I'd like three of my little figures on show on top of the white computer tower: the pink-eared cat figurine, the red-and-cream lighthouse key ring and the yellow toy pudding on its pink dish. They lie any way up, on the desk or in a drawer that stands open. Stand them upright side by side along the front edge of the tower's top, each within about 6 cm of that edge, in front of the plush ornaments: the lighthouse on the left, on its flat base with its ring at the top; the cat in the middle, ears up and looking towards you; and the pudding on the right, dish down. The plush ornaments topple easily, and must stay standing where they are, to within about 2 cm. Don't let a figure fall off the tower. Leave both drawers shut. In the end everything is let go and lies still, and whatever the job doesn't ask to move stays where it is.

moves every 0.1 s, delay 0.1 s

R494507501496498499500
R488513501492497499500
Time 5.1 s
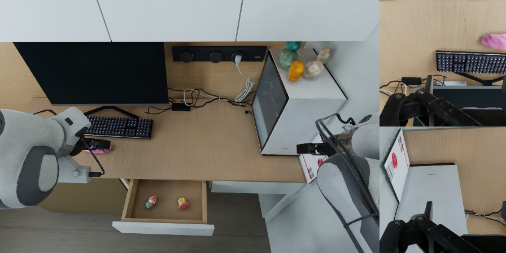C551 R596639335501588547400497507087e573591187 L417636342503588548400501504088e422593191

R477523502490496498500
R470529503489496498500
R465533504489496498500
R473525502491498499500
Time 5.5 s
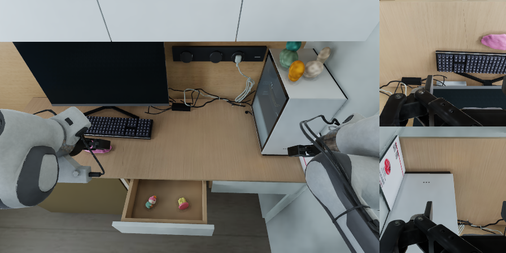C551 R590645336501592540400500503087e574587190 L417636342503588548400501504088e422593191

R472526502493498500500
R470526503494499501500
R465530504494498501500
R472524504496499500500
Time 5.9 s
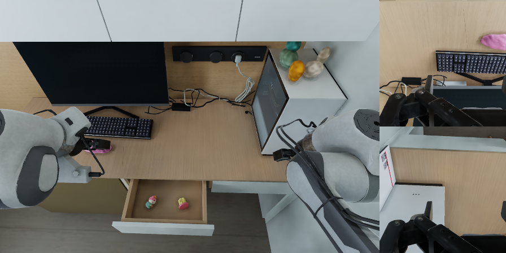C551 R582653336501595532400502499087e576583195 L417636342503588548400501504088e422593191

R471525505496499500500
R469526505496499500500
R464530505496499500500
R471524505
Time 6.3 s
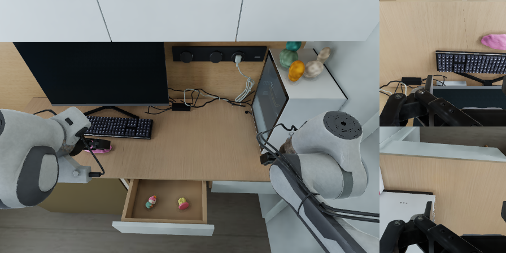C551 R573661336502596526400502497087e576579200 L417636342503588548400501504088e422593191

R470525505497499501495
R469526505497499501495
R464530505496499501500
R471524504497500500500
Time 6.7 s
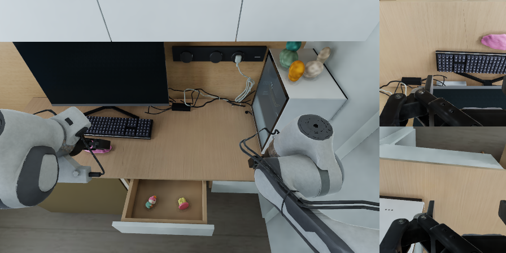C551 R565668337502597523400503494082e577575207 L417636342503588548400501504088e422593191

R469526504497499500500
R467526504497499501500
R462529505496499501500
R470522505497500501500
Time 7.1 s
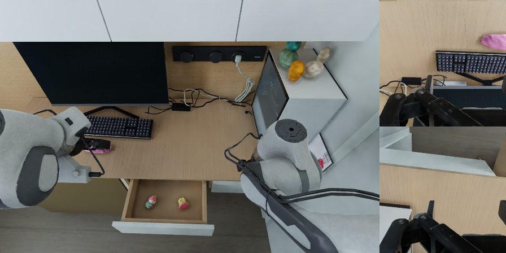C551 R556676337502598519400504492082e576572214 L417636342503588548400501504088e422593191

R468523506496499501500
R465523507496499501500
R460526507496499501500
R467521506496500501500
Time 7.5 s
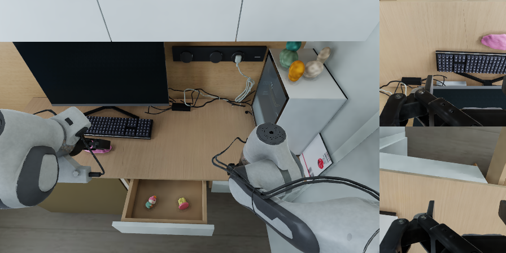C551 R548684337502599516401504490082e575568223 L417636342503588548400501504088e422593191

R466523506496499501500
R464524507496499501500
R459527507495499501500
R467521506496499501500
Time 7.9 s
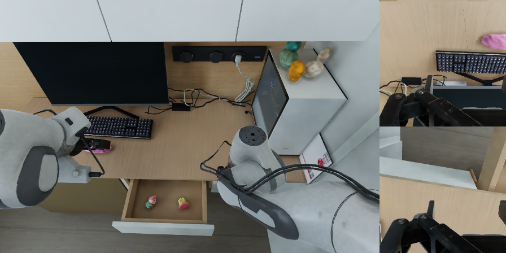C551 R539691337502599512401504488082e572566234 L417636342503588548400501504088e422593191

R466523507496499500495
R465524507496499500495
R461528507496498499500
R469522507497499499500
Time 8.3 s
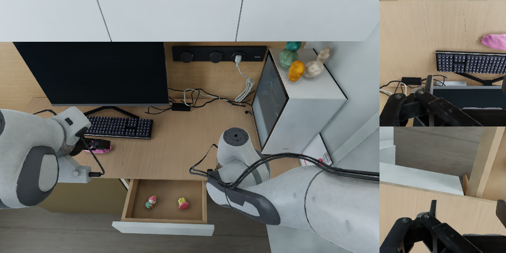C551 R529698337502600507401503486077e570565245 L417636342503588548400501504088e422593191

R468524507496499500500
R466525508496498500500
R462528508496498500500
R469522507497498500500
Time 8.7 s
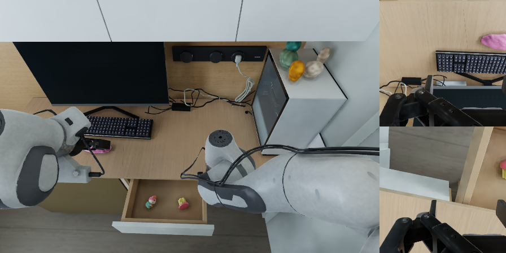C551 R521705337503600503402503483077e567566257 L417636342503588548400501504088e422593191

R467524506496498500500
R465526506495498499500
R460529505495498499500
R468523505496499499500
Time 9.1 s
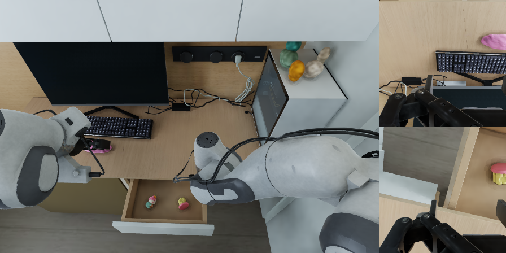C551 R512712337503600499402503480077e565569269 L417636342503588548400501504088e422593191

R468525504495498499500
R467526504494497499500
R464529504494497498500
R472523503495498498500
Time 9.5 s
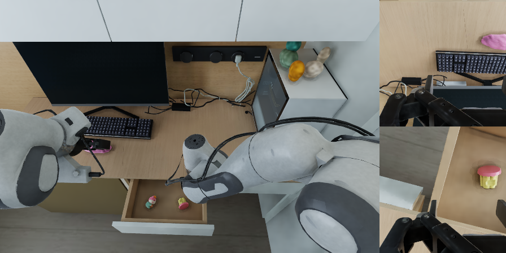C551 R502720337503600494403501477077e562574280 L417636342503588548400501504088e422593191

R472526503494498497500
R474529503493497497500
R473530504493496496500
R477526505494497497500
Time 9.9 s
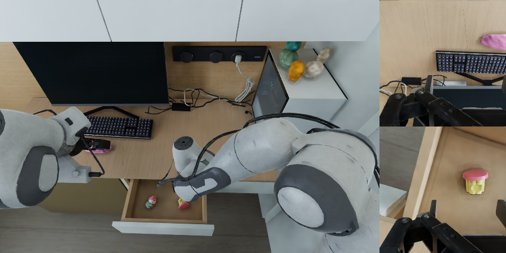C551 R493727336503599488404500473077e558581290 L417636342503588548400501504088e422593191

R482526504494496497500
R488523504494496497500
R492521503495496496500
R494518503495495497500
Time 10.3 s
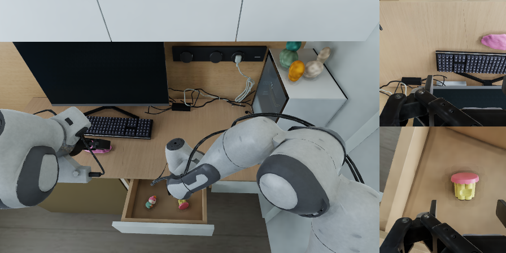C551 R487735335505598482404499470077e554588298 L417636342503588548400501504088e422593191

R495515503496495497500
R496512504497496497500
R498509504497496497500
R498508504497496497500
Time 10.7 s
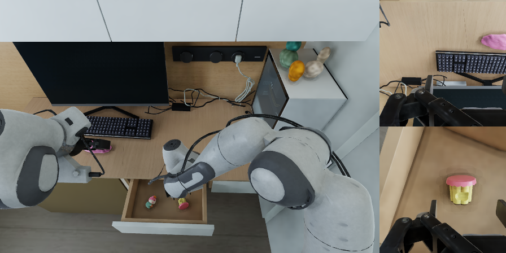C551 R485740334506597478405499468077e551593302 L417636342503588548400501504088e422593191

R499508504497496497500
R499508504498496498500
R500505504499496498500
R502503504499497498500
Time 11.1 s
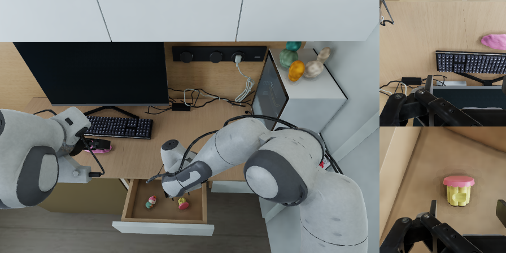C551 R483742334507597475406498467077e550596304 L417636342503588548400501504088e422593191

R503500504500497498500
R504499504500498498500
R504498504500498498500
R504498504500498498500
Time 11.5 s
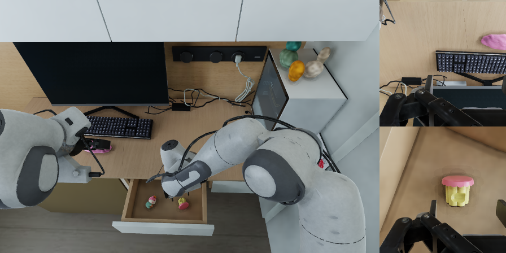C551 R483743334507596474406498466077e550597305 L417636342503588548400501504088e422593191

R504498504500498498500
R504498504500498498500
R504498503500498497500
R504499503501498498500
R502499502
R502500501
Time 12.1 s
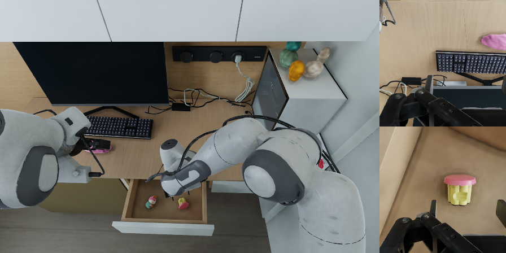C551 R484743334508596474406499465077e550597305 L417636342503588548400501504088e422593191

R502499501
R502499502
R502499502
R502499502
R502499501
R502499501
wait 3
R502510498
R502522496502499500500
R501521496
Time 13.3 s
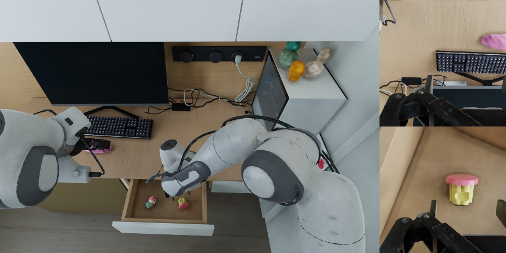C551 R484743335510596475407500464077e549597305 L417636342503588548400501504088e422593191

R499526494
R498527494
R498526495
R498520496502502502500
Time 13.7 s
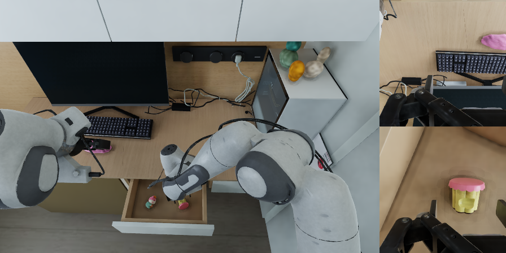C551 R485750333511596476408501462077e547600306 L417636342503588548400501504088e422593191

R497518497502502502500
R497515497502503501500
R497514497501503501500
R497513496501503501500
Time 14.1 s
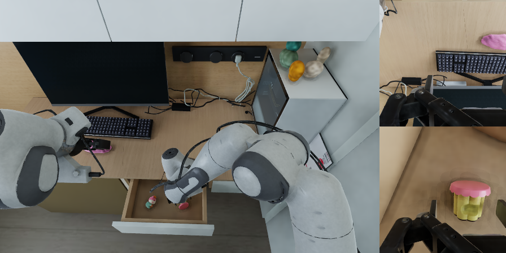C551 R486754332511597476408501461077e546602307 L417636342503588548400501504088e422593191

R497513497501503501500
R496514498502503502500
R496513498502503502500
R496511498501503501500
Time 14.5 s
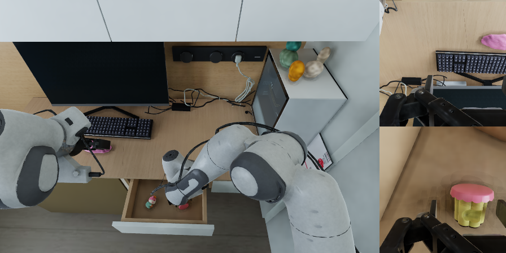C551 R486757332511597476408501461077e545604308 L417636342503588548400501504088e422593191

R496508498501503501500
R496505500501503501500
R495504501502503501500
R495503501502503501500
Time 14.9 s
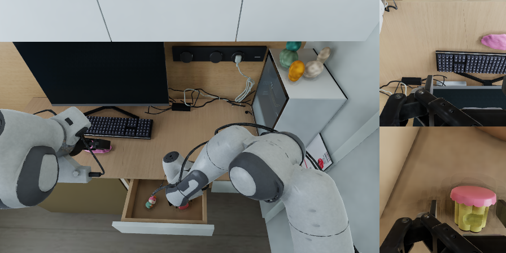C551 R486758331511597476408501461077e544605308 L417636342503588548400501504088e422593191

R495504500501503501500
R496503500501503501500
R496503500501503501500
R496504500501503501500
R496504500501503501500
R496504500501503501500
R496504500501503501500
R496504500501503501500
R496503500
R497502500
R498501500
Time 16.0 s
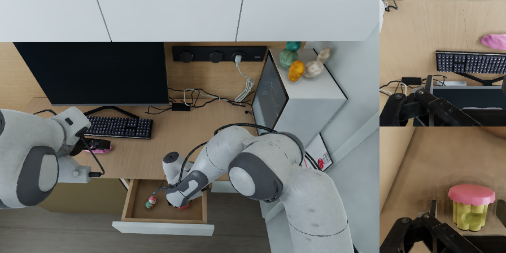C551 R486759331510597477407501463077e544605308 L417636342503588548400501504088e422593191

hold
hold
hold
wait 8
R500500499500500501460
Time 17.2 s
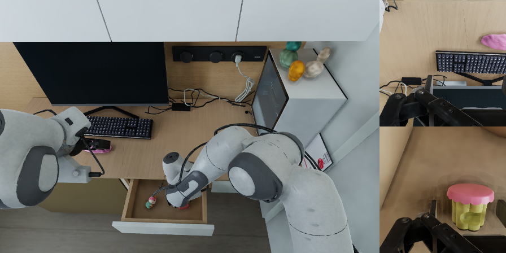C551 R485759331510597477407501463077e544605308 L417636342503588548400501504088e422593191

R500500499500500501460
R500500499500500500460
R501500499500500500460
R501499499500500500460
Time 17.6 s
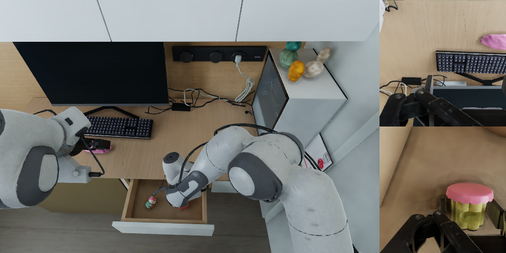C551 R485760331509597477407500464052e544605309 L417636342503588548400501504088e422593191

R501499499500500500460
R502500498500500500462
R502501498500500500463
R502500498500500500463
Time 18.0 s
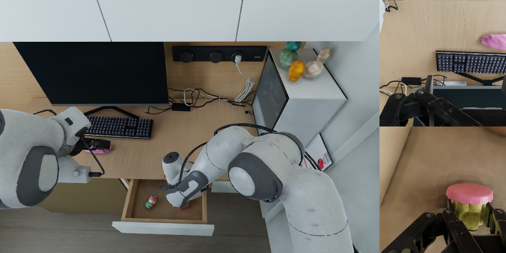C551 R485759332509597478407500464037e544605308 L417636342503588548400501504088e422593191

R502501498500500500463
R502500498
R502500498
R502500498
R502501498
R502490498
R501480499
R501463500
R501447500
R504435499
R508429497
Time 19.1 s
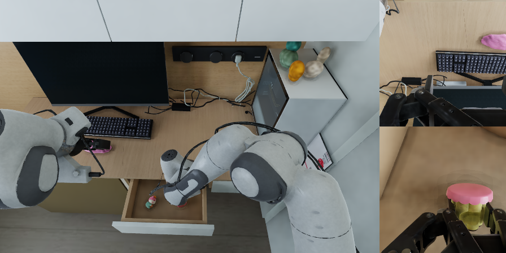C551 R482753333508597479407500463037e545602307 L417636342503588548400501504088e422593191

R511445494497500499490
R512463491497499499490
R513480489497499499490
R512490489496499499490
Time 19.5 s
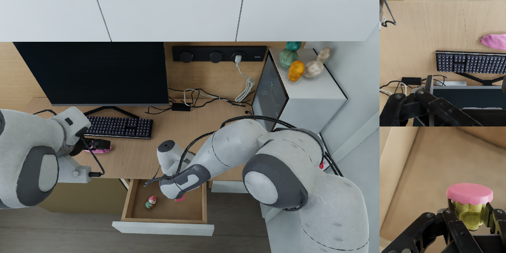C551 R482739335508598480407501464037e549594301 L417636342503588548400501504088e422593191

R510493490496499500490
R509492492496499500490
R508491493496499500490
R507491493496499500490
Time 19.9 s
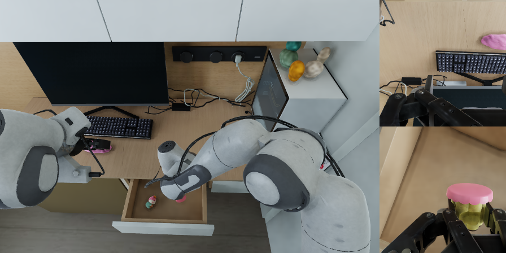C551 R483739334509598480407501464037e549593301 L417636342503588548400501504088e422593191

R507491492496499500490
R507491492497499500490
R507491493497499500490
R507491493497499500490
R506491493497499500490
R506491493497499500490
R506491493497499500490
R506491493497499500490
R508485494501500499490
R509480496506501498490
R514470499514503496490
R517462502521505495490
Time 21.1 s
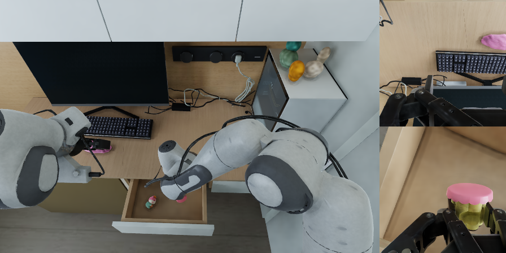C551 R484737333510598481406502465037e549591298 L417636342503588548400501504088e422593191

R525454505527506494490
R532447506529506494490
R541439508529507495490
R548435510529507496490
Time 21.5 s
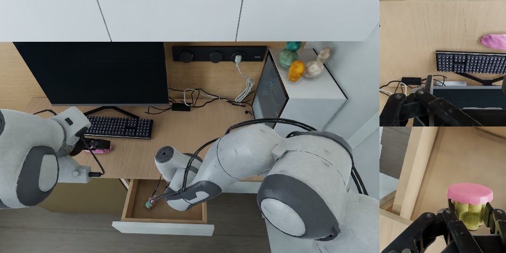C551 R489726335515599502405515471037e551581286 L417636342503588548400501504088e422593191

R553432511528506497490
R555432511526506498490
R556433510524505498490
R556434509523505498490
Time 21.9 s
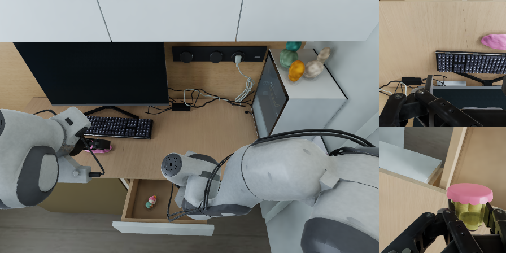C551 R503708340520594526405525483037e560570268 L417636342503588548400501504088e422593191

R557435510522504498490
R559435510522504498490
R561435511521504498490
R562436512521504498490
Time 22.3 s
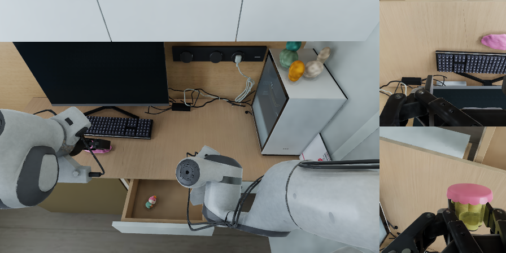C551 R518691345523587544405530492037e571566249 L417636342503588548400501504088e422593191

R562436512520504498490
R562437513520504498490
R562438513519504498490
R561439513519504498490
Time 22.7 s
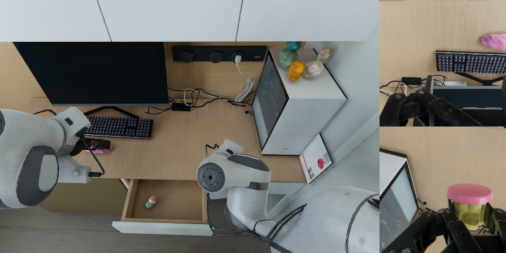C551 R535674350527577557405532502037e580567231 L417636342503588548400501504088e422593191

R561440513519503498490
R560441514518502498490
R559443514518502499490
R558444515517501499490
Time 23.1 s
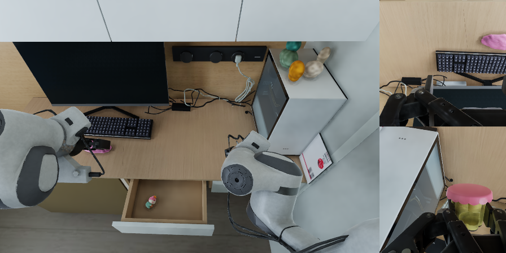C551 R553657355532566568406532514037e585572215 L417636342503588548400501504088e422593191

R558445516517501499490
R558446517517501499490
R558447518517501499490e492511480
R558449519517501499490e490506489
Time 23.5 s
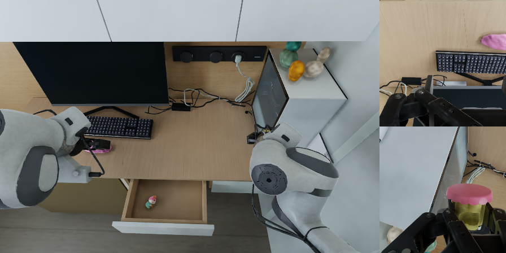C551 R572641360536553577407530522037e584577205 L417636342503588548400501504088e422593191

R558450521517502500490
R558449524517502500490
R559451527517503501490
R560453530517503501490
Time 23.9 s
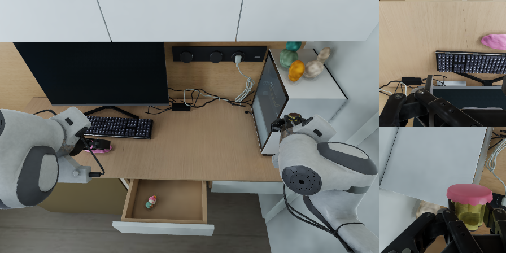C551 R590627365539539584409526531037e582578202 L417636342503588548400501504088e422593191

R554462532515503501490
R548470533512502502490
R542476533511501502490
R528484528507500502490
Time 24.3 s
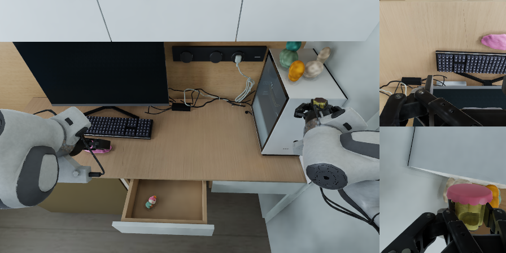C551 R607616370544524587410520540037e583576206 L417636342503588548400501504088e422593191

R527486529508500502490
R530487531510502501490
R537485534512503501490
R529489530509502501490
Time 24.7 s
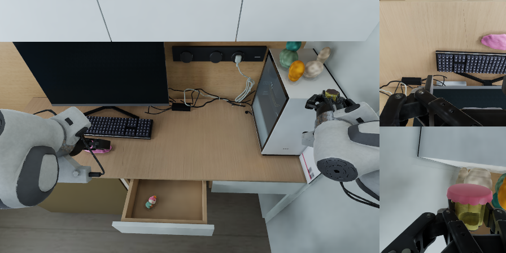C551 R617611376545517587411514544037e587573211 L417636342503588548400501504088e422593191

R529495533510503501490
R530499535511504501490
R531502536512505501490
R523503532509503501490
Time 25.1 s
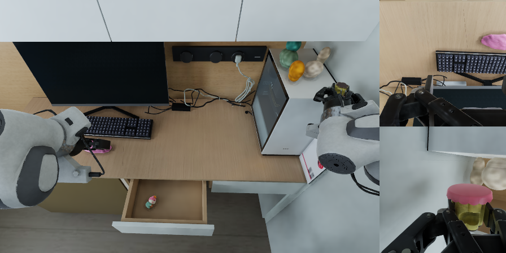C551 R626610382550508586413507549037e591571218 L417636342503588548400501504088e422593191

R517507529507502501490
R513509526506502500490
R511510523505502500490
R509510521504501499490
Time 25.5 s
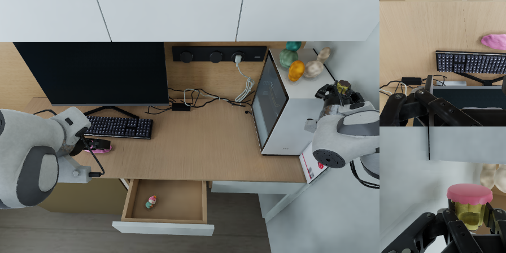C551 R631612387553503585415501553037e593569226 L417636342503588548400501504088e422593191

R505509517
R504508514
R502507512
R502507510
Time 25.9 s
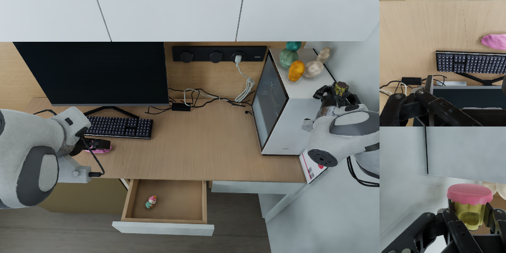C551 R633616390554501584416499554037e592568231 L417636342503588548400501504088e422593191

R501508509
R501508509
R500507508
R500505507
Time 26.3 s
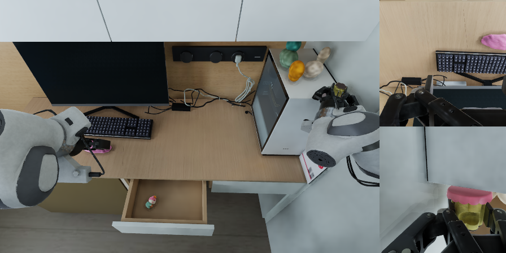C551 R633618390554501584416499554037e592568232 L417636342503588548400501504088e422593191

R500503506
R500502506
R500501506
R500501506
R500501506
R500501506
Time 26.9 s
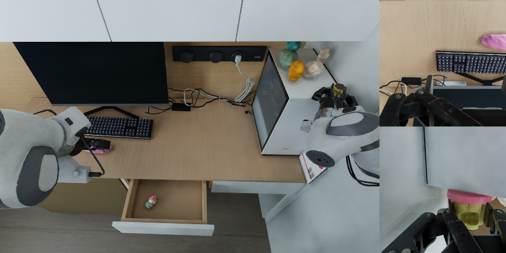C551 R633618391554501584416499554037e592567233 L417636342503588548400501504088e422593191

R500501505
R500501504
R500500503
R500499503
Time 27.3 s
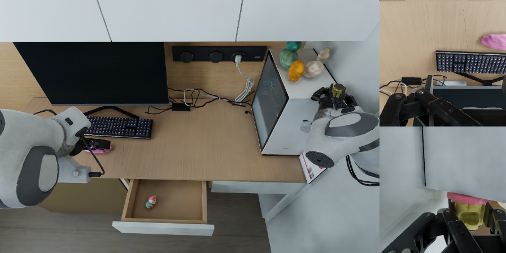C551 R633619391554500584416500554037e592567234 L417636342503588548400501504088e422593191

R500498502
R500498502
R501498502
R501498502
R501498502
R501498502
R501498502
R501499502
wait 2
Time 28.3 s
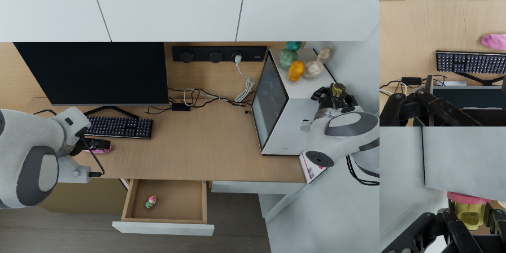C551 R633619392554500584416500554037e592567234 L417636342503588548400501504088e422593191

hold
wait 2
R499500500500500501526
R499500500500500501526
R499500500500500501526
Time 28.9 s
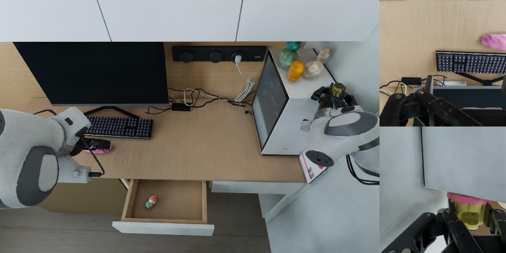C551 R633619392554500584416500554040e592567234 L417636342503588548400501504088e422593191

R500500500500500500519
R500501500499500500511
hold
hold
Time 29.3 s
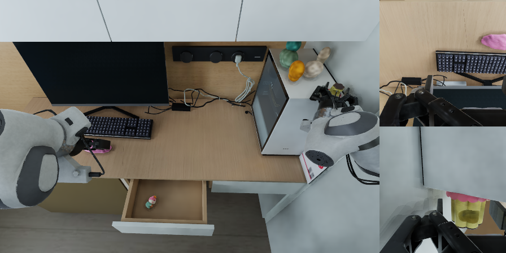C551 R633618392554500584416500554063e592567235 L417636342503588548400501504088e422593191

hold
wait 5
R498499495
R496498492
R491495484
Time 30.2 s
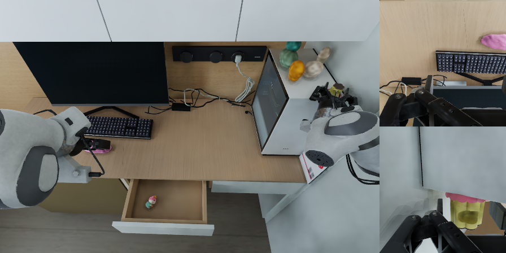C551 R633619392553500585415500553063e592567234 L417636342503588548400501504088e422593191

R486492476
R479489464
R474488454
R479490458
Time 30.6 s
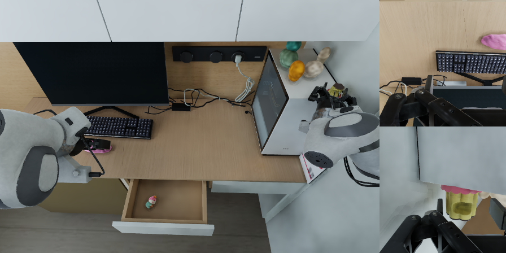C551 R629617390553501585415500553063e593568230 L417636342503588548400501504088e422593191

R475497457495500505500
R470504458490499509500
R473505464490499508500
R470510468491498507500
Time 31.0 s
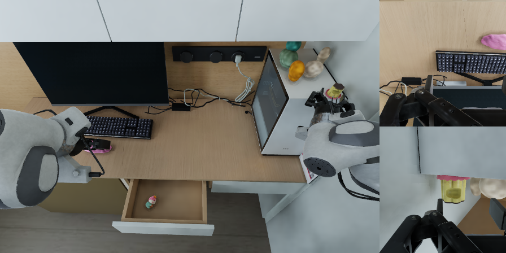C551 R622617381551510585414498552063e593571219 L417636342503588548400501504088e422593191

R468519471490499507500
R464527472489499507500
R472522477491500505500
R472524478492500504500
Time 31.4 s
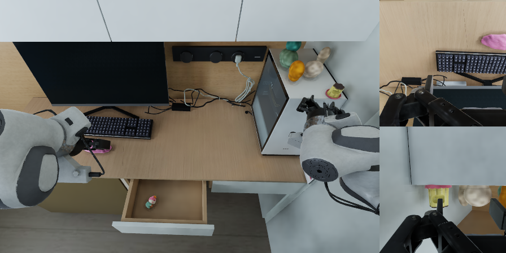C551 R611621376547522585413496549063e591573213 L417636342503588548400501504088e422593191

R472526479492500504500
R468530479491500505500
R475525481493500504500
R474526481493500503500
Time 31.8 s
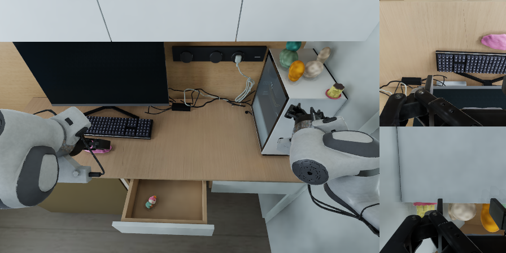C551 R602628373544532584412495548063e590574211 L417636342503588548400501504088e422593191

R472527481493500503500
R467531481492500504500
R473525483494501503500
R473526484494501503505
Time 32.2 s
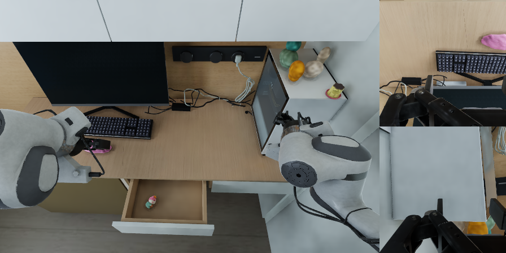C551 R592635370541540582412494546063e589574211 L417636342503588548400501504088e422593191

R473528484493501503505
R469532483492501503500
R477528485493502501500
R477529486493502501500
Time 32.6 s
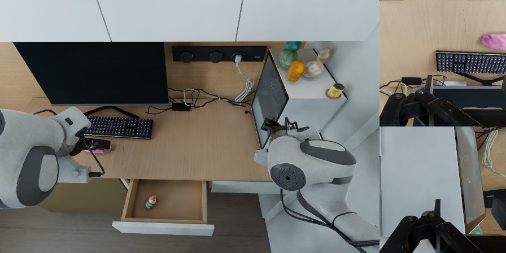C551 R582642368536547581411491545068e589574212 L417636342503588548400501504088e422593191

R476531487493503501500
R471534486492503502500
R478529488493503501500
R477530488493503501500
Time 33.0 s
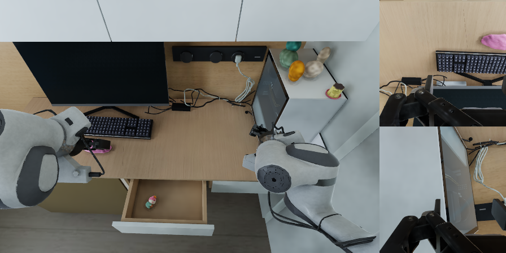C551 R572649365533553578411491544068e589572215 L417636342503588548400501504088e422593191

R476531488493503501500
R471534487492503502500
R478529489494503501500
R477529489494504502500
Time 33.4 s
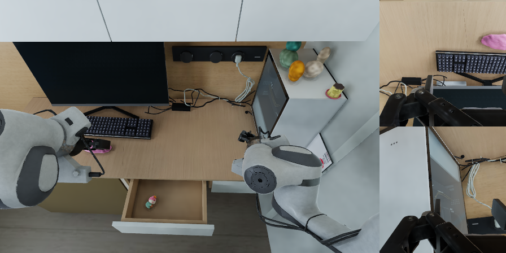C551 R562656363530559575410491543068e589570219 L417636342503588548400501504088e422593191

R475529490494504502500
R471531490493504502500
R477526492495504501500
R476527493495504501505
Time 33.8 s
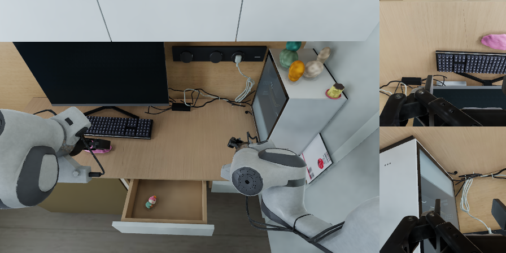C551 R553664360527564572410490542068e587569225 L417636342503588548400501504088e422593191

R474528493494504502505
R470530492493504502500
R476526493494504501500
R475527493494504501500
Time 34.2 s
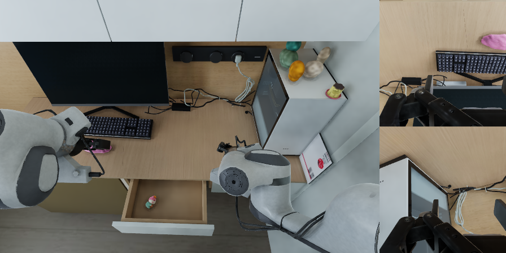C551 R543670358524569568410489542073e584567231 L417636342503588548400501504088e422593191

R474528492494504502500
R469531491494504502500
R475526492495504502500
R474527492494503502500
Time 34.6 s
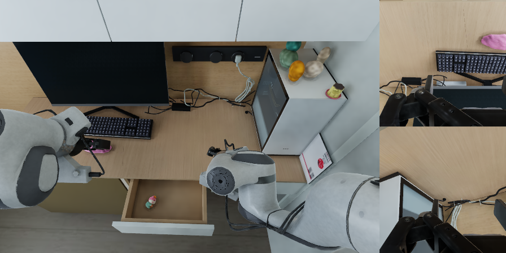C551 R534677356521574564410489543073e581565239 L417636342503588548400501504088e422593191

R472529492493503502500
R467531490493503503500
R473527491494503503500
R471528491494503503500
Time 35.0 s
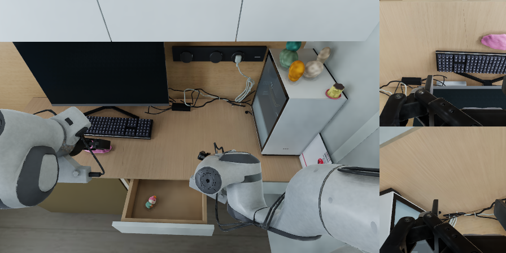C551 R524684354519578560410489543073e576565246 L417636342503588548400501504088e422593191

R470529491493503503500
R466531490492503504500
R472527491494503503500
R471528491493503503505
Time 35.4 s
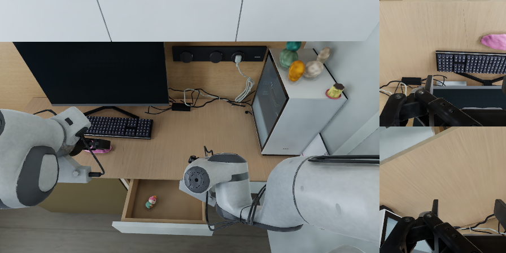C551 R514690352516582555411488543073e571566253 L417636342503588548400501504088e422593191

R469529490493503503505
R465532488492503504500
R472527490493503503500
R471528489493503503500
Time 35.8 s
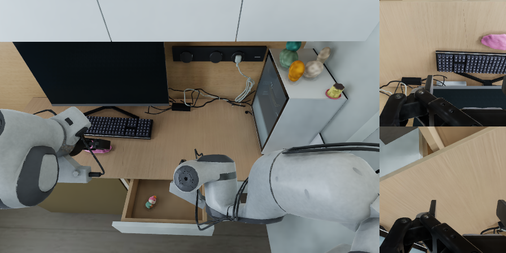C551 R504697350512586550411487543078e565567260 L417636342503588548400501504088e422593191

R470529489493503503500
R465531488492502504500
R472527489493503503500
R471528489492503503500
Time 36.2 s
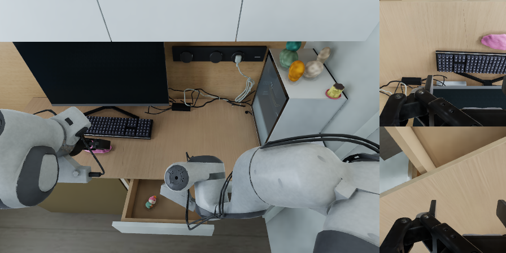C551 R494703348508589545411486544078e560570267 L417636342503588548400501504088e422593191

R469529488492503504500
R465531487491502504500
R472527488492502503500
R471528488491502503500
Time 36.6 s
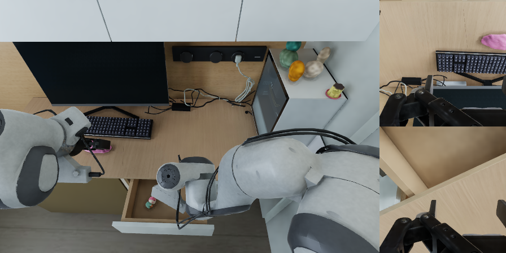C551 R484710345504592539412485545078e554573273 L417636342503588548400501504088e422593191

R469529488490501503500
R465531487489501504500
R473526488491501503500
R472528488490500504500
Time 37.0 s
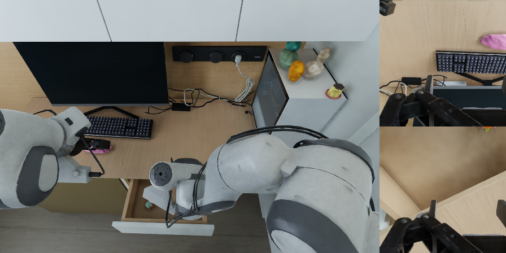C551 R474716342499595532413484546078e549577279 L417636342503588548400501504088e422593191

R471530487489500504500
R467532486488500505500
R474528489490501504500
R473530489488501505500
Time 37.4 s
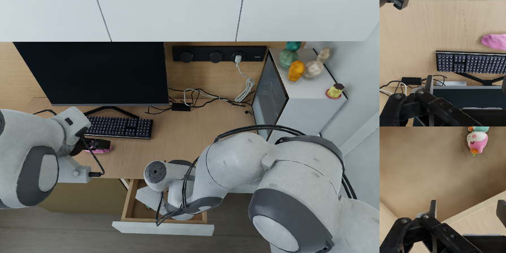C551 R465723340494597524413483547078e544583285 L417636342503588548400501504088e422593191

R474531489487501506500
R474530488486500507500
R476529489487500506500
R481526490488500506500
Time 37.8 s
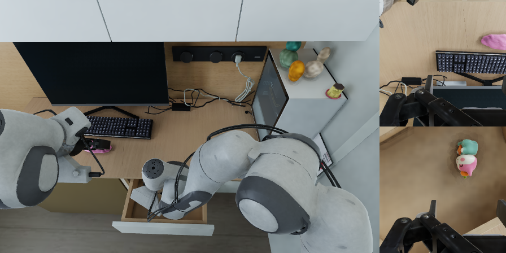C551 R456731337488598514414482548078e542590292 L417636342503588548400501504088e422593191

R485523490489501505500
R489520490489501505500
R492516490490501504500
R494514491491500504500
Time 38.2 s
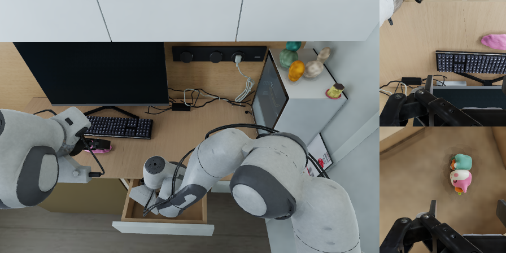C551 R451737337482598506415482550078e541596299 L417636342503588548400501504088e422593191

R495512491492500503500
R496511490492500503500e504511512
R496510489492501503500
R497509489493501502500
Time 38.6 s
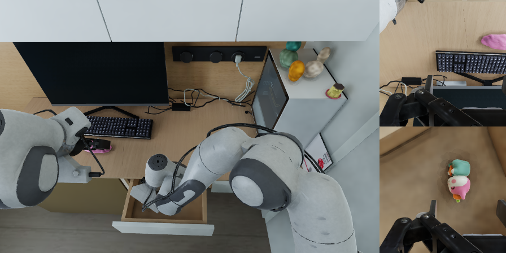C551 R449740336478598501416481550078e542600303 L417636342503588548400501504088e422593191

R498506489495500501500
R500504490496500500500
R501502490496500500500
R502501491496501500500
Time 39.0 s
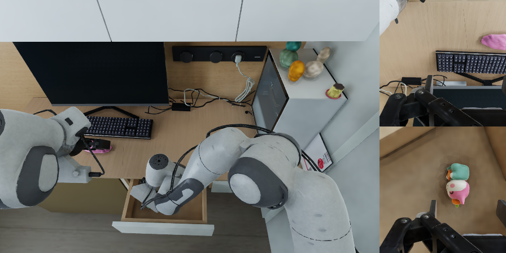C551 R448742336477597499416481551078e542602304 L417636342503588548400501504088e422593191

R503501491496501499500
R503501491496501499500
R503501490496501499500
R504501490496500499500
R504501490496500499500
R504501490496500499500
R504502490496501499500
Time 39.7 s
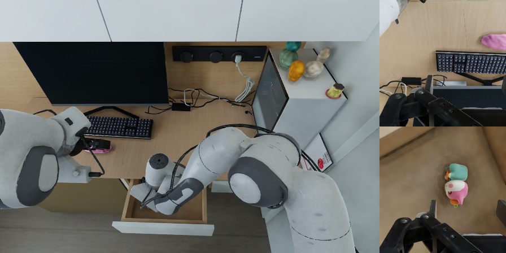C551 R448741336476597499416480551078e542602305 L417636342503588548400501504088e422593191

R504502489496501499500
R505502490497501499500
R505501491497500498500
R505501492
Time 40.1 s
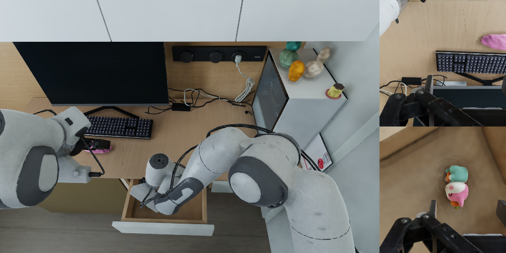C551 R447742336476597498416481551078e542602305 L417636342503588548400501504088e422593191

R505500492
R505500492
R505501493
R506501493
R506501493
R506501493
R505501492
R505501492
R505500493
R505500494
R505500494
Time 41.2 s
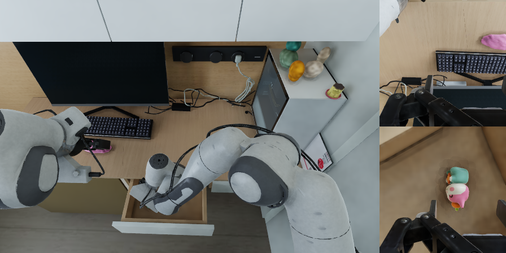C551 R447742335476597497416481551078e542602305 L417636342503588548400501504088e422593191

R505500494
R505501494
R505500495
R504500497
R504500497
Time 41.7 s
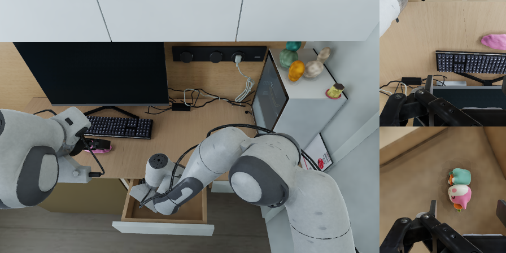C551 R448742334477597496416483552078e542602305 L417636342503588548400501504088e422593191

R503500498
R503500497
R503500497
R503500497
R503500497
R503500498
R503500498
R503499498
R502499499
R502499499
R502499499
R502499499
R502499499
R502499499
R501499500
R501499500
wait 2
R497510501501501500500
R493521502
R493521502
R489527504501502501500
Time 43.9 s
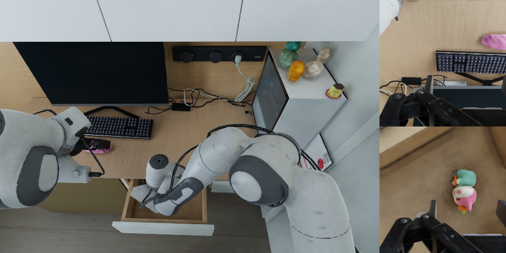C551 R449744333478597494416484552078e542603306 L417636342503588548400501504088e422593191

R486528507502502501500
R484528508502502502500
R485523508502502502500
R486521508503502502500
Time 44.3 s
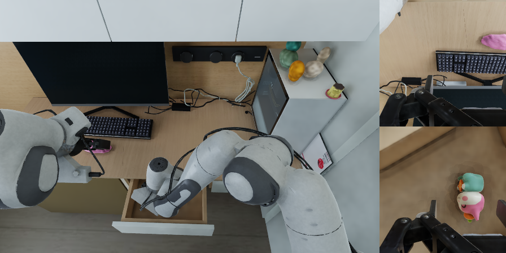C551 R448750332479597493416485552078e540607307 L417636342503588548400501504088e422593191

R487518508503502501500
R488517508503502501500
R488516508503502501500
R489516507503502501500
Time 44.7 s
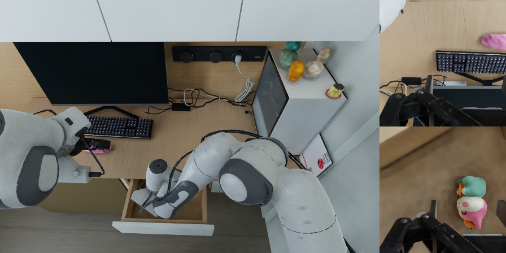C551 R447754332478597493416485552078e538611308 L417636342503588548400501504088e422593191

R489517507503502501500
R489517507503502501500
R490514507503502501500
R491511508504502501500
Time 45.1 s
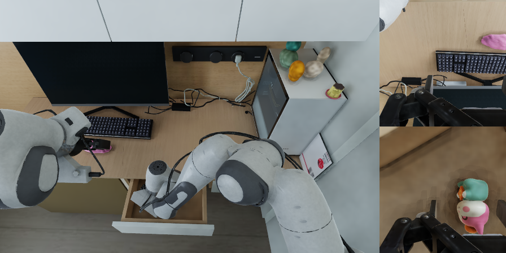C551 R446756332478597493416485553078e536613308 L417636342503588548400501504088e422593191

R492508508504502501500
R492506508504502501500
R492506507503502501500
R493506507503501501500
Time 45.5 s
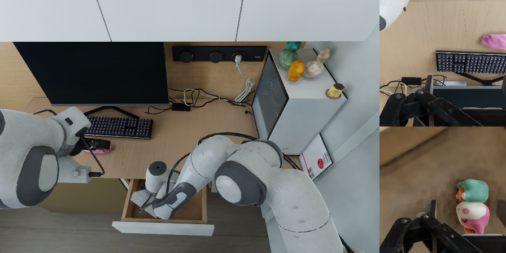C551 R446757332478597493416485553078e536614308 L417636342503588548400501504088e422593191

R493506506503501501500
R493506506503501501500
R494506506503501501500
R494506506503501501500
R494506506503501501500
R494506506503501501500
R494506506503501501500
R494506505503501501500
R495505504
R497503502
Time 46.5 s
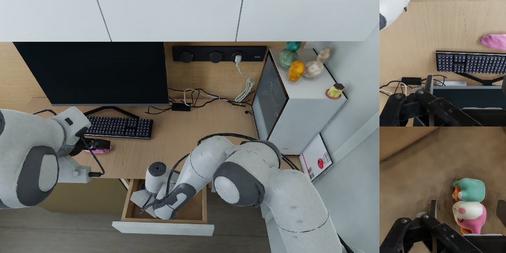C551 R445758334477597495417483553078e535615308 L417636342503588548400501504088e422593191

R498501502
R499500502
R499500502
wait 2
R500500501500501500460
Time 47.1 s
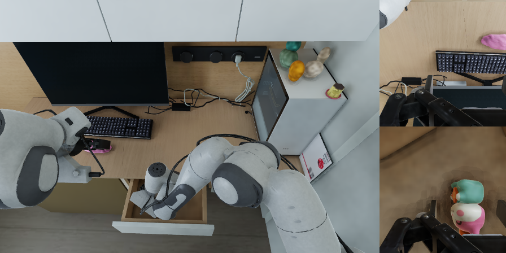C551 R444759334477597495417483553078e534615308 L417636342503588548400501504088e422593191

R500500501500501500460
R500500501500501500460
R500500501500500500460
R500500501501500500460
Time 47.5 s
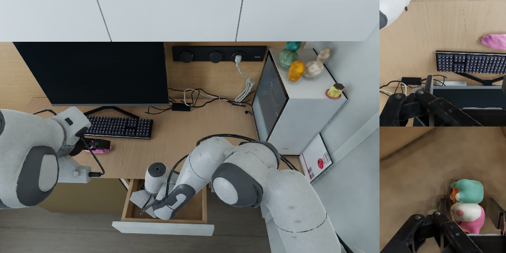C551 R444759334477597496417483553052e534615308 L417636342503588548400501504088e422593191

R501498499500500499460
R502499499500500499462
R502499499500500499463
R502499499500500499463
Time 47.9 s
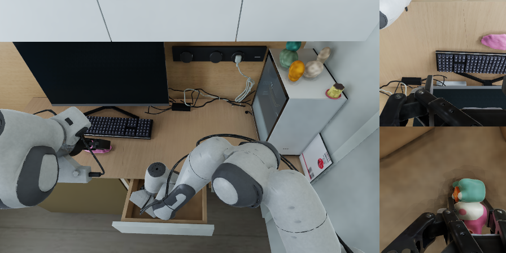C551 R444758334477597496417483553037e534615308 L417636342503588548400501504088e422593191

R502499499500500499463
R502499499
R502499499
R502499499
R502499500
R503488500
R503478500
R504461500
R506446498
R509436496
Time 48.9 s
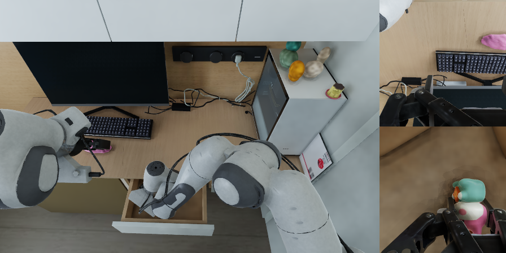C551 R442754335477597497417482553037e535613307 L417636342503588548400501504088e422593191

R513431495
R515449493
R515468492
R513485490
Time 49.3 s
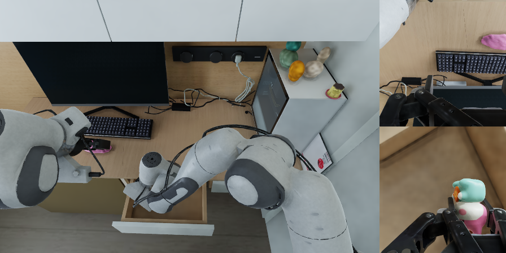C551 R442738336477597498417481553037e540603304 L417636342503588548400501504088e422593191

R510494490
R508496491
R506494494
R505493495
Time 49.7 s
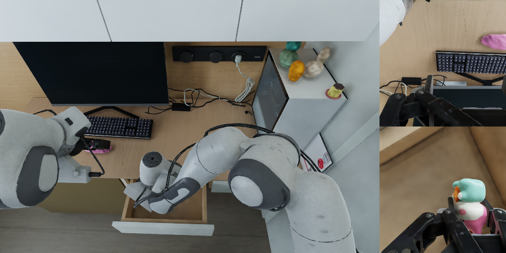C551 R444737335478598498417482553037e541601303 L417636342503588548400501504088e422593191

R505493495
R505493495
R504493495
R504493495
R504493495
R504493495
R504493495
R505493496
R505494497
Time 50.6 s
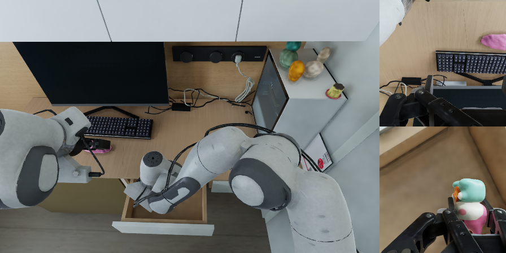C551 R444737335478597497418483554037e542600303 L417636342503588548400501504088e422593191

R504496499
R502498499
R501499499
hold
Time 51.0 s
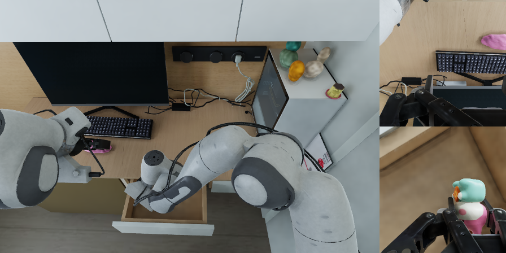C551 R445736334478597496418483554037e543599303 L417636342503588548400501504088e422593191

hold
R505491500502501497490
R509483501504504493490
R522466503507508487490
R533451505511511483490
R546441507512512482490
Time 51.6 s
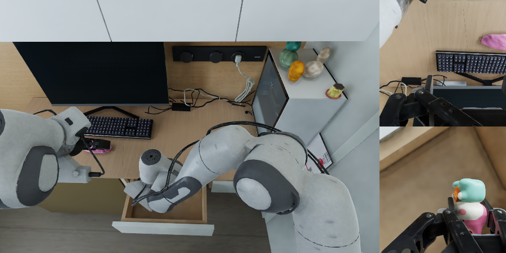C551 R448732334484599498418488556037e543595299 L417636342503588548400501504088e422593191

R555436509513511482490
R562437510512510484490
R565440512512510485490
R566443512511509487490
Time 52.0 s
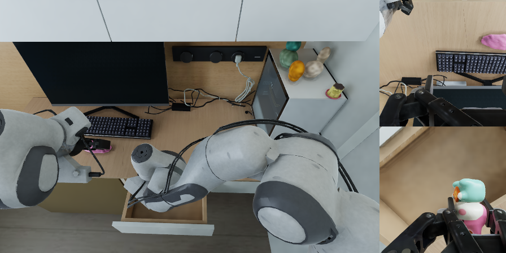C551 R463714337502600508422496562037e547582286 L417636342503588548400501504088e422593191

R565444511510509488490
R564445511509508489490
R564445511509508490490
R563446512508507491490
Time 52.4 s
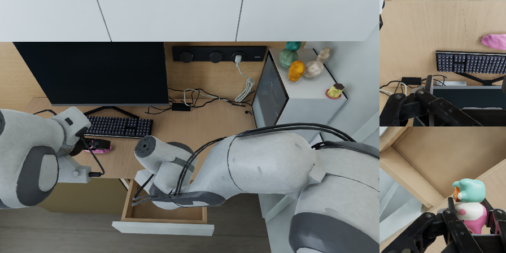C551 R482698340517597516427502568037e555573272 L417636342503588548400501504088e422593191

R562446512508507492490
R561446513507506492490
R561446514507505492490
R560447515507504492490
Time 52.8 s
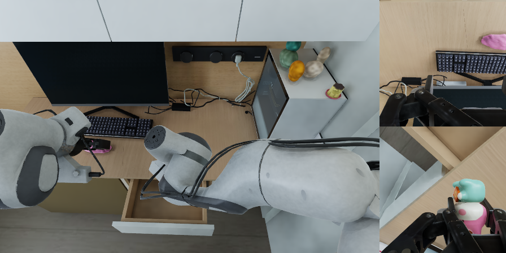C551 R501683344529594521433504574037e563567260 L417636342503588548400501504088e422593191

R560447516507503492490
R560447518507503492490
R561447521507502491490
R562447523508502491490
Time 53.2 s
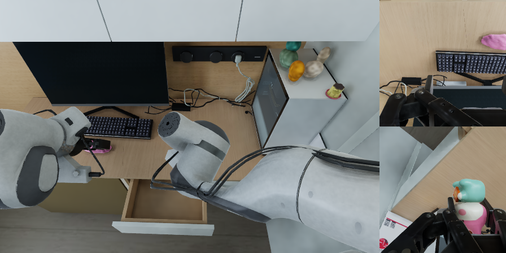C551 R520668347538590522438507579037e569565248 L417636342503588548400501504088e422593191

R561447524508502491490
R561447525508502490490
R561447526508502490490
R561447527508502490490
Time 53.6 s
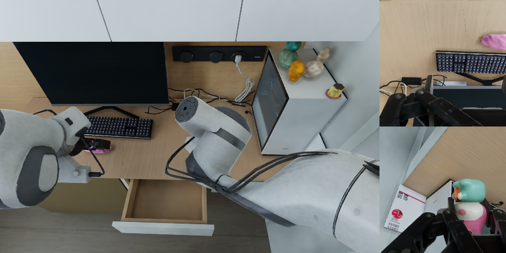C551 R539654352547585525443508582037e573565240 L417636342503588548400501504088e422593191

R561447529508502490490
R560447531508502490490
R560446533507502489490
R559446535507503489490
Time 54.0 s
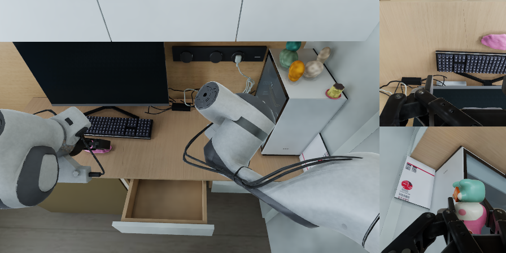C551 R558641357556578528448507585037e576566235 L417636342503588548400501504088e422593191

R559446537507503488490
R559447539508503488490
R560448541508503487490
R553455539507503488490
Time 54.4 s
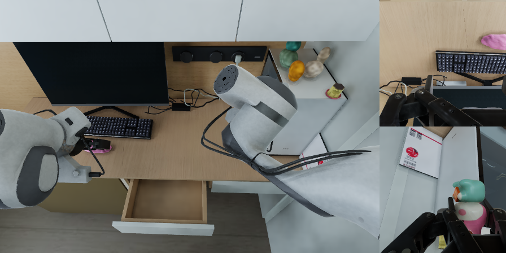C551 R577627364566570529453507588037e576566234 L417636342503588548400501504088e422593191

R546461538506503489490
R540467538506502490490
R528475535504501492490
R528478537505501491490
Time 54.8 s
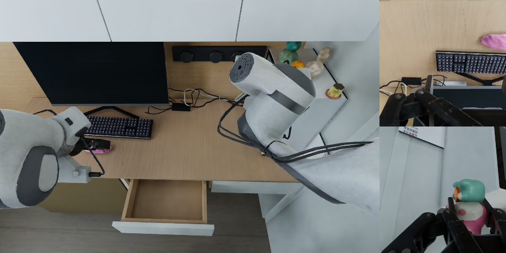C551 R592617370573561529458506591037e575566235 L417636342503588548400501504088e422593191

R530478539506502490490
R536477543507503489490
R529482539507502491490
R531488542508503490490
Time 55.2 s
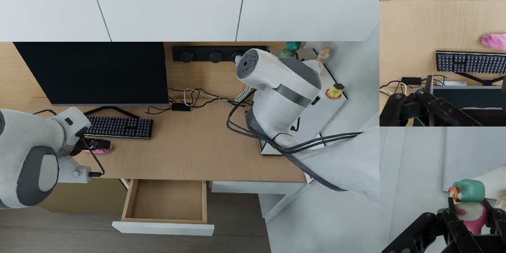C551 R601612375579554529462506592037e575565239 L417636342503588548400501504088e422593191

R531492543509503489490
R531495544510503488490
R524497540508502491490
R518503537507501492490
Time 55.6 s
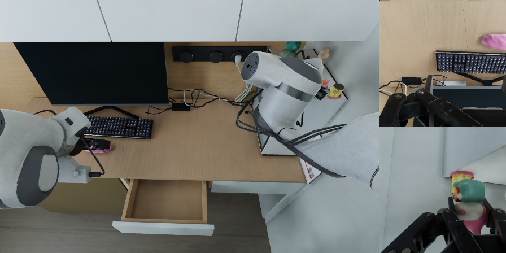C551 R611610380586544527468505595037e575565245 L417636342503588548400501504088e422593191

R512506534507500493490
R510508531507499494490
R507507529506499495490
R504507526504498496490
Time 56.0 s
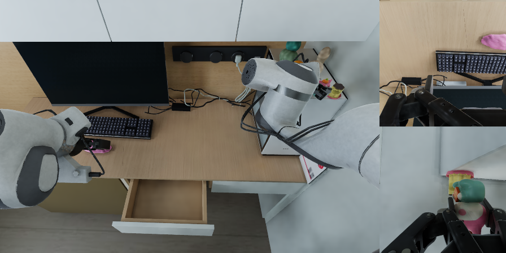C551 R616613384589538526471503596037e575565250 L417636342503588548400501504088e422593191

R501507524504497497490
R500507523503497498490
R499507523503497498490
R499508523503497498490
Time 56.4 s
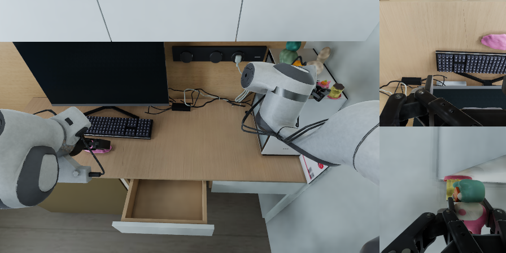C551 R617615385589537525472502596037e575565252 L417636342503588548400501504088e422593191

R499508523503497498490
R499506522503496498490
R499503521503496498490
R499501520503496498490
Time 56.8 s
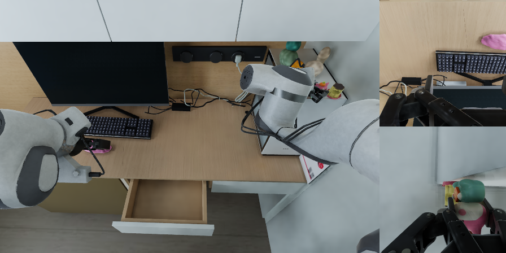C551 R617618386590537525473502596037e575565254 L417636342503588548400501504088e422593191

R498500520503496499490
R498500520503496499490
R498500520503496499490
R498500520503496499490
R498500520503496499490
R499501518503497499490
R500500514
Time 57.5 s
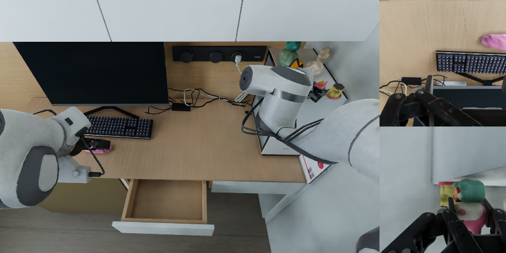C551 R616618388589536527470501596037e575565254 L417636342503588548400501504088e422593191

R501500509
R500498506
R500498505
R500498505
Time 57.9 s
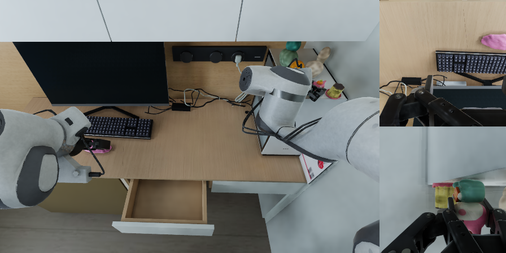C551 R616618390589535528470500595037e575566256 L417636342503588548400501504088e422593191

R500498505
R500498505
R500499504
R500500503
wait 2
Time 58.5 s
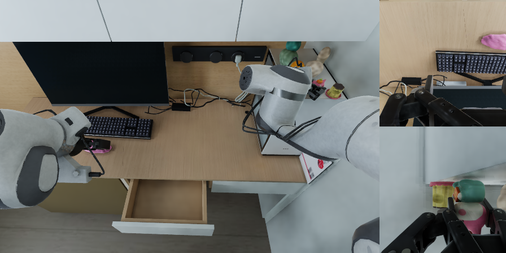C551 R616618391589535529469500595037e575566256 L417636342503588548400501504088e422593191

hold
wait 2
R500499499500500500517
R500499499500500500517
R500499499500500500517
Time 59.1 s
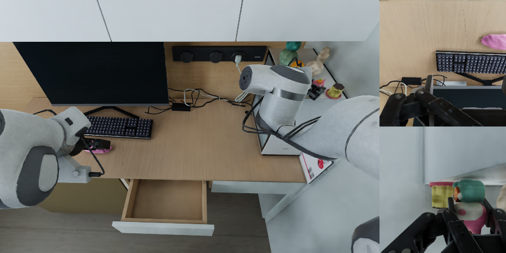C551 R616618391589535529469500595040e575566257 L417636342503588548400501504088e422593191

R500500499500500500511
hold
hold
hold
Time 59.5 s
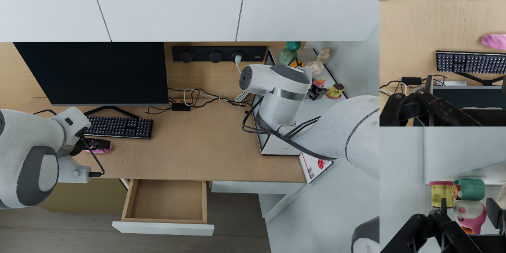C551 R616618391589535529469500595054e575566257 L417636342503588548400501504088e422593191

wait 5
R496498498 L496503501499495499500
R492496497 L492506503498491499500
R487492495 L480514507498486498500
R483489494 L470521512497483499500
R481486492 L463525515497482499500
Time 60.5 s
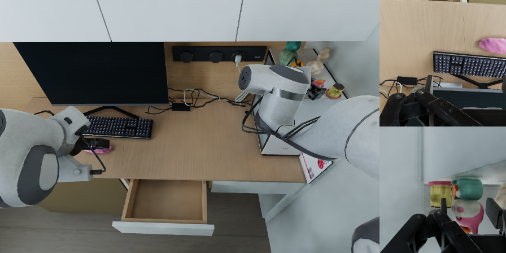C551 R615617391589535530469499595054e575566256 L415638342502588547400503497088e423591193

R478483488 L459529517497483500495
R475482485 L457531518497485500495
R472481483497502501500 L456532518498486500500
R478486485497502501500 L466525514498489500500
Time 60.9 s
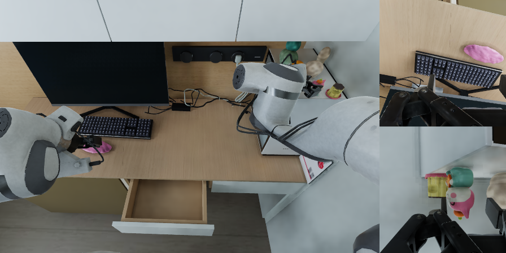C551 R609613391589533531468498595054e574565255 L404644346496590544402504482083e428585199

R483489485493499503500 L465524514498490500500
R488493485490497505500 L464524514499490501500
R490493484487495507500 L458524516499489501500
R491494487490496506500 L465519513499491501500
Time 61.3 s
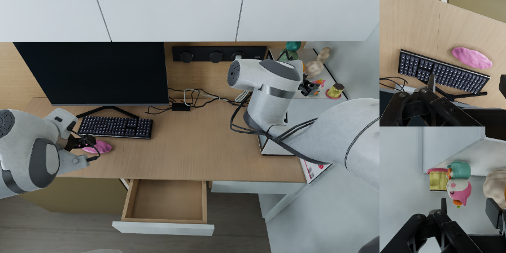C551 R605611389588536531466501594054e574565253 L395652349493591542404505473083e429578208

R492495489489494507500 L464520514498491500494
R493498491488492509500 L462520516498490500494
R494500492486491510500 L456522518499489500495
R495499492489492508500 L463518515499491501500
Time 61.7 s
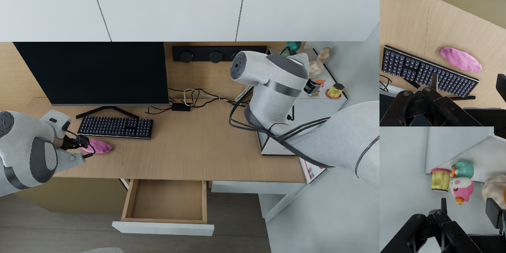C551 R603609387584544532461508592054e574565249 L386658352491591540407506465076e429573217

R495499492489492508500 L462519515498492501500
R494501492489491509500 L460520516498491501500
R493503492487490510500 L456522517498490501500
R494502493490492509500 L463518514499492501500
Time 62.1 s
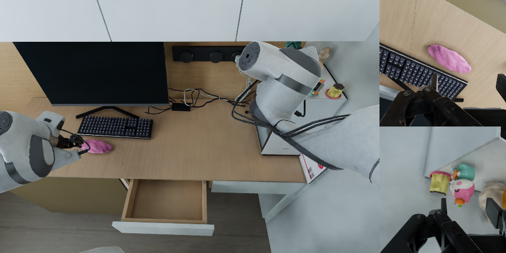C551 R603609386578552534453514587054e575565246 L376664356488592538410506458077e426569227

R495502492490491509500 L462519515498492501495
R494503492489490510500 L460520516498491501495
R494505491488489511500 L455522518499490501495
R495503492491491509500 L463518515499491501500
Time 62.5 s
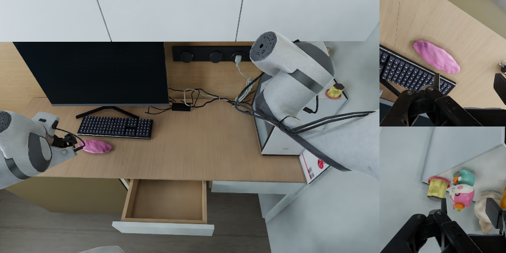C551 R603610385571561534445518582054e576565244 L366669359486592535413505451071e423566238

R495504490491490509500 L462520515499491501500
R494507489491489510500 L461520516499490500500
R493510486489488511500 L457522518499489500500
R494508487491490509500 L464517515499491500500
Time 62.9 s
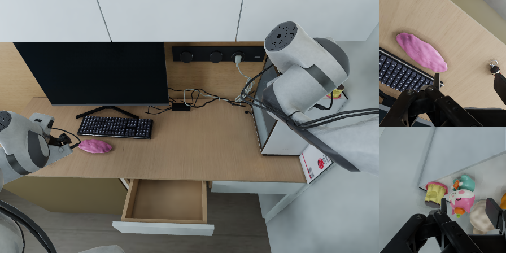C551 R604611384563569535437520576054e578565241 L356675362483593532417504444071e420565249

R493511483492489509500 L463519516499491500495
R492514480492488510500 L462520517500490499495
R492517476491487511500 L457522518500489499500
R492514478493489509500 L464518515500491500500
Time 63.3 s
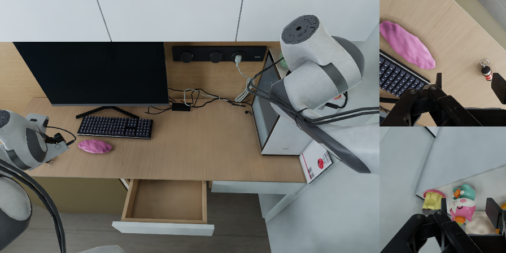C551 R604613381555576534430520568054e579565239 L347680365481594529422504437066e416566261

R492515474494488510500 L462520515499491500500
R490518470494487511500 L461521516499490500500
R489521465493485512500 L456523517500488500500
R490517470495488510500 L463519515500491500500
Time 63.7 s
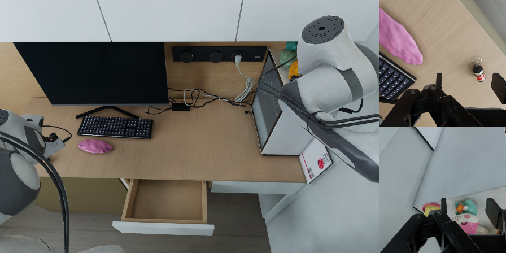C551 R604617376545583534422518560054e582566234 L337686368479594526428504431066e412568271

R488519465496487509500 L462521515500490500494
R486522461497486510500 L461523516499488500494
R484526455496484511500 L457525517499486500495
R486521461497487510500 L465520514499489500500
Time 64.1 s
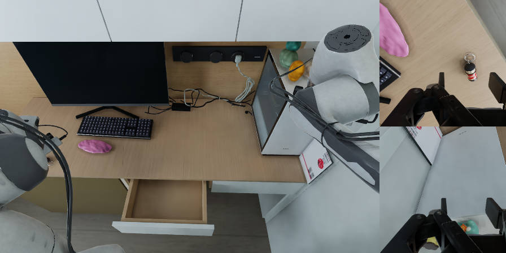C551 R603622368535587534415515551054e585568225 L327692371477595523435503424060e408572282

R485520459499486509500 L465523514499488500500
R484521457500485509500 L465525514499486500500
R482524452500484509500 L462528514499484499500
R484519459500487508500 L469523512499487499500
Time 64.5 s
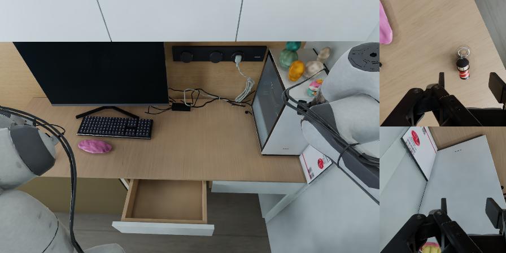C551 R602628358526590535409510541054e589572215 L318699374474595519444501417060e404578292

R483518459502486508500 L473524511499486499500
R482516462503486507500 L478523509499486498500
R483516463503486507500 L481521508499486498500
R483515466503487507500 L483519507499488498500
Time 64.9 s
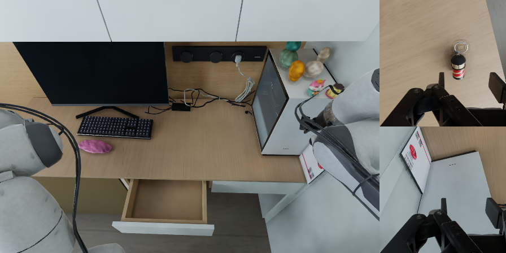C551 R601633348518591538405506531054e593579203 L311707376473595514455501411060e401585300

R484512470503488506500 L485516506499489499500
R486509478502491505500 L489510505499492499500
R487507482503490504500 L493505504499495499500
R487506485503490504500 L497501503500497499500
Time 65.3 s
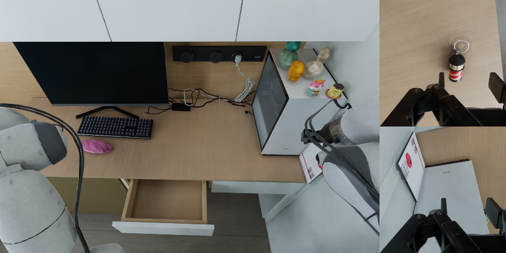C551 R599636341512591541403502523054e597587195 L307712377472595511463500407060e399589304

R488506486503489504500 L499499502
R489505486504489504500 L500498501
R489505486504489504500 L500498500
R489505486504489503500 L500498500
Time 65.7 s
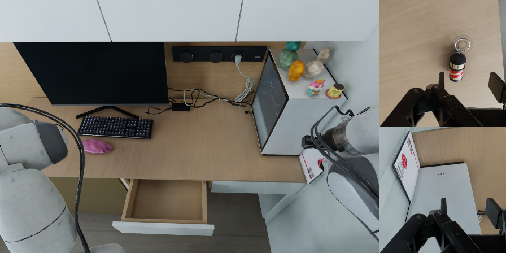C551 R598638338507590543401500516054e599591190 L307712378472595510464500407060e399590305

R490504488504490503500
R491503491503493502500
R492502493502495502500
R493501495501496501500
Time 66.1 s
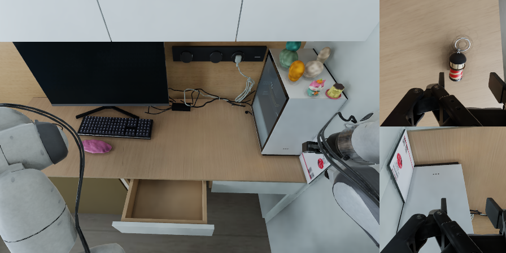C551 R598639336503589546401499510054e600596187 L307712378472596510465500406060e399590305

R494501497501496501500
R494500497501497501500
R495500497500497501500
R495500497500497501500
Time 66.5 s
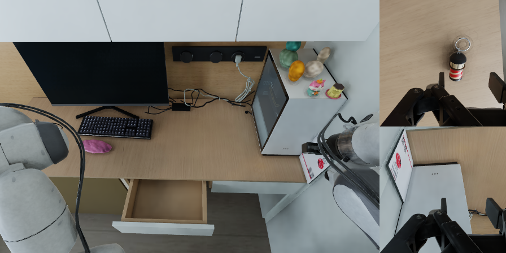C551 R597639335503588547400498509054e601597186 L307712378473596510465500406060e399590305

R495500497500497501500
R495500497500497501500
R495500497500497501500
R495501497
R496501497
R497501497
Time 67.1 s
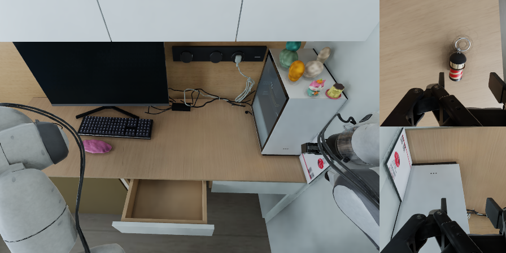C551 R596639335502588547400499507054e601597186 L307712378473596510465500406060e399590305

R498501497
R498501498
R499501498
R499501498
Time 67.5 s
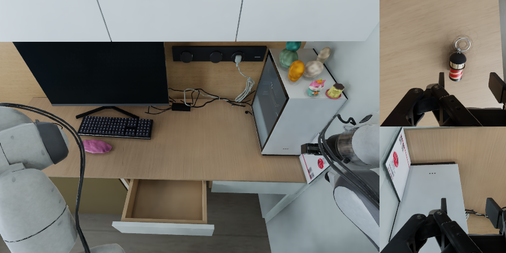C551 R596639335501588547400498507054e601598185 L307712378473596510465500406060e399590306

R499500498
R499500498
R499500498
R499501498
R499501498
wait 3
L498511504500499500500
L496522507500498500500
L495522508
L493526510
L492525511
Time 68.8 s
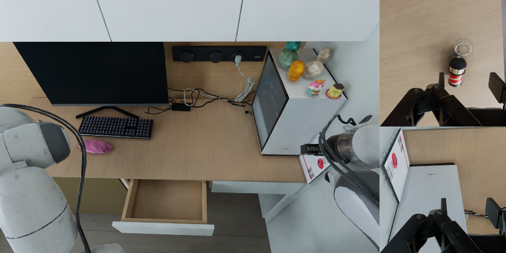C551 R596639335501588547400497506054e601598185 L307716378473596509467499406060e399593308

L491523511
L491517509
L490515508
L491512508
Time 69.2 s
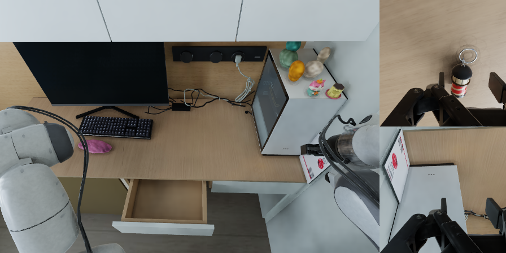C551 R596639335501588547400497506054e601598185 L306722379473596507467498406060e397597311

L491511508
L492511508
L492511507
L493511507
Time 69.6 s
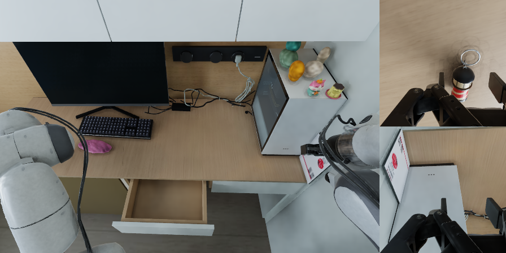C551 R596639335501588547400497506054e601598185 L305725379473596507468498405060e396599312

L493511507
L494507507
L494505506
L495502506
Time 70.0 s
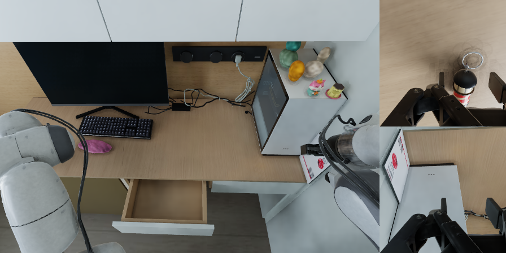C551 R596639335501588547400497506054e601598185 L304728379473596507468498405060e395601313

L495501506
L496500506
L496501505
L497501505
L497501505
L497501505
L497501505
L496501505
L497501503
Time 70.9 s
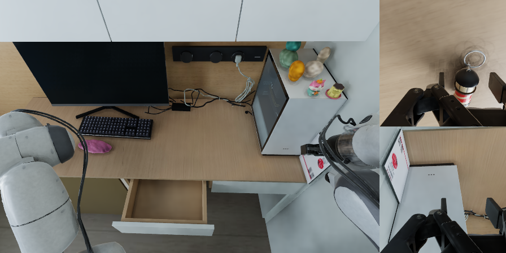C551 R596639335501588547400497506054e601598185 L303728380473596508468499405060e394602313

L497501502
L498500502
L499500502
L499500502
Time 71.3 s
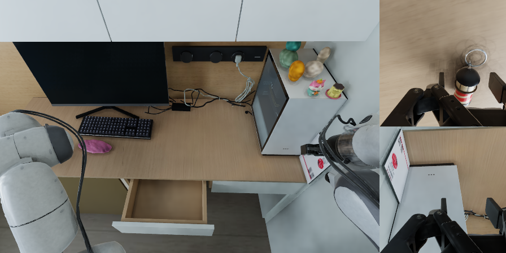C551 R596639335501588547400497506054e601598185 L303728381473596509468500405060e394602313

hold
hold
hold
hold
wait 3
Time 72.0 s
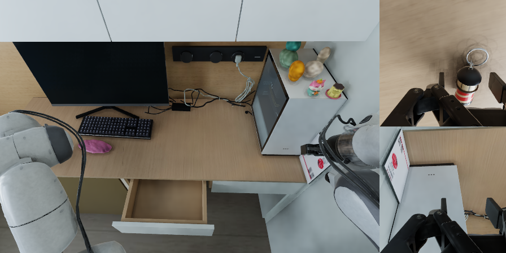C551 R596639335501588547400497506054e601598185 L303728381473596510467500405060e393602313

hold
hold
hold
L500500500500499500460
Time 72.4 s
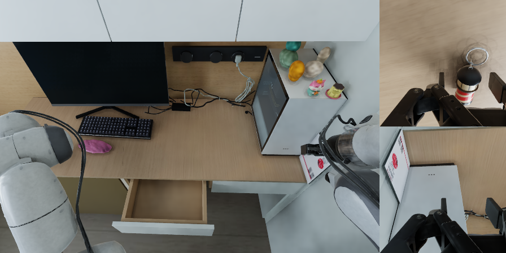C551 R596639334501588547400498507054e601598185 L303728381473596510467500406060e393602313

L500500500500499500460
L500500500500499500460
L500500500500499500460
L500500500500499500461
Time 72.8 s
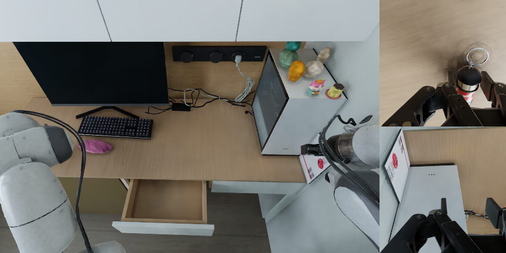C551 R596639334501588547400498507054e601598185 L303728381473596510467500406035e393602313

L500500499499499500470
L500500499499499500471
L500500499499499500471
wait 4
L501488499
L502477499
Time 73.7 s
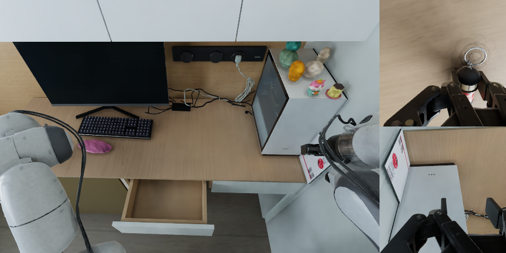C551 R596639335501588547400498507054e601598185 L302728381473596510468500405030e393602313

L504459498
L507445497
L509452495
L509466493
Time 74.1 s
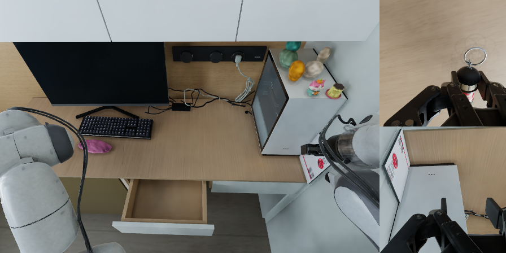C551 R596639335501588547400498507054e601598185 L301720383472595510468500405030e395600312

L509483491
L509494489
L509499488
L509498489
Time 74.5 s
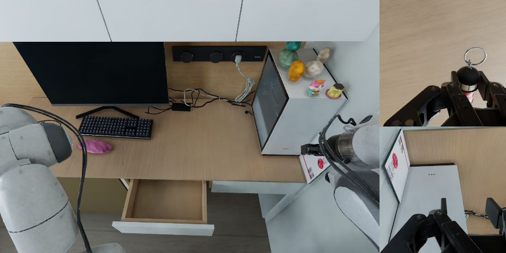C551 R596639335501588547400498507054e601598185 L301714383472596510468501405030e397596310

L508497490
L508496491
L508496491
L508496491
L508496491
L507496492
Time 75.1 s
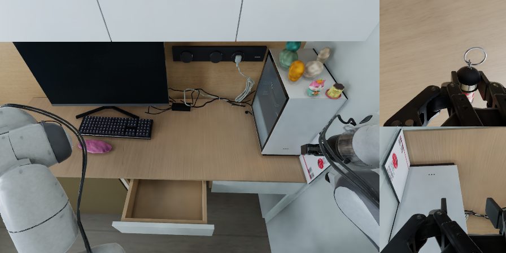C551 R596639335501588547400498507054e601598185 L302715382472596509468500405030e397596310

L506495494
L504496496
L502497497
L502498498
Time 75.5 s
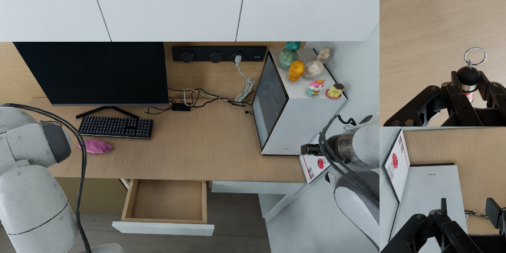C551 R596639335501588547400498507054e601598185 L303714381473596509468499405030e397594309

hold
hold
hold
hold
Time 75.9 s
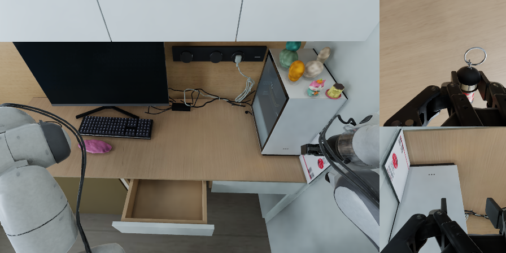C551 R596639335501588547400498507054e601598185 L304714380473596509468499405030e398593308

hold
L505492501501499496490
L511485501501497491490
L525478501501495487490
L535474503502494485490
L542472505503494484490
L535480505504495487490
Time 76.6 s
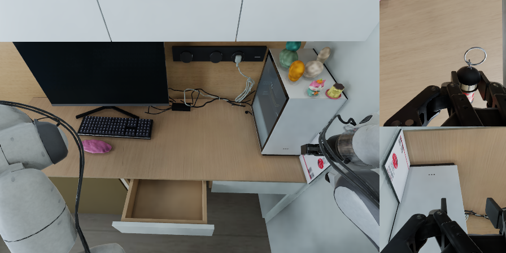C551 R596639335501588547400498507054e601598185 L310708380481598507472501404030e399590305

L538483504503496488490
L541486502503496489490
L547486502503496488490
L541488503503496490490
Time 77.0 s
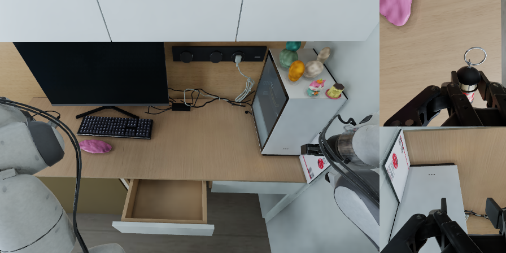C551 R596639335501588547400498507054e601598185 L320702380491599507477505403030e401585300

L543486503503496490490
L545485503503496491490
L549484503503496490490
L541487503502497492490
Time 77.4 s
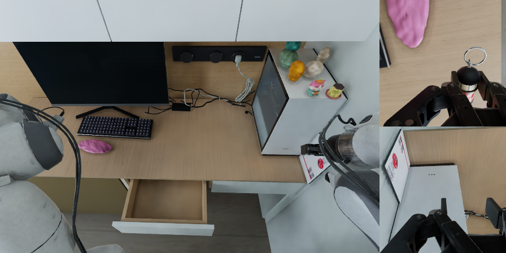C551 R596639335501588547400498507054e601598185 L332698381498600508480508402030e404581296

L542486503502497492490
L544486503502497491490
L548484503503497491490
L540486503503497492490
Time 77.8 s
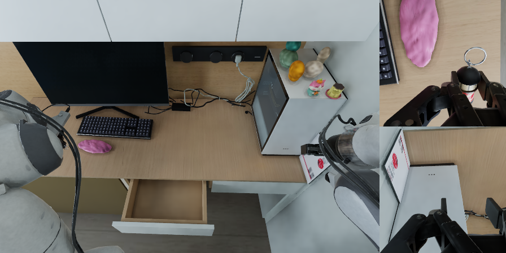C551 R596639335501588547400498507054e601598185 L344695381504600508483509402030e408577292

L542485503503497492490
L544485503503497492490
L548484503503496492490
L540486504503497493490
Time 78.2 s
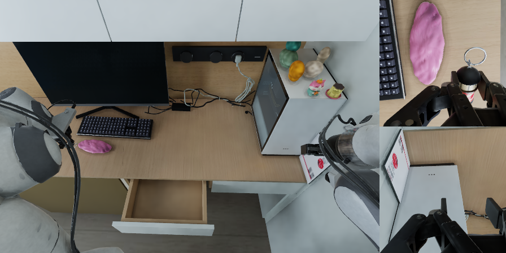C551 R596639335501588547400498507054e601598185 L355691381509599509486510402030e411574287

L541485503502497493490
L543484503502497492490
L547483504502497492490
L539485505503497493490
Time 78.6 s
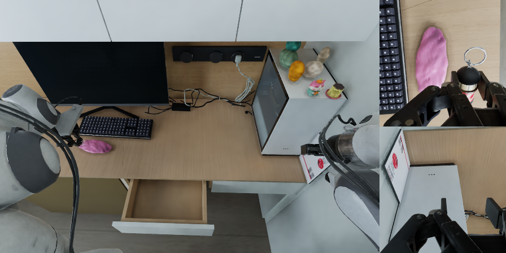C551 R596639335501588547400498507054e601598185 L367688381514599509489511401030e413572282

L541485505503497493490
L542484504503497493490
L547483504502496492490
L539485504502497493490
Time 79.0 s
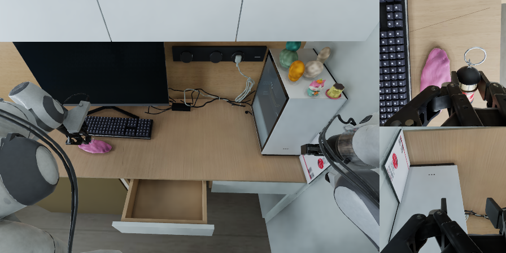C551 R596639335501588547400498507054e601598185 L379684381519598510491512401030e416570278

L540484504502497493490
L542483504503497493490
L546482505503497492490
L539484505502497493490
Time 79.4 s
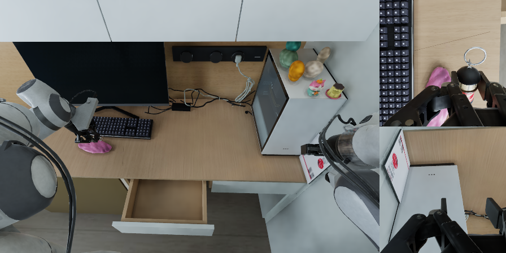C551 R596639335501588547400498507054e601598185 L391681381523597511494513401030e418568274

L540483505502497493490
L541483505502497493490
L546481505502497492490
L539484505502497493490
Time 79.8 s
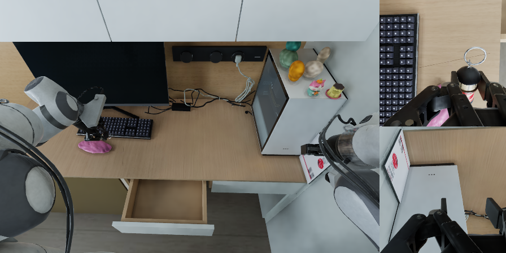C551 R596639335501588547400498507054e601598185 L402677382527596512496514401030e420567270

L540483505502497493490
L542482505502497493490
L546481505502497493490
L539483505502497493490
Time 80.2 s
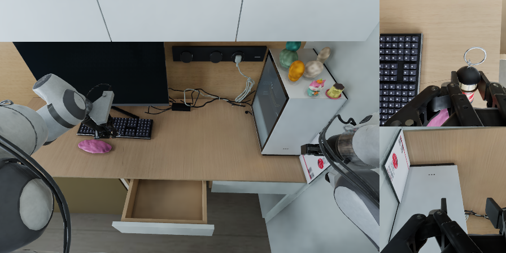C551 R596639335501588547400498507054e601598185 L414673382531594513499514401030e421566266

L540482505502497493490
L541482506502497493490
L546481506502497493490
L539483506502497493490
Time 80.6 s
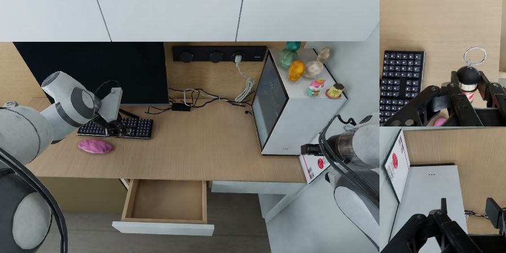C551 R596639335501588547400498507054e601598185 L426669382534593514501514401030e422566263

L540482506502497493490
L541482507502497493490
L545480507502497493490
L538483507502497494490
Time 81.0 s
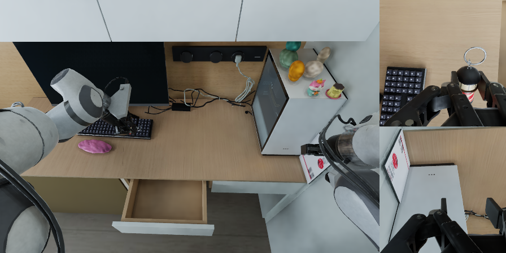C551 R596639335501588547400498507054e601598185 L437665382538591515503514401030e423565260

L540482508503497493490
L541482508503496493490
L545480509503496493490
L538483509503496494490
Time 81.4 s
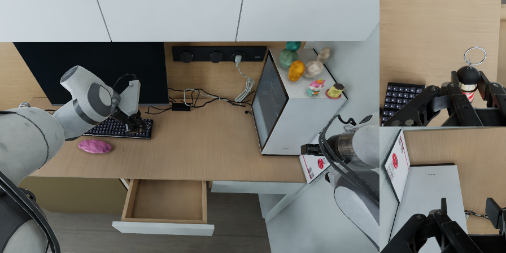C551 R596639335501588547400498507054e601598185 L449661381542589515505514401030e424565258

L539482510503496494490
L541482511503496493490
L545480512503496493490
L538482512503497494490
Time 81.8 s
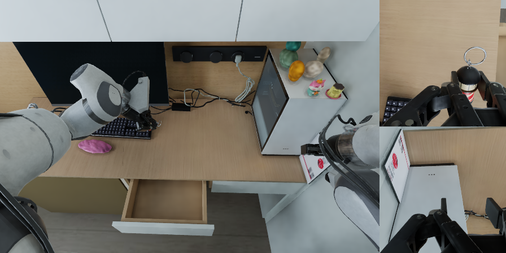C551 R596639335501588547400498507054e601598185 L461658381545588516508514401030e425565257

L540481513503496493490
L542479514503496493490
L547476515503496492490
L540479515503497493490
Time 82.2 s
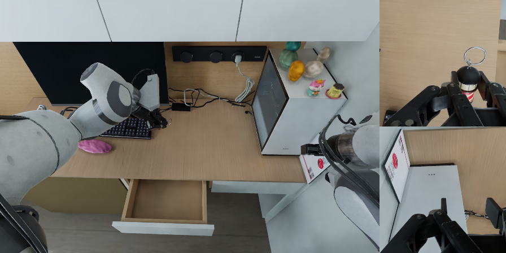C551 R596639335501588547400498507054e601598185 L472654380548586517510514402030e426565256

L542478516503497493490
L544477516503496493490
L549476517503496492490
L542479516502497493490
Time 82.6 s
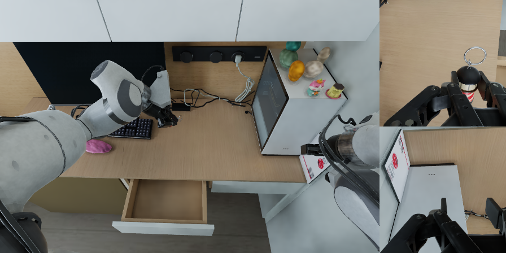C551 R596639335501588547400498507054e601598185 L483650380551584519513514402030e427565255

L543479516502497492490
L545479518502496492490
L550477519502496492490
L544481519502497493490
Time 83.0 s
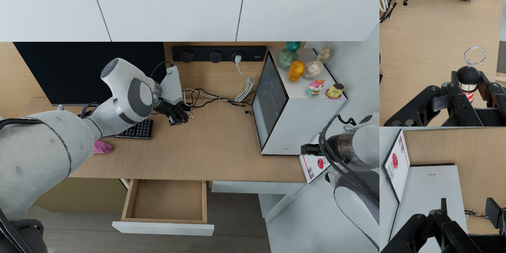C551 R596639335501588547400498507054e601598185 L494645380554581521515515402030e428565255

L546481519502497492490
L547481520501496492490
L552479520501496491490
L545482520501497492490
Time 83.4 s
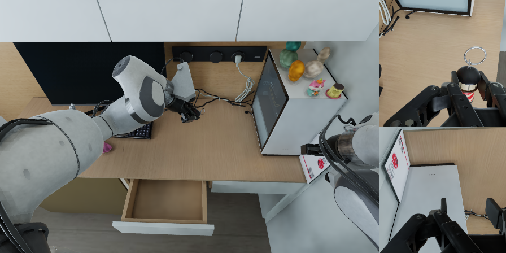C551 R596639335501588547400498507054e601598185 L505641380557579522518515403030e430565256

L547481520501497492490
L548481520501497491490
L553479520501496491490
L546482519501497492490
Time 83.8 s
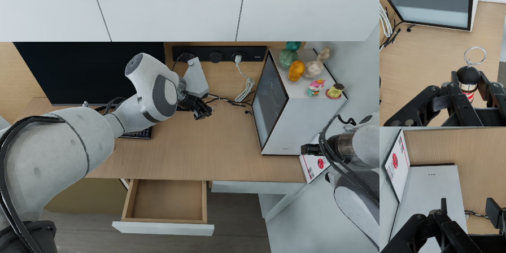C551 R596639335501588547400498507054e601598185 L516637380560576524520514403030e431565258

L547481519501497491490
L549480520501496491490
L553479520501496490490
L546482519500497491490
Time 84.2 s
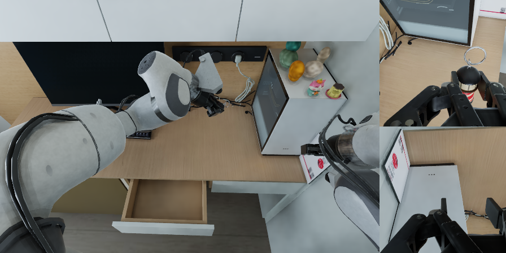C551 R596639335501588547400498507054e601598185 L528632381563573526523514404030e433566261

L548482519500497491490
L549481520500496491490
L554479520501496490490
L546482519501497491490
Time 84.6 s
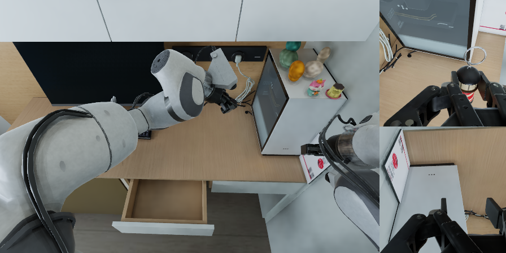C551 R596639335501588547400498507054e601598185 L539628381566570528526513404030e436567265

L547483519500497491490
L548483520500496491490
L553481520500496490490
L546484520501496492490
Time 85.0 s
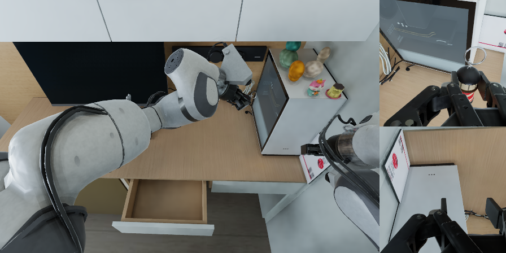C551 R596639335501588547400498507054e601598185 L551623381570565529529512405030e439568268

L547484520501496492490
L548484521501496491490
L552482521501496490490
L545486521500496491490
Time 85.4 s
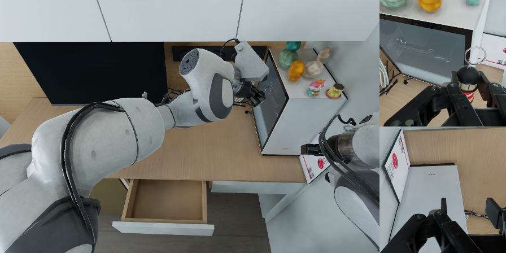C551 R596639335501588547400498507054e601598185 L563619382573561532532511406030e443569273

L547487522500496490490
L548487523500495490490
L553485523501495489490
L545488522501496490490
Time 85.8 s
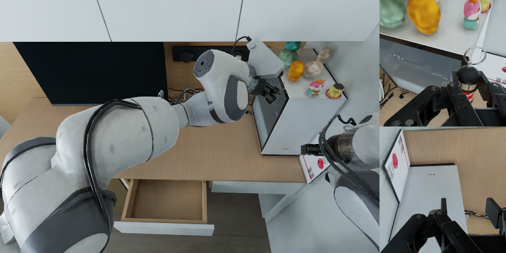C551 R596639335501588547400498507054e601598185 L574615382576555534536509407030e447572277

L547490523501495488490
L547492525500494487490
L548493525500494486490
L539496523500495489490
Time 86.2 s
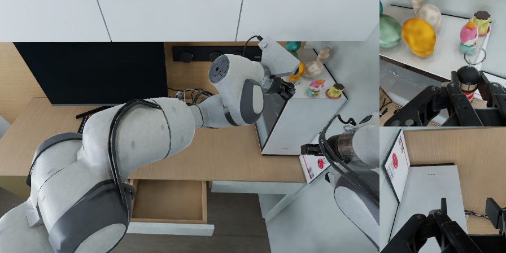C551 R596639335501588547400498507054e601598185 L586612383579548537539506408030e453576282

L534502525500495488490
L528505527500494488490
L524507527500494488490
L520508526500495490490
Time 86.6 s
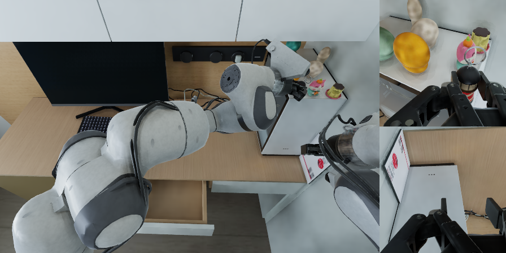C551 R596639335501589547400498507054e601598185 L595612384582541540543503410030e458580286

L513509526500497492490
L507509526500497494490
L502510527501498496490
L500510526501498497490
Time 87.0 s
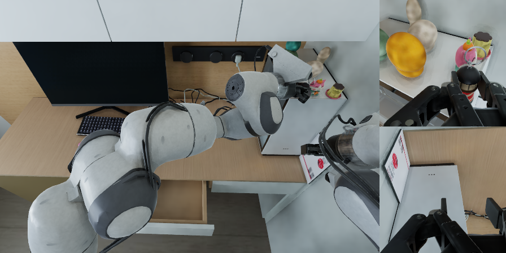C551 R596639335501589547400498507054e601598185 L599614386583537542545500411030e461584290

L500511524501498497490
L500511523500498497490
L500509522500498497490
L499506521500498497490
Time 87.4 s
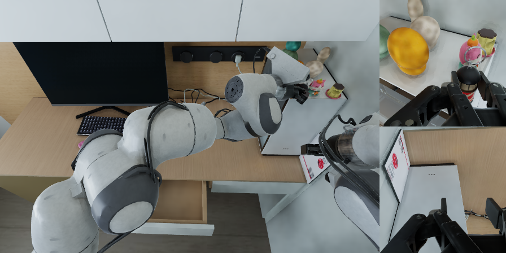C551 R596639335501589547400498507054e601598185 L599616387583537542545500411030e461585291

L499504521501498497490
L499504520501498497490
L499504520501498497490
L499504520500498497490
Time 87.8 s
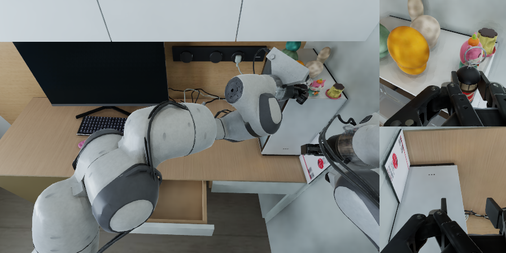C551 R596639335501589547400498507054e601598185 L599617387583536542545500411030e462585292

L499504520500498498490
L498504520
L498504520
L498504520
L498504520
L498504520
L498504520
L500500500500500500490
L500500500
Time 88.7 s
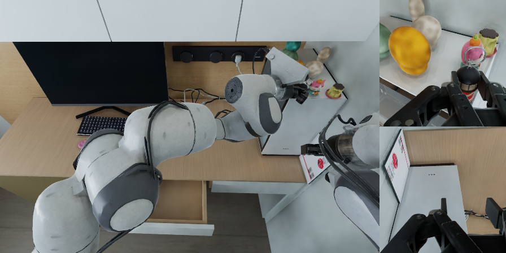C551 R596639335501589547400498507054e601598185 L599617388583536543546500411030e462585292

L501499497
L500499498
hold
hold
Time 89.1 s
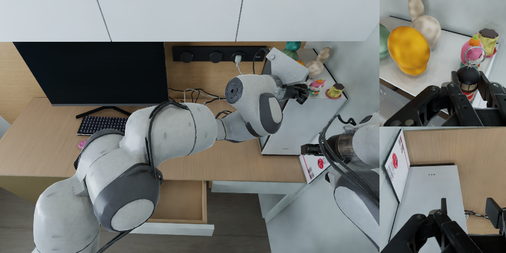C551 R596639335501589547400498507054e601598185 L600617388583536542545500411030e462585292

hold
L499497500
L499494500
L500493502
L500492504499500500490
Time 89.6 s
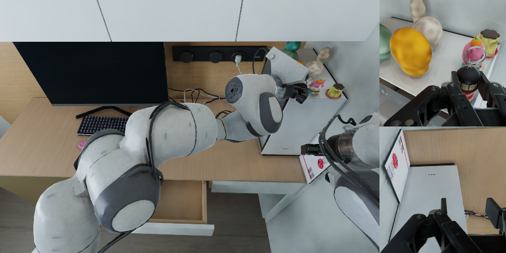C551 R596639335501589547400498507054e601598185 L599616388583536543546501411030e462585292

L500495507499500499490
L500497509
L500500508
L501503509498499499490
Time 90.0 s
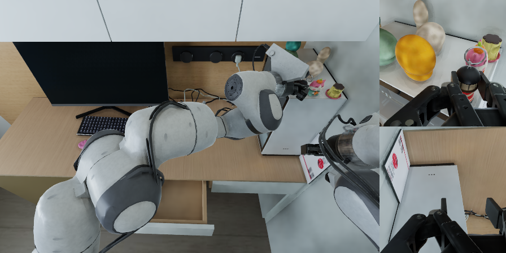C551 R596639335501589547400498507054e601598185 L599614390583535544546502411030e462585292

L502506510
L503509508
L504511506
L504509504
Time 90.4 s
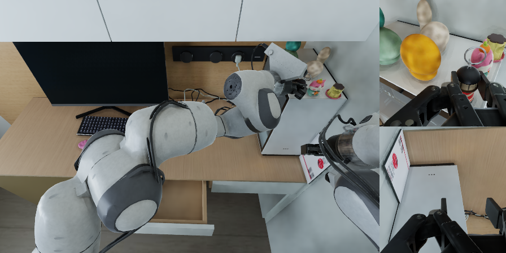C551 R596639335501589547400498507054e601598185 L598615391583535544547501412030e463586292

L504506504
L503503503
L503501503
L503501503
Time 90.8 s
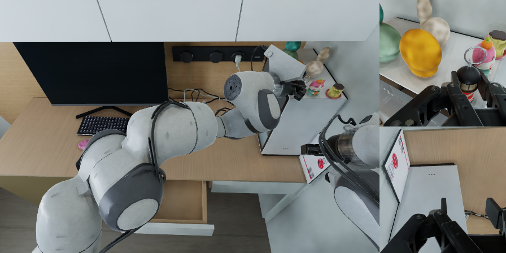C551 R596639335501589547400498507054e601598185 L599616392583536544547501412030e463586293

L503502503
L503502503
L503502502
L503502502
L503502502
L503502502
L503502502
L503502503
L502501503
L501500503
L500500502
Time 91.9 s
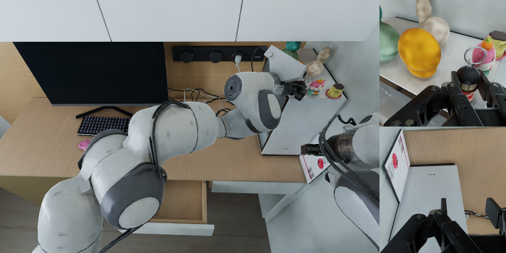C551 R596639335501589547400498507054e601598185 L599617392583535543547500412030e463587293

hold
hold
L499500501501500499526
L499499501501500499526
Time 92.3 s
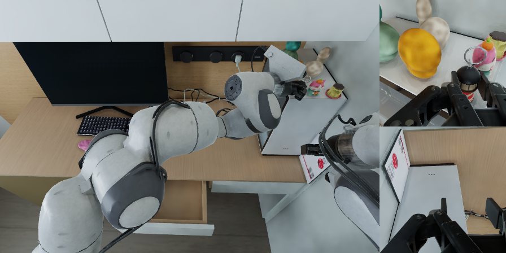C551 R596639335501589547400498507054e601598185 L600617392583535543547499411030e463587294

L499500502501500499526
L499500502501500500519
L499500502501499500510
hold
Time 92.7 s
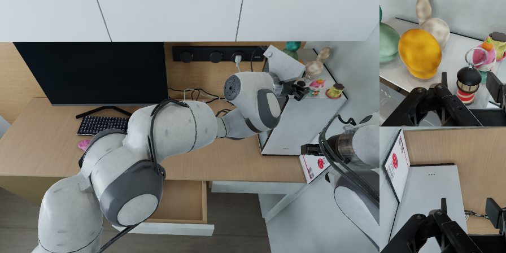C551 R596639335501589547400498507054e601598185 L599617392583534543546499411055e463587294

hold
hold
hold
hold
hold
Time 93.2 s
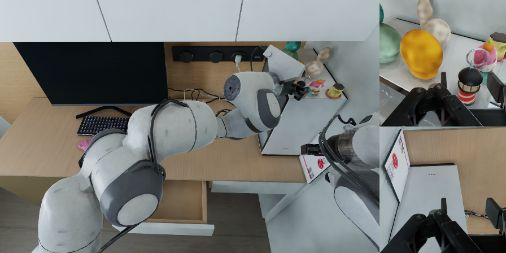C551 R596639335501589547400498507054e601598185 L599616393583534544547499412056e463588294

hold
hold
L497498497
L493496496
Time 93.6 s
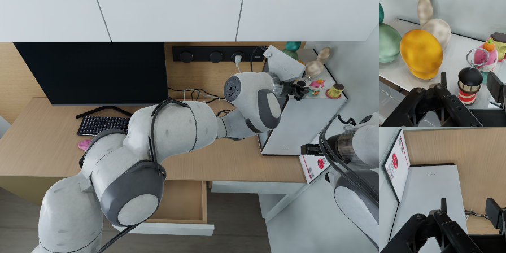C551 R596639335501589547400498507054e601598185 L599616393583534544547499412056e463588294

L486491493
L479487489
L468481482499501502500
L458477477499502503500
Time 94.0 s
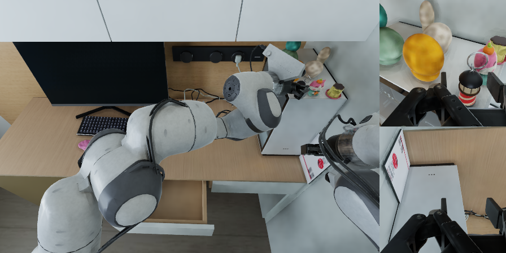C551 R596639335501589547400498507054e601598185 L598614393583532545547500412056e462586294

L455481472500505511500
L455488467501508518500
L455499462501510524500
L452506461500509527500
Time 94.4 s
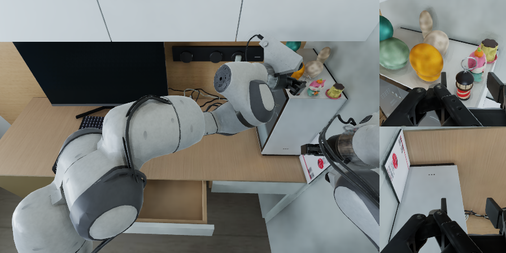C551 R596639335501589547400498507054e601598185 L590606388583537542543506410056e455579287

L450515458499509528500
L449520456499508527500
L456520463499506521500
L457523462499505520500
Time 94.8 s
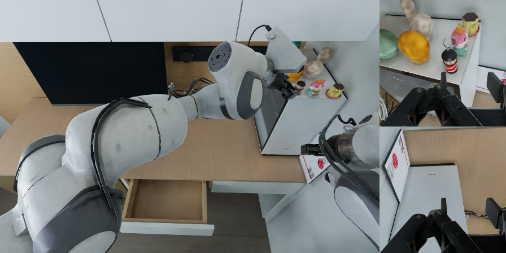C551 R596639335501589547400498507054e601598185 L582606378577554534529517406056e449573278

L456526461499505520500
L457526462499505520500
L455527460499505520494
L454527459499505520494
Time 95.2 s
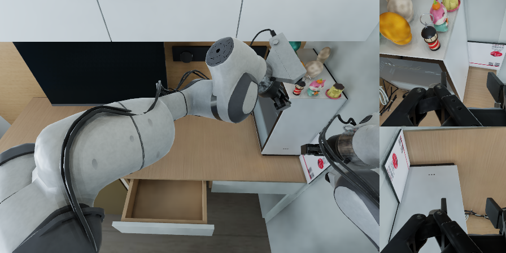C551 R596639335501589547400498507054e601598185 L574611369570566529518522404055e444569271

L452529458499506520500
L460523469499504515500
L459524469500504515495
L458527468501505516495
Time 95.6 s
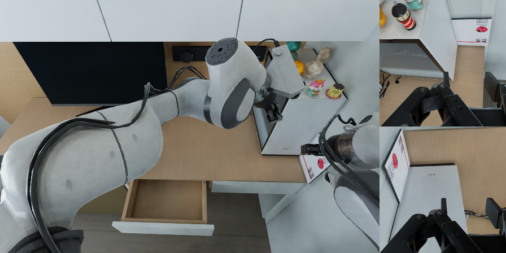C551 R596639335501589547400498507054e601598185 L567616359561575524508524403049e440567264

L455531464501506518500
L460526470501505515500
L459526469501505514500
L458528468501506515500
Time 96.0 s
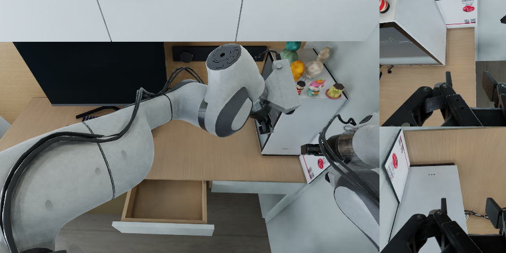C551 R596639335501589547400498507054e601598185 L561622351554582520499525403044e437566259

L455532465501507517500
L460527470501505514500
L460527470501505514491
L458529469502506514491
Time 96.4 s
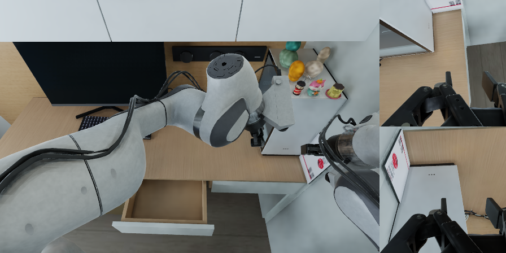C551 R596639335501589547400498507054e601598185 L554629343546587517489524404044e435565254

L456532466502507516493
L461527471502505514500
L460528471502505514496
L459530471502506514500
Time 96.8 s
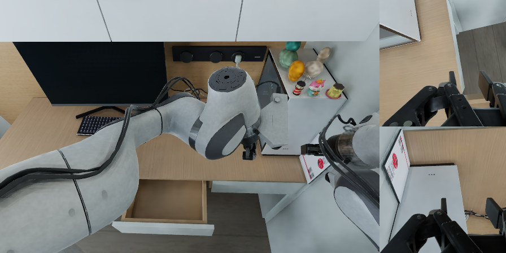C551 R596639335501588547400498507054e601598185 L548636335537592514479523405036e432565250

L456534468502507515500
L460528474502505513500
L460529474502505513500
L458530473502506514500
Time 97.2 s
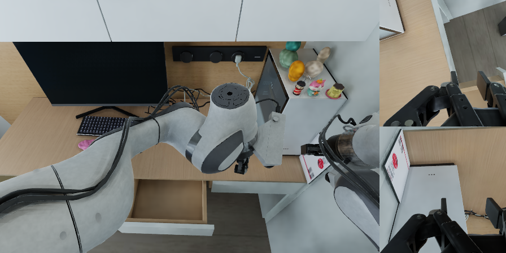C551 R596639335501588547400498507054e601598185 L541644327529595512469521407031e430565246

L456533471502507515500
L461528476502505513500
L460528476502505513491
L459530476503506514491
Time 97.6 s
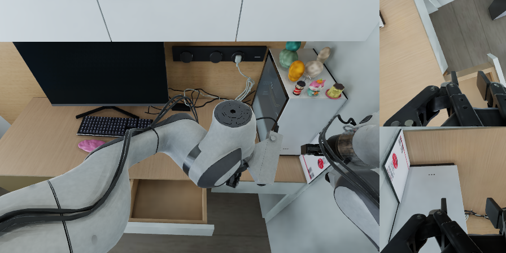C551 R596639335501588547400498507054e601598185 L535652320520597510460517410030e428566243

L456534474503507515493
L461528479503505513500
L461529479503506513496
L459530479503507513500
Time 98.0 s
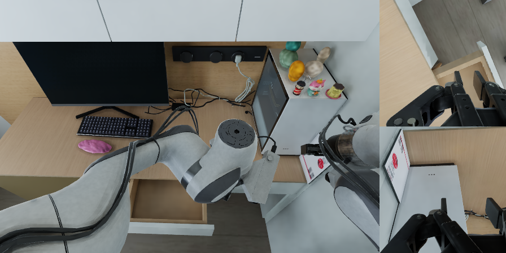C551 R596639335501588547400498507054e601598185 L529660313511599509452513414022e427566240

L457534477503508515500
L461528482503506513500
L461529482503506513496
L460530483504507513500
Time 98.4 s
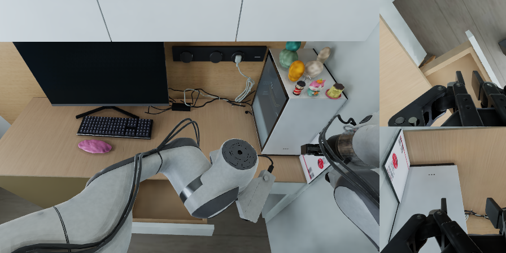C551 R596639335501588547400498507054e601598185 L523669307502600509443508418018e426566239

L458534481504508515500
L462528485504506512500
L463530486504507513495
L463531487504508513495
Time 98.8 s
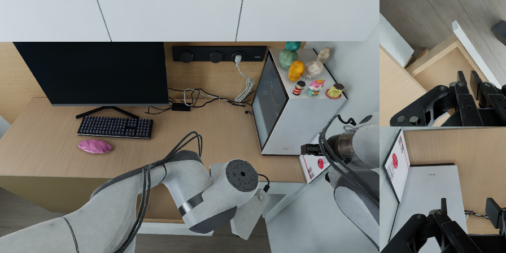C551 R596639335501588547400498507054e601598185 L516678301492599510436503424013e427566238

L461536486504510514500
L467531489504508512500
L468533490504508512495
L469536491504509512495
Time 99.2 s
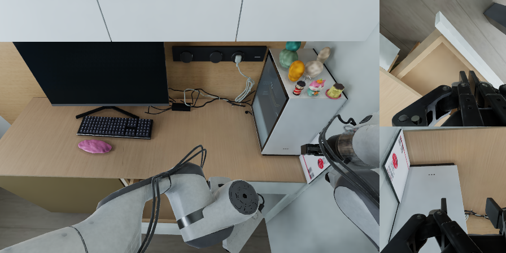C551 R596639335501588547400498507054e601598185 L509687296482598512428496430008e428566237

L468541490504510513500
L473533493504507510500
L474534494504507511500
L473536495505508512500
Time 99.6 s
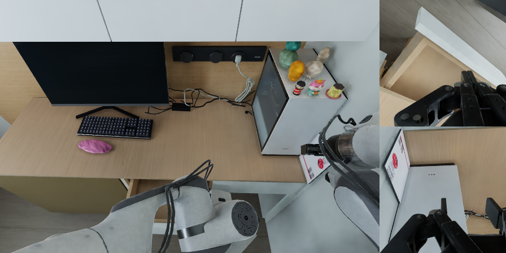C551 R596639335501588547400498507054e601598185 L503696291474595516421489439003e431566240

L472539495505509513490
L471544494505510514497
L471547495505511514498
L474543497505509513500
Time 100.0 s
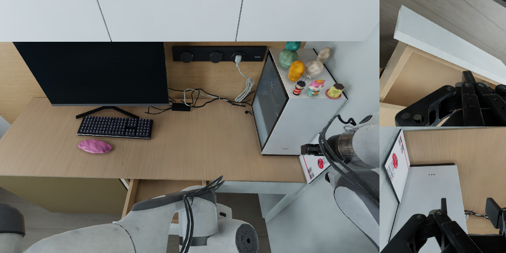C551 R596639335501588547400498507054e601598185 L497706288465591523416480450000e437566246

L476545497505510513500
L477547498505511514500
L480539499504509512500
L482540500504509514500
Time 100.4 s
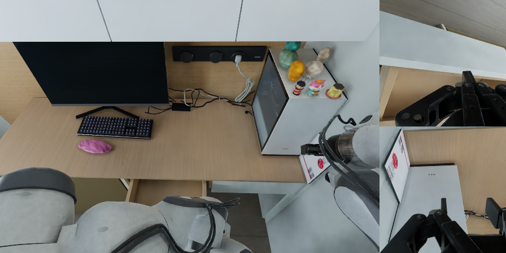C551 R596639335501588547400498507054e601598185 L491719286458585532412471462000e447569259

L484541503506511515500
L489530505506509512500
L490534505507510513500
L491535508508513514500
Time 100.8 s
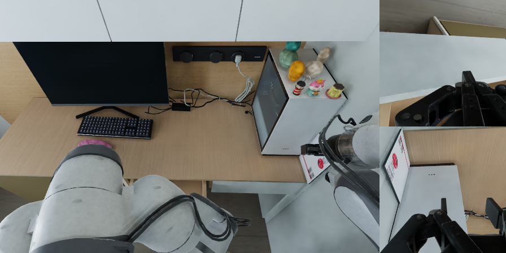C551 R596639335501588547400498507054e601598185 L487730285452579539412460473000e459576274

L493535514510515515500
L495536515510516515500
L498526522509511511500
L500517528508506506500
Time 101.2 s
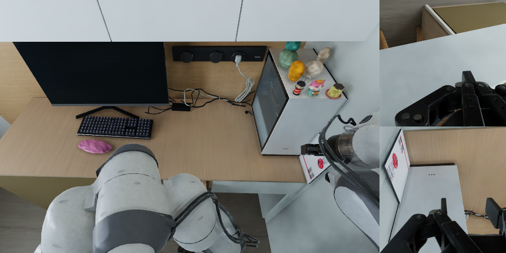C551 R596639335501588547400498507054e601598185 L485740287449570550416448486000e472586282

L502506536507502502500
L502498542506500500500
L502494548506500500500
L501493552505500500500
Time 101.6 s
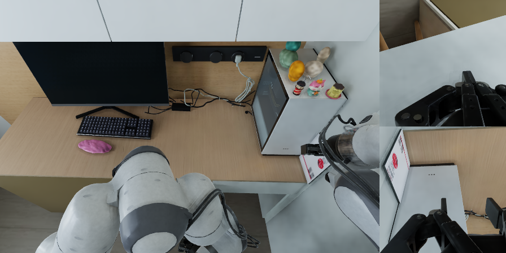C551 R596639335501588547400498507054e601598185 L485744293448566554417445487000e477592285

L500492556504500500500
L500492562503501500500
L500492554503501500500
L500492556
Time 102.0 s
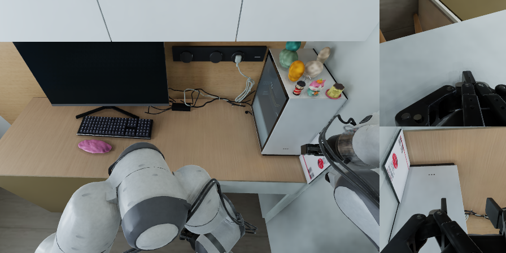C551 R596639335501588547400498507054e601598185 L486745304447565555418445487000e475593288

L500492557
L499492546503501499500
L500492550503500499500
L500492553
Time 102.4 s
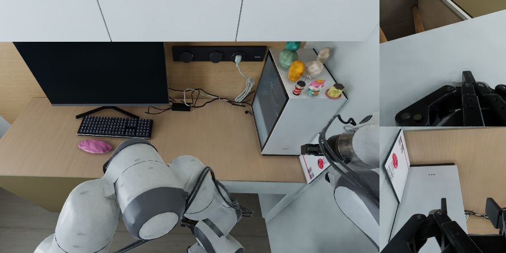C551 R596639335501588547400498507054e601598185 L487745316447565555418445486000e473593291

L499492545
L500492551
L500492555
L499492547
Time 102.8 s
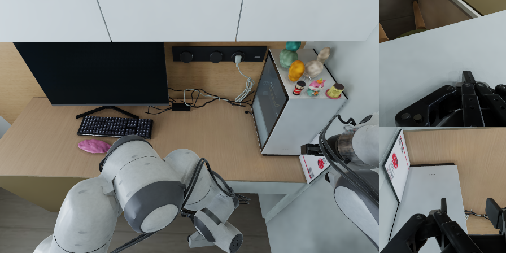C551 R596639335501588547400498507054e601598185 L487744326447565554418445486000e471593294

L500492549503501499500
L500493548
L499494543
L499494541
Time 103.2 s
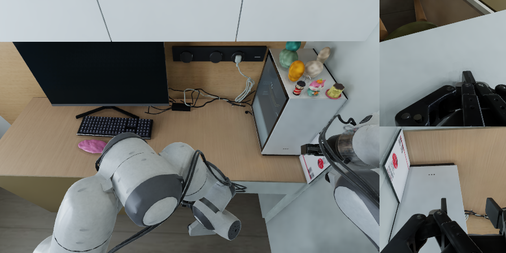C551 R596639335501588547400498507054e601598185 L487744336447565554417445486000e470594296

L499494537
L499494534
L499494528
L498494526
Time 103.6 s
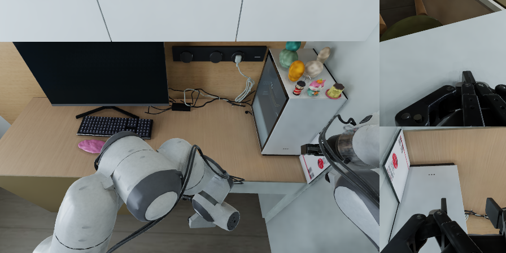C551 R596639335501588547400498507054e601598185 L488744343448565555417445486000e469595298

L498494524
L498494524
L498495525
L498495526
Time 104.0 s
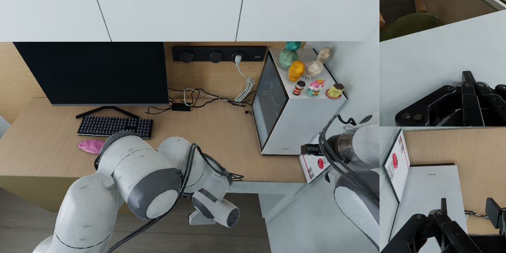C551 R596639335501588547400498507054e601598185 L488744345447565555418445486000e469595299

L498495526
L498495523
L498495520
L498495517
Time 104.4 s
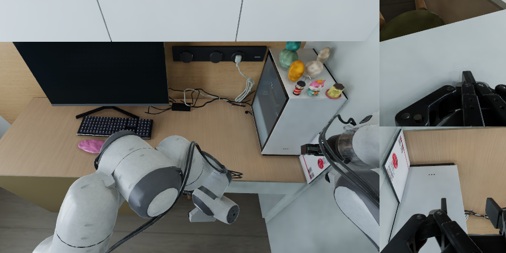C551 R596639335501588547400498507054e601598185 L488744348447565555418445486000e468596299

L498495515
L498495513
L498495510
L498496506
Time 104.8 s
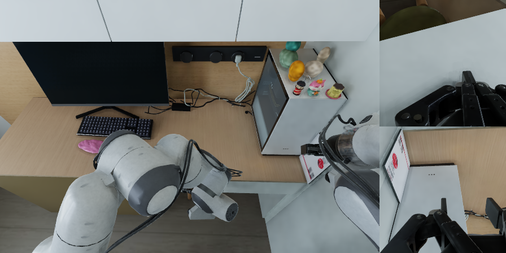C551 R596639335501588547400498507054e601598185 L488744351448565556417446486000e468596300

L498496504
L498496504
L498496504
L498496504
L498496504
L498496504
L498496504
L498496504
L498496504
L498496504
L498495496
L499494488
L503488479
L506484472
L507481468
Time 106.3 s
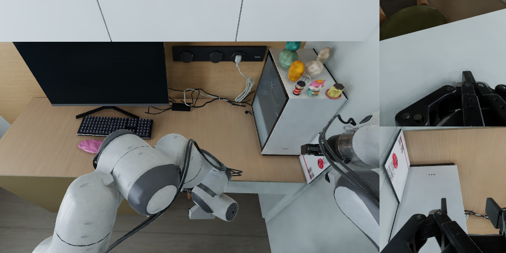C551 R596639335501588547400498507054e601598185 L489743351449565556417446487000e468595300

L507475459
L506471452501498502500
L501474458501498502500
L496479467501498502500
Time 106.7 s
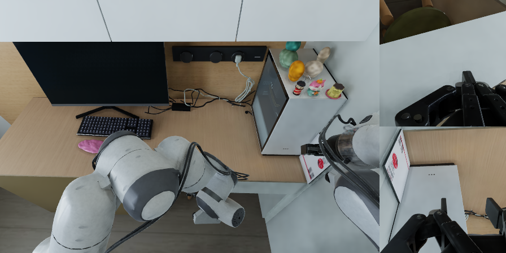C551 R596639335501588547400498507054e601598185 L495740344450566557416447487000e468593297

L490485476501498503500
L486490481501497503500
L486493482500497503500
L487493482500497502500
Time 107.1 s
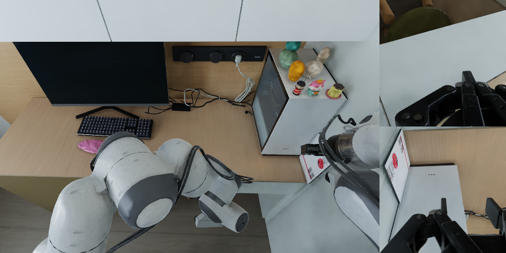C551 R596639335501588547400498507054e601598185 L496737342450565557416447487000e468591295

L488493482500497502500
L488493482500497502500
L488493482500497502500
L488493483500497502500
L488493483500498502500
L491493485
L493493487
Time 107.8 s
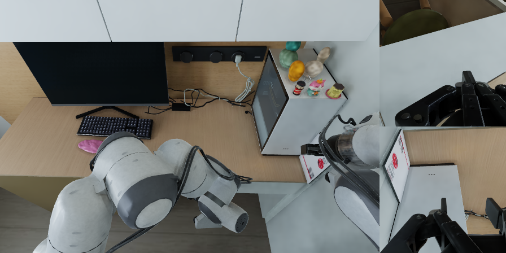C551 R596639335501588547400498507054e601598185 L494737341449565556417446487000e468591294

L494494487
L495494488
L495494488
L495494488
L495494488
L495494488
L496494490
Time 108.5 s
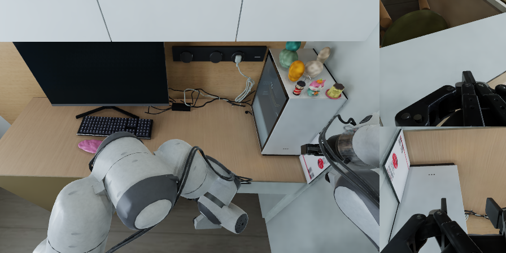C551 R596639335501588547400498507054e601598185 L494736340449565556417446487000e468590294

L497495493
L498497497
hold
hold
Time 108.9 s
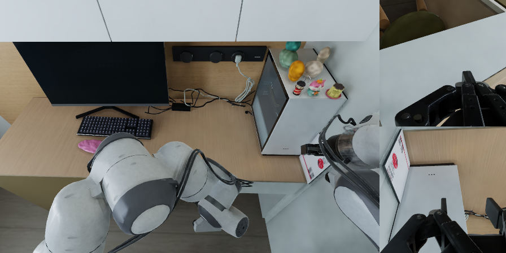C551 R596639335501588547400498507054e601598185 L493735337448564557417445487000e468589292

L499502501
L499502501
L499502501
L499502501
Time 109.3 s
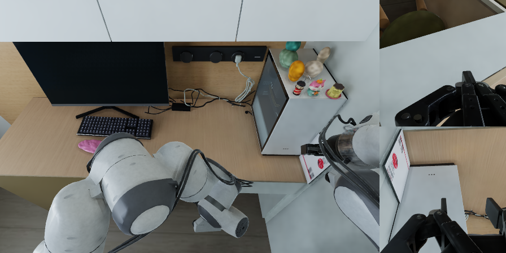C551 R596639335501588547400498507054e601598185 L493735337448564557417445486000e468589292

L500502501
L500502501
L500502501
L500502501
L500502501500499500540
L500502501500499500540
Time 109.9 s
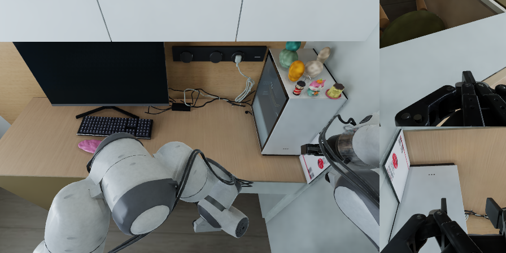C551 R596639335501588547400498507054e601598185 L493735337448564557417446486001e468589292

L500502501500499500540
L500502501499500500540
L500502501499500500540
L501502501499500500540
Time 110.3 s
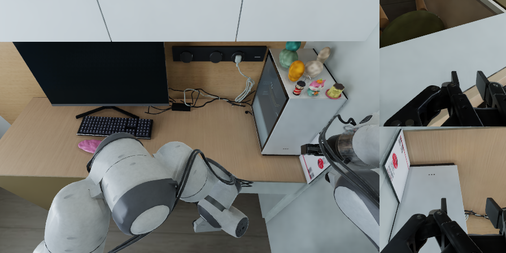C551 R596639335501588547400498507054e601598185 L493735337448564557417446485034e468589292

L501502501499500500540
L501502500499500500540
L501502500499500500532
L501502500499500500523
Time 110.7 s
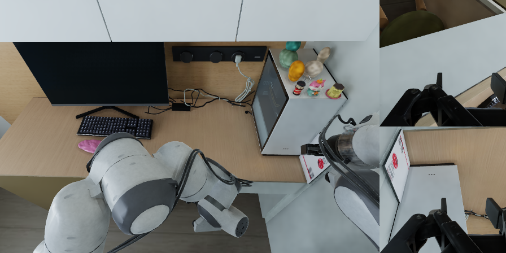C551 R596639335501588547400498507054e601598185 L493735337448564556417446485069e468589292

L501502500499500500515
L501502501499500500506
L502502501
L502502501
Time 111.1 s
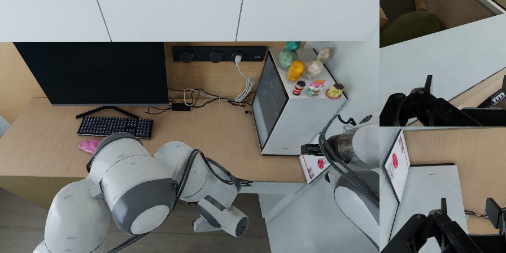C551 R596639335501588547400498507054e601598185 L493735337448564556417446485088e468589292

L502502500
L502502500
L502502500
L502502501
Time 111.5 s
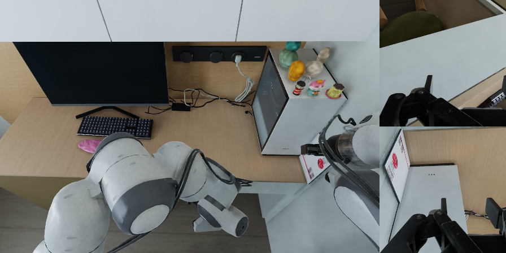C551 R596639335501588547400498507054e601598185 L492735337448564556417446485088e468589292

L502502501
L502502501
L502502501
L502502501
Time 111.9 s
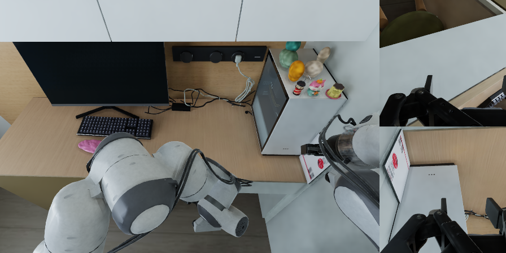C551 R596639335501588547400498507054e601598185 L492735337448564556417446485088e468589292

L502502501
L502502501
L502502500
L502502500
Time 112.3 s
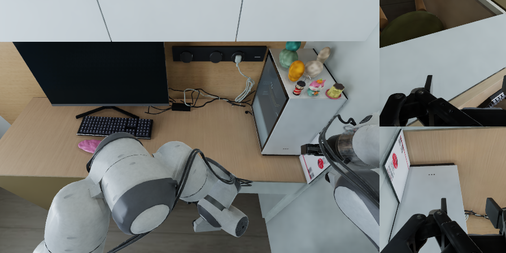C551 R596639335501588547400498507054e601598185 L492735337448564556417446485088e468589292

L502502500
L502502500
L502501500
L502501500
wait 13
done
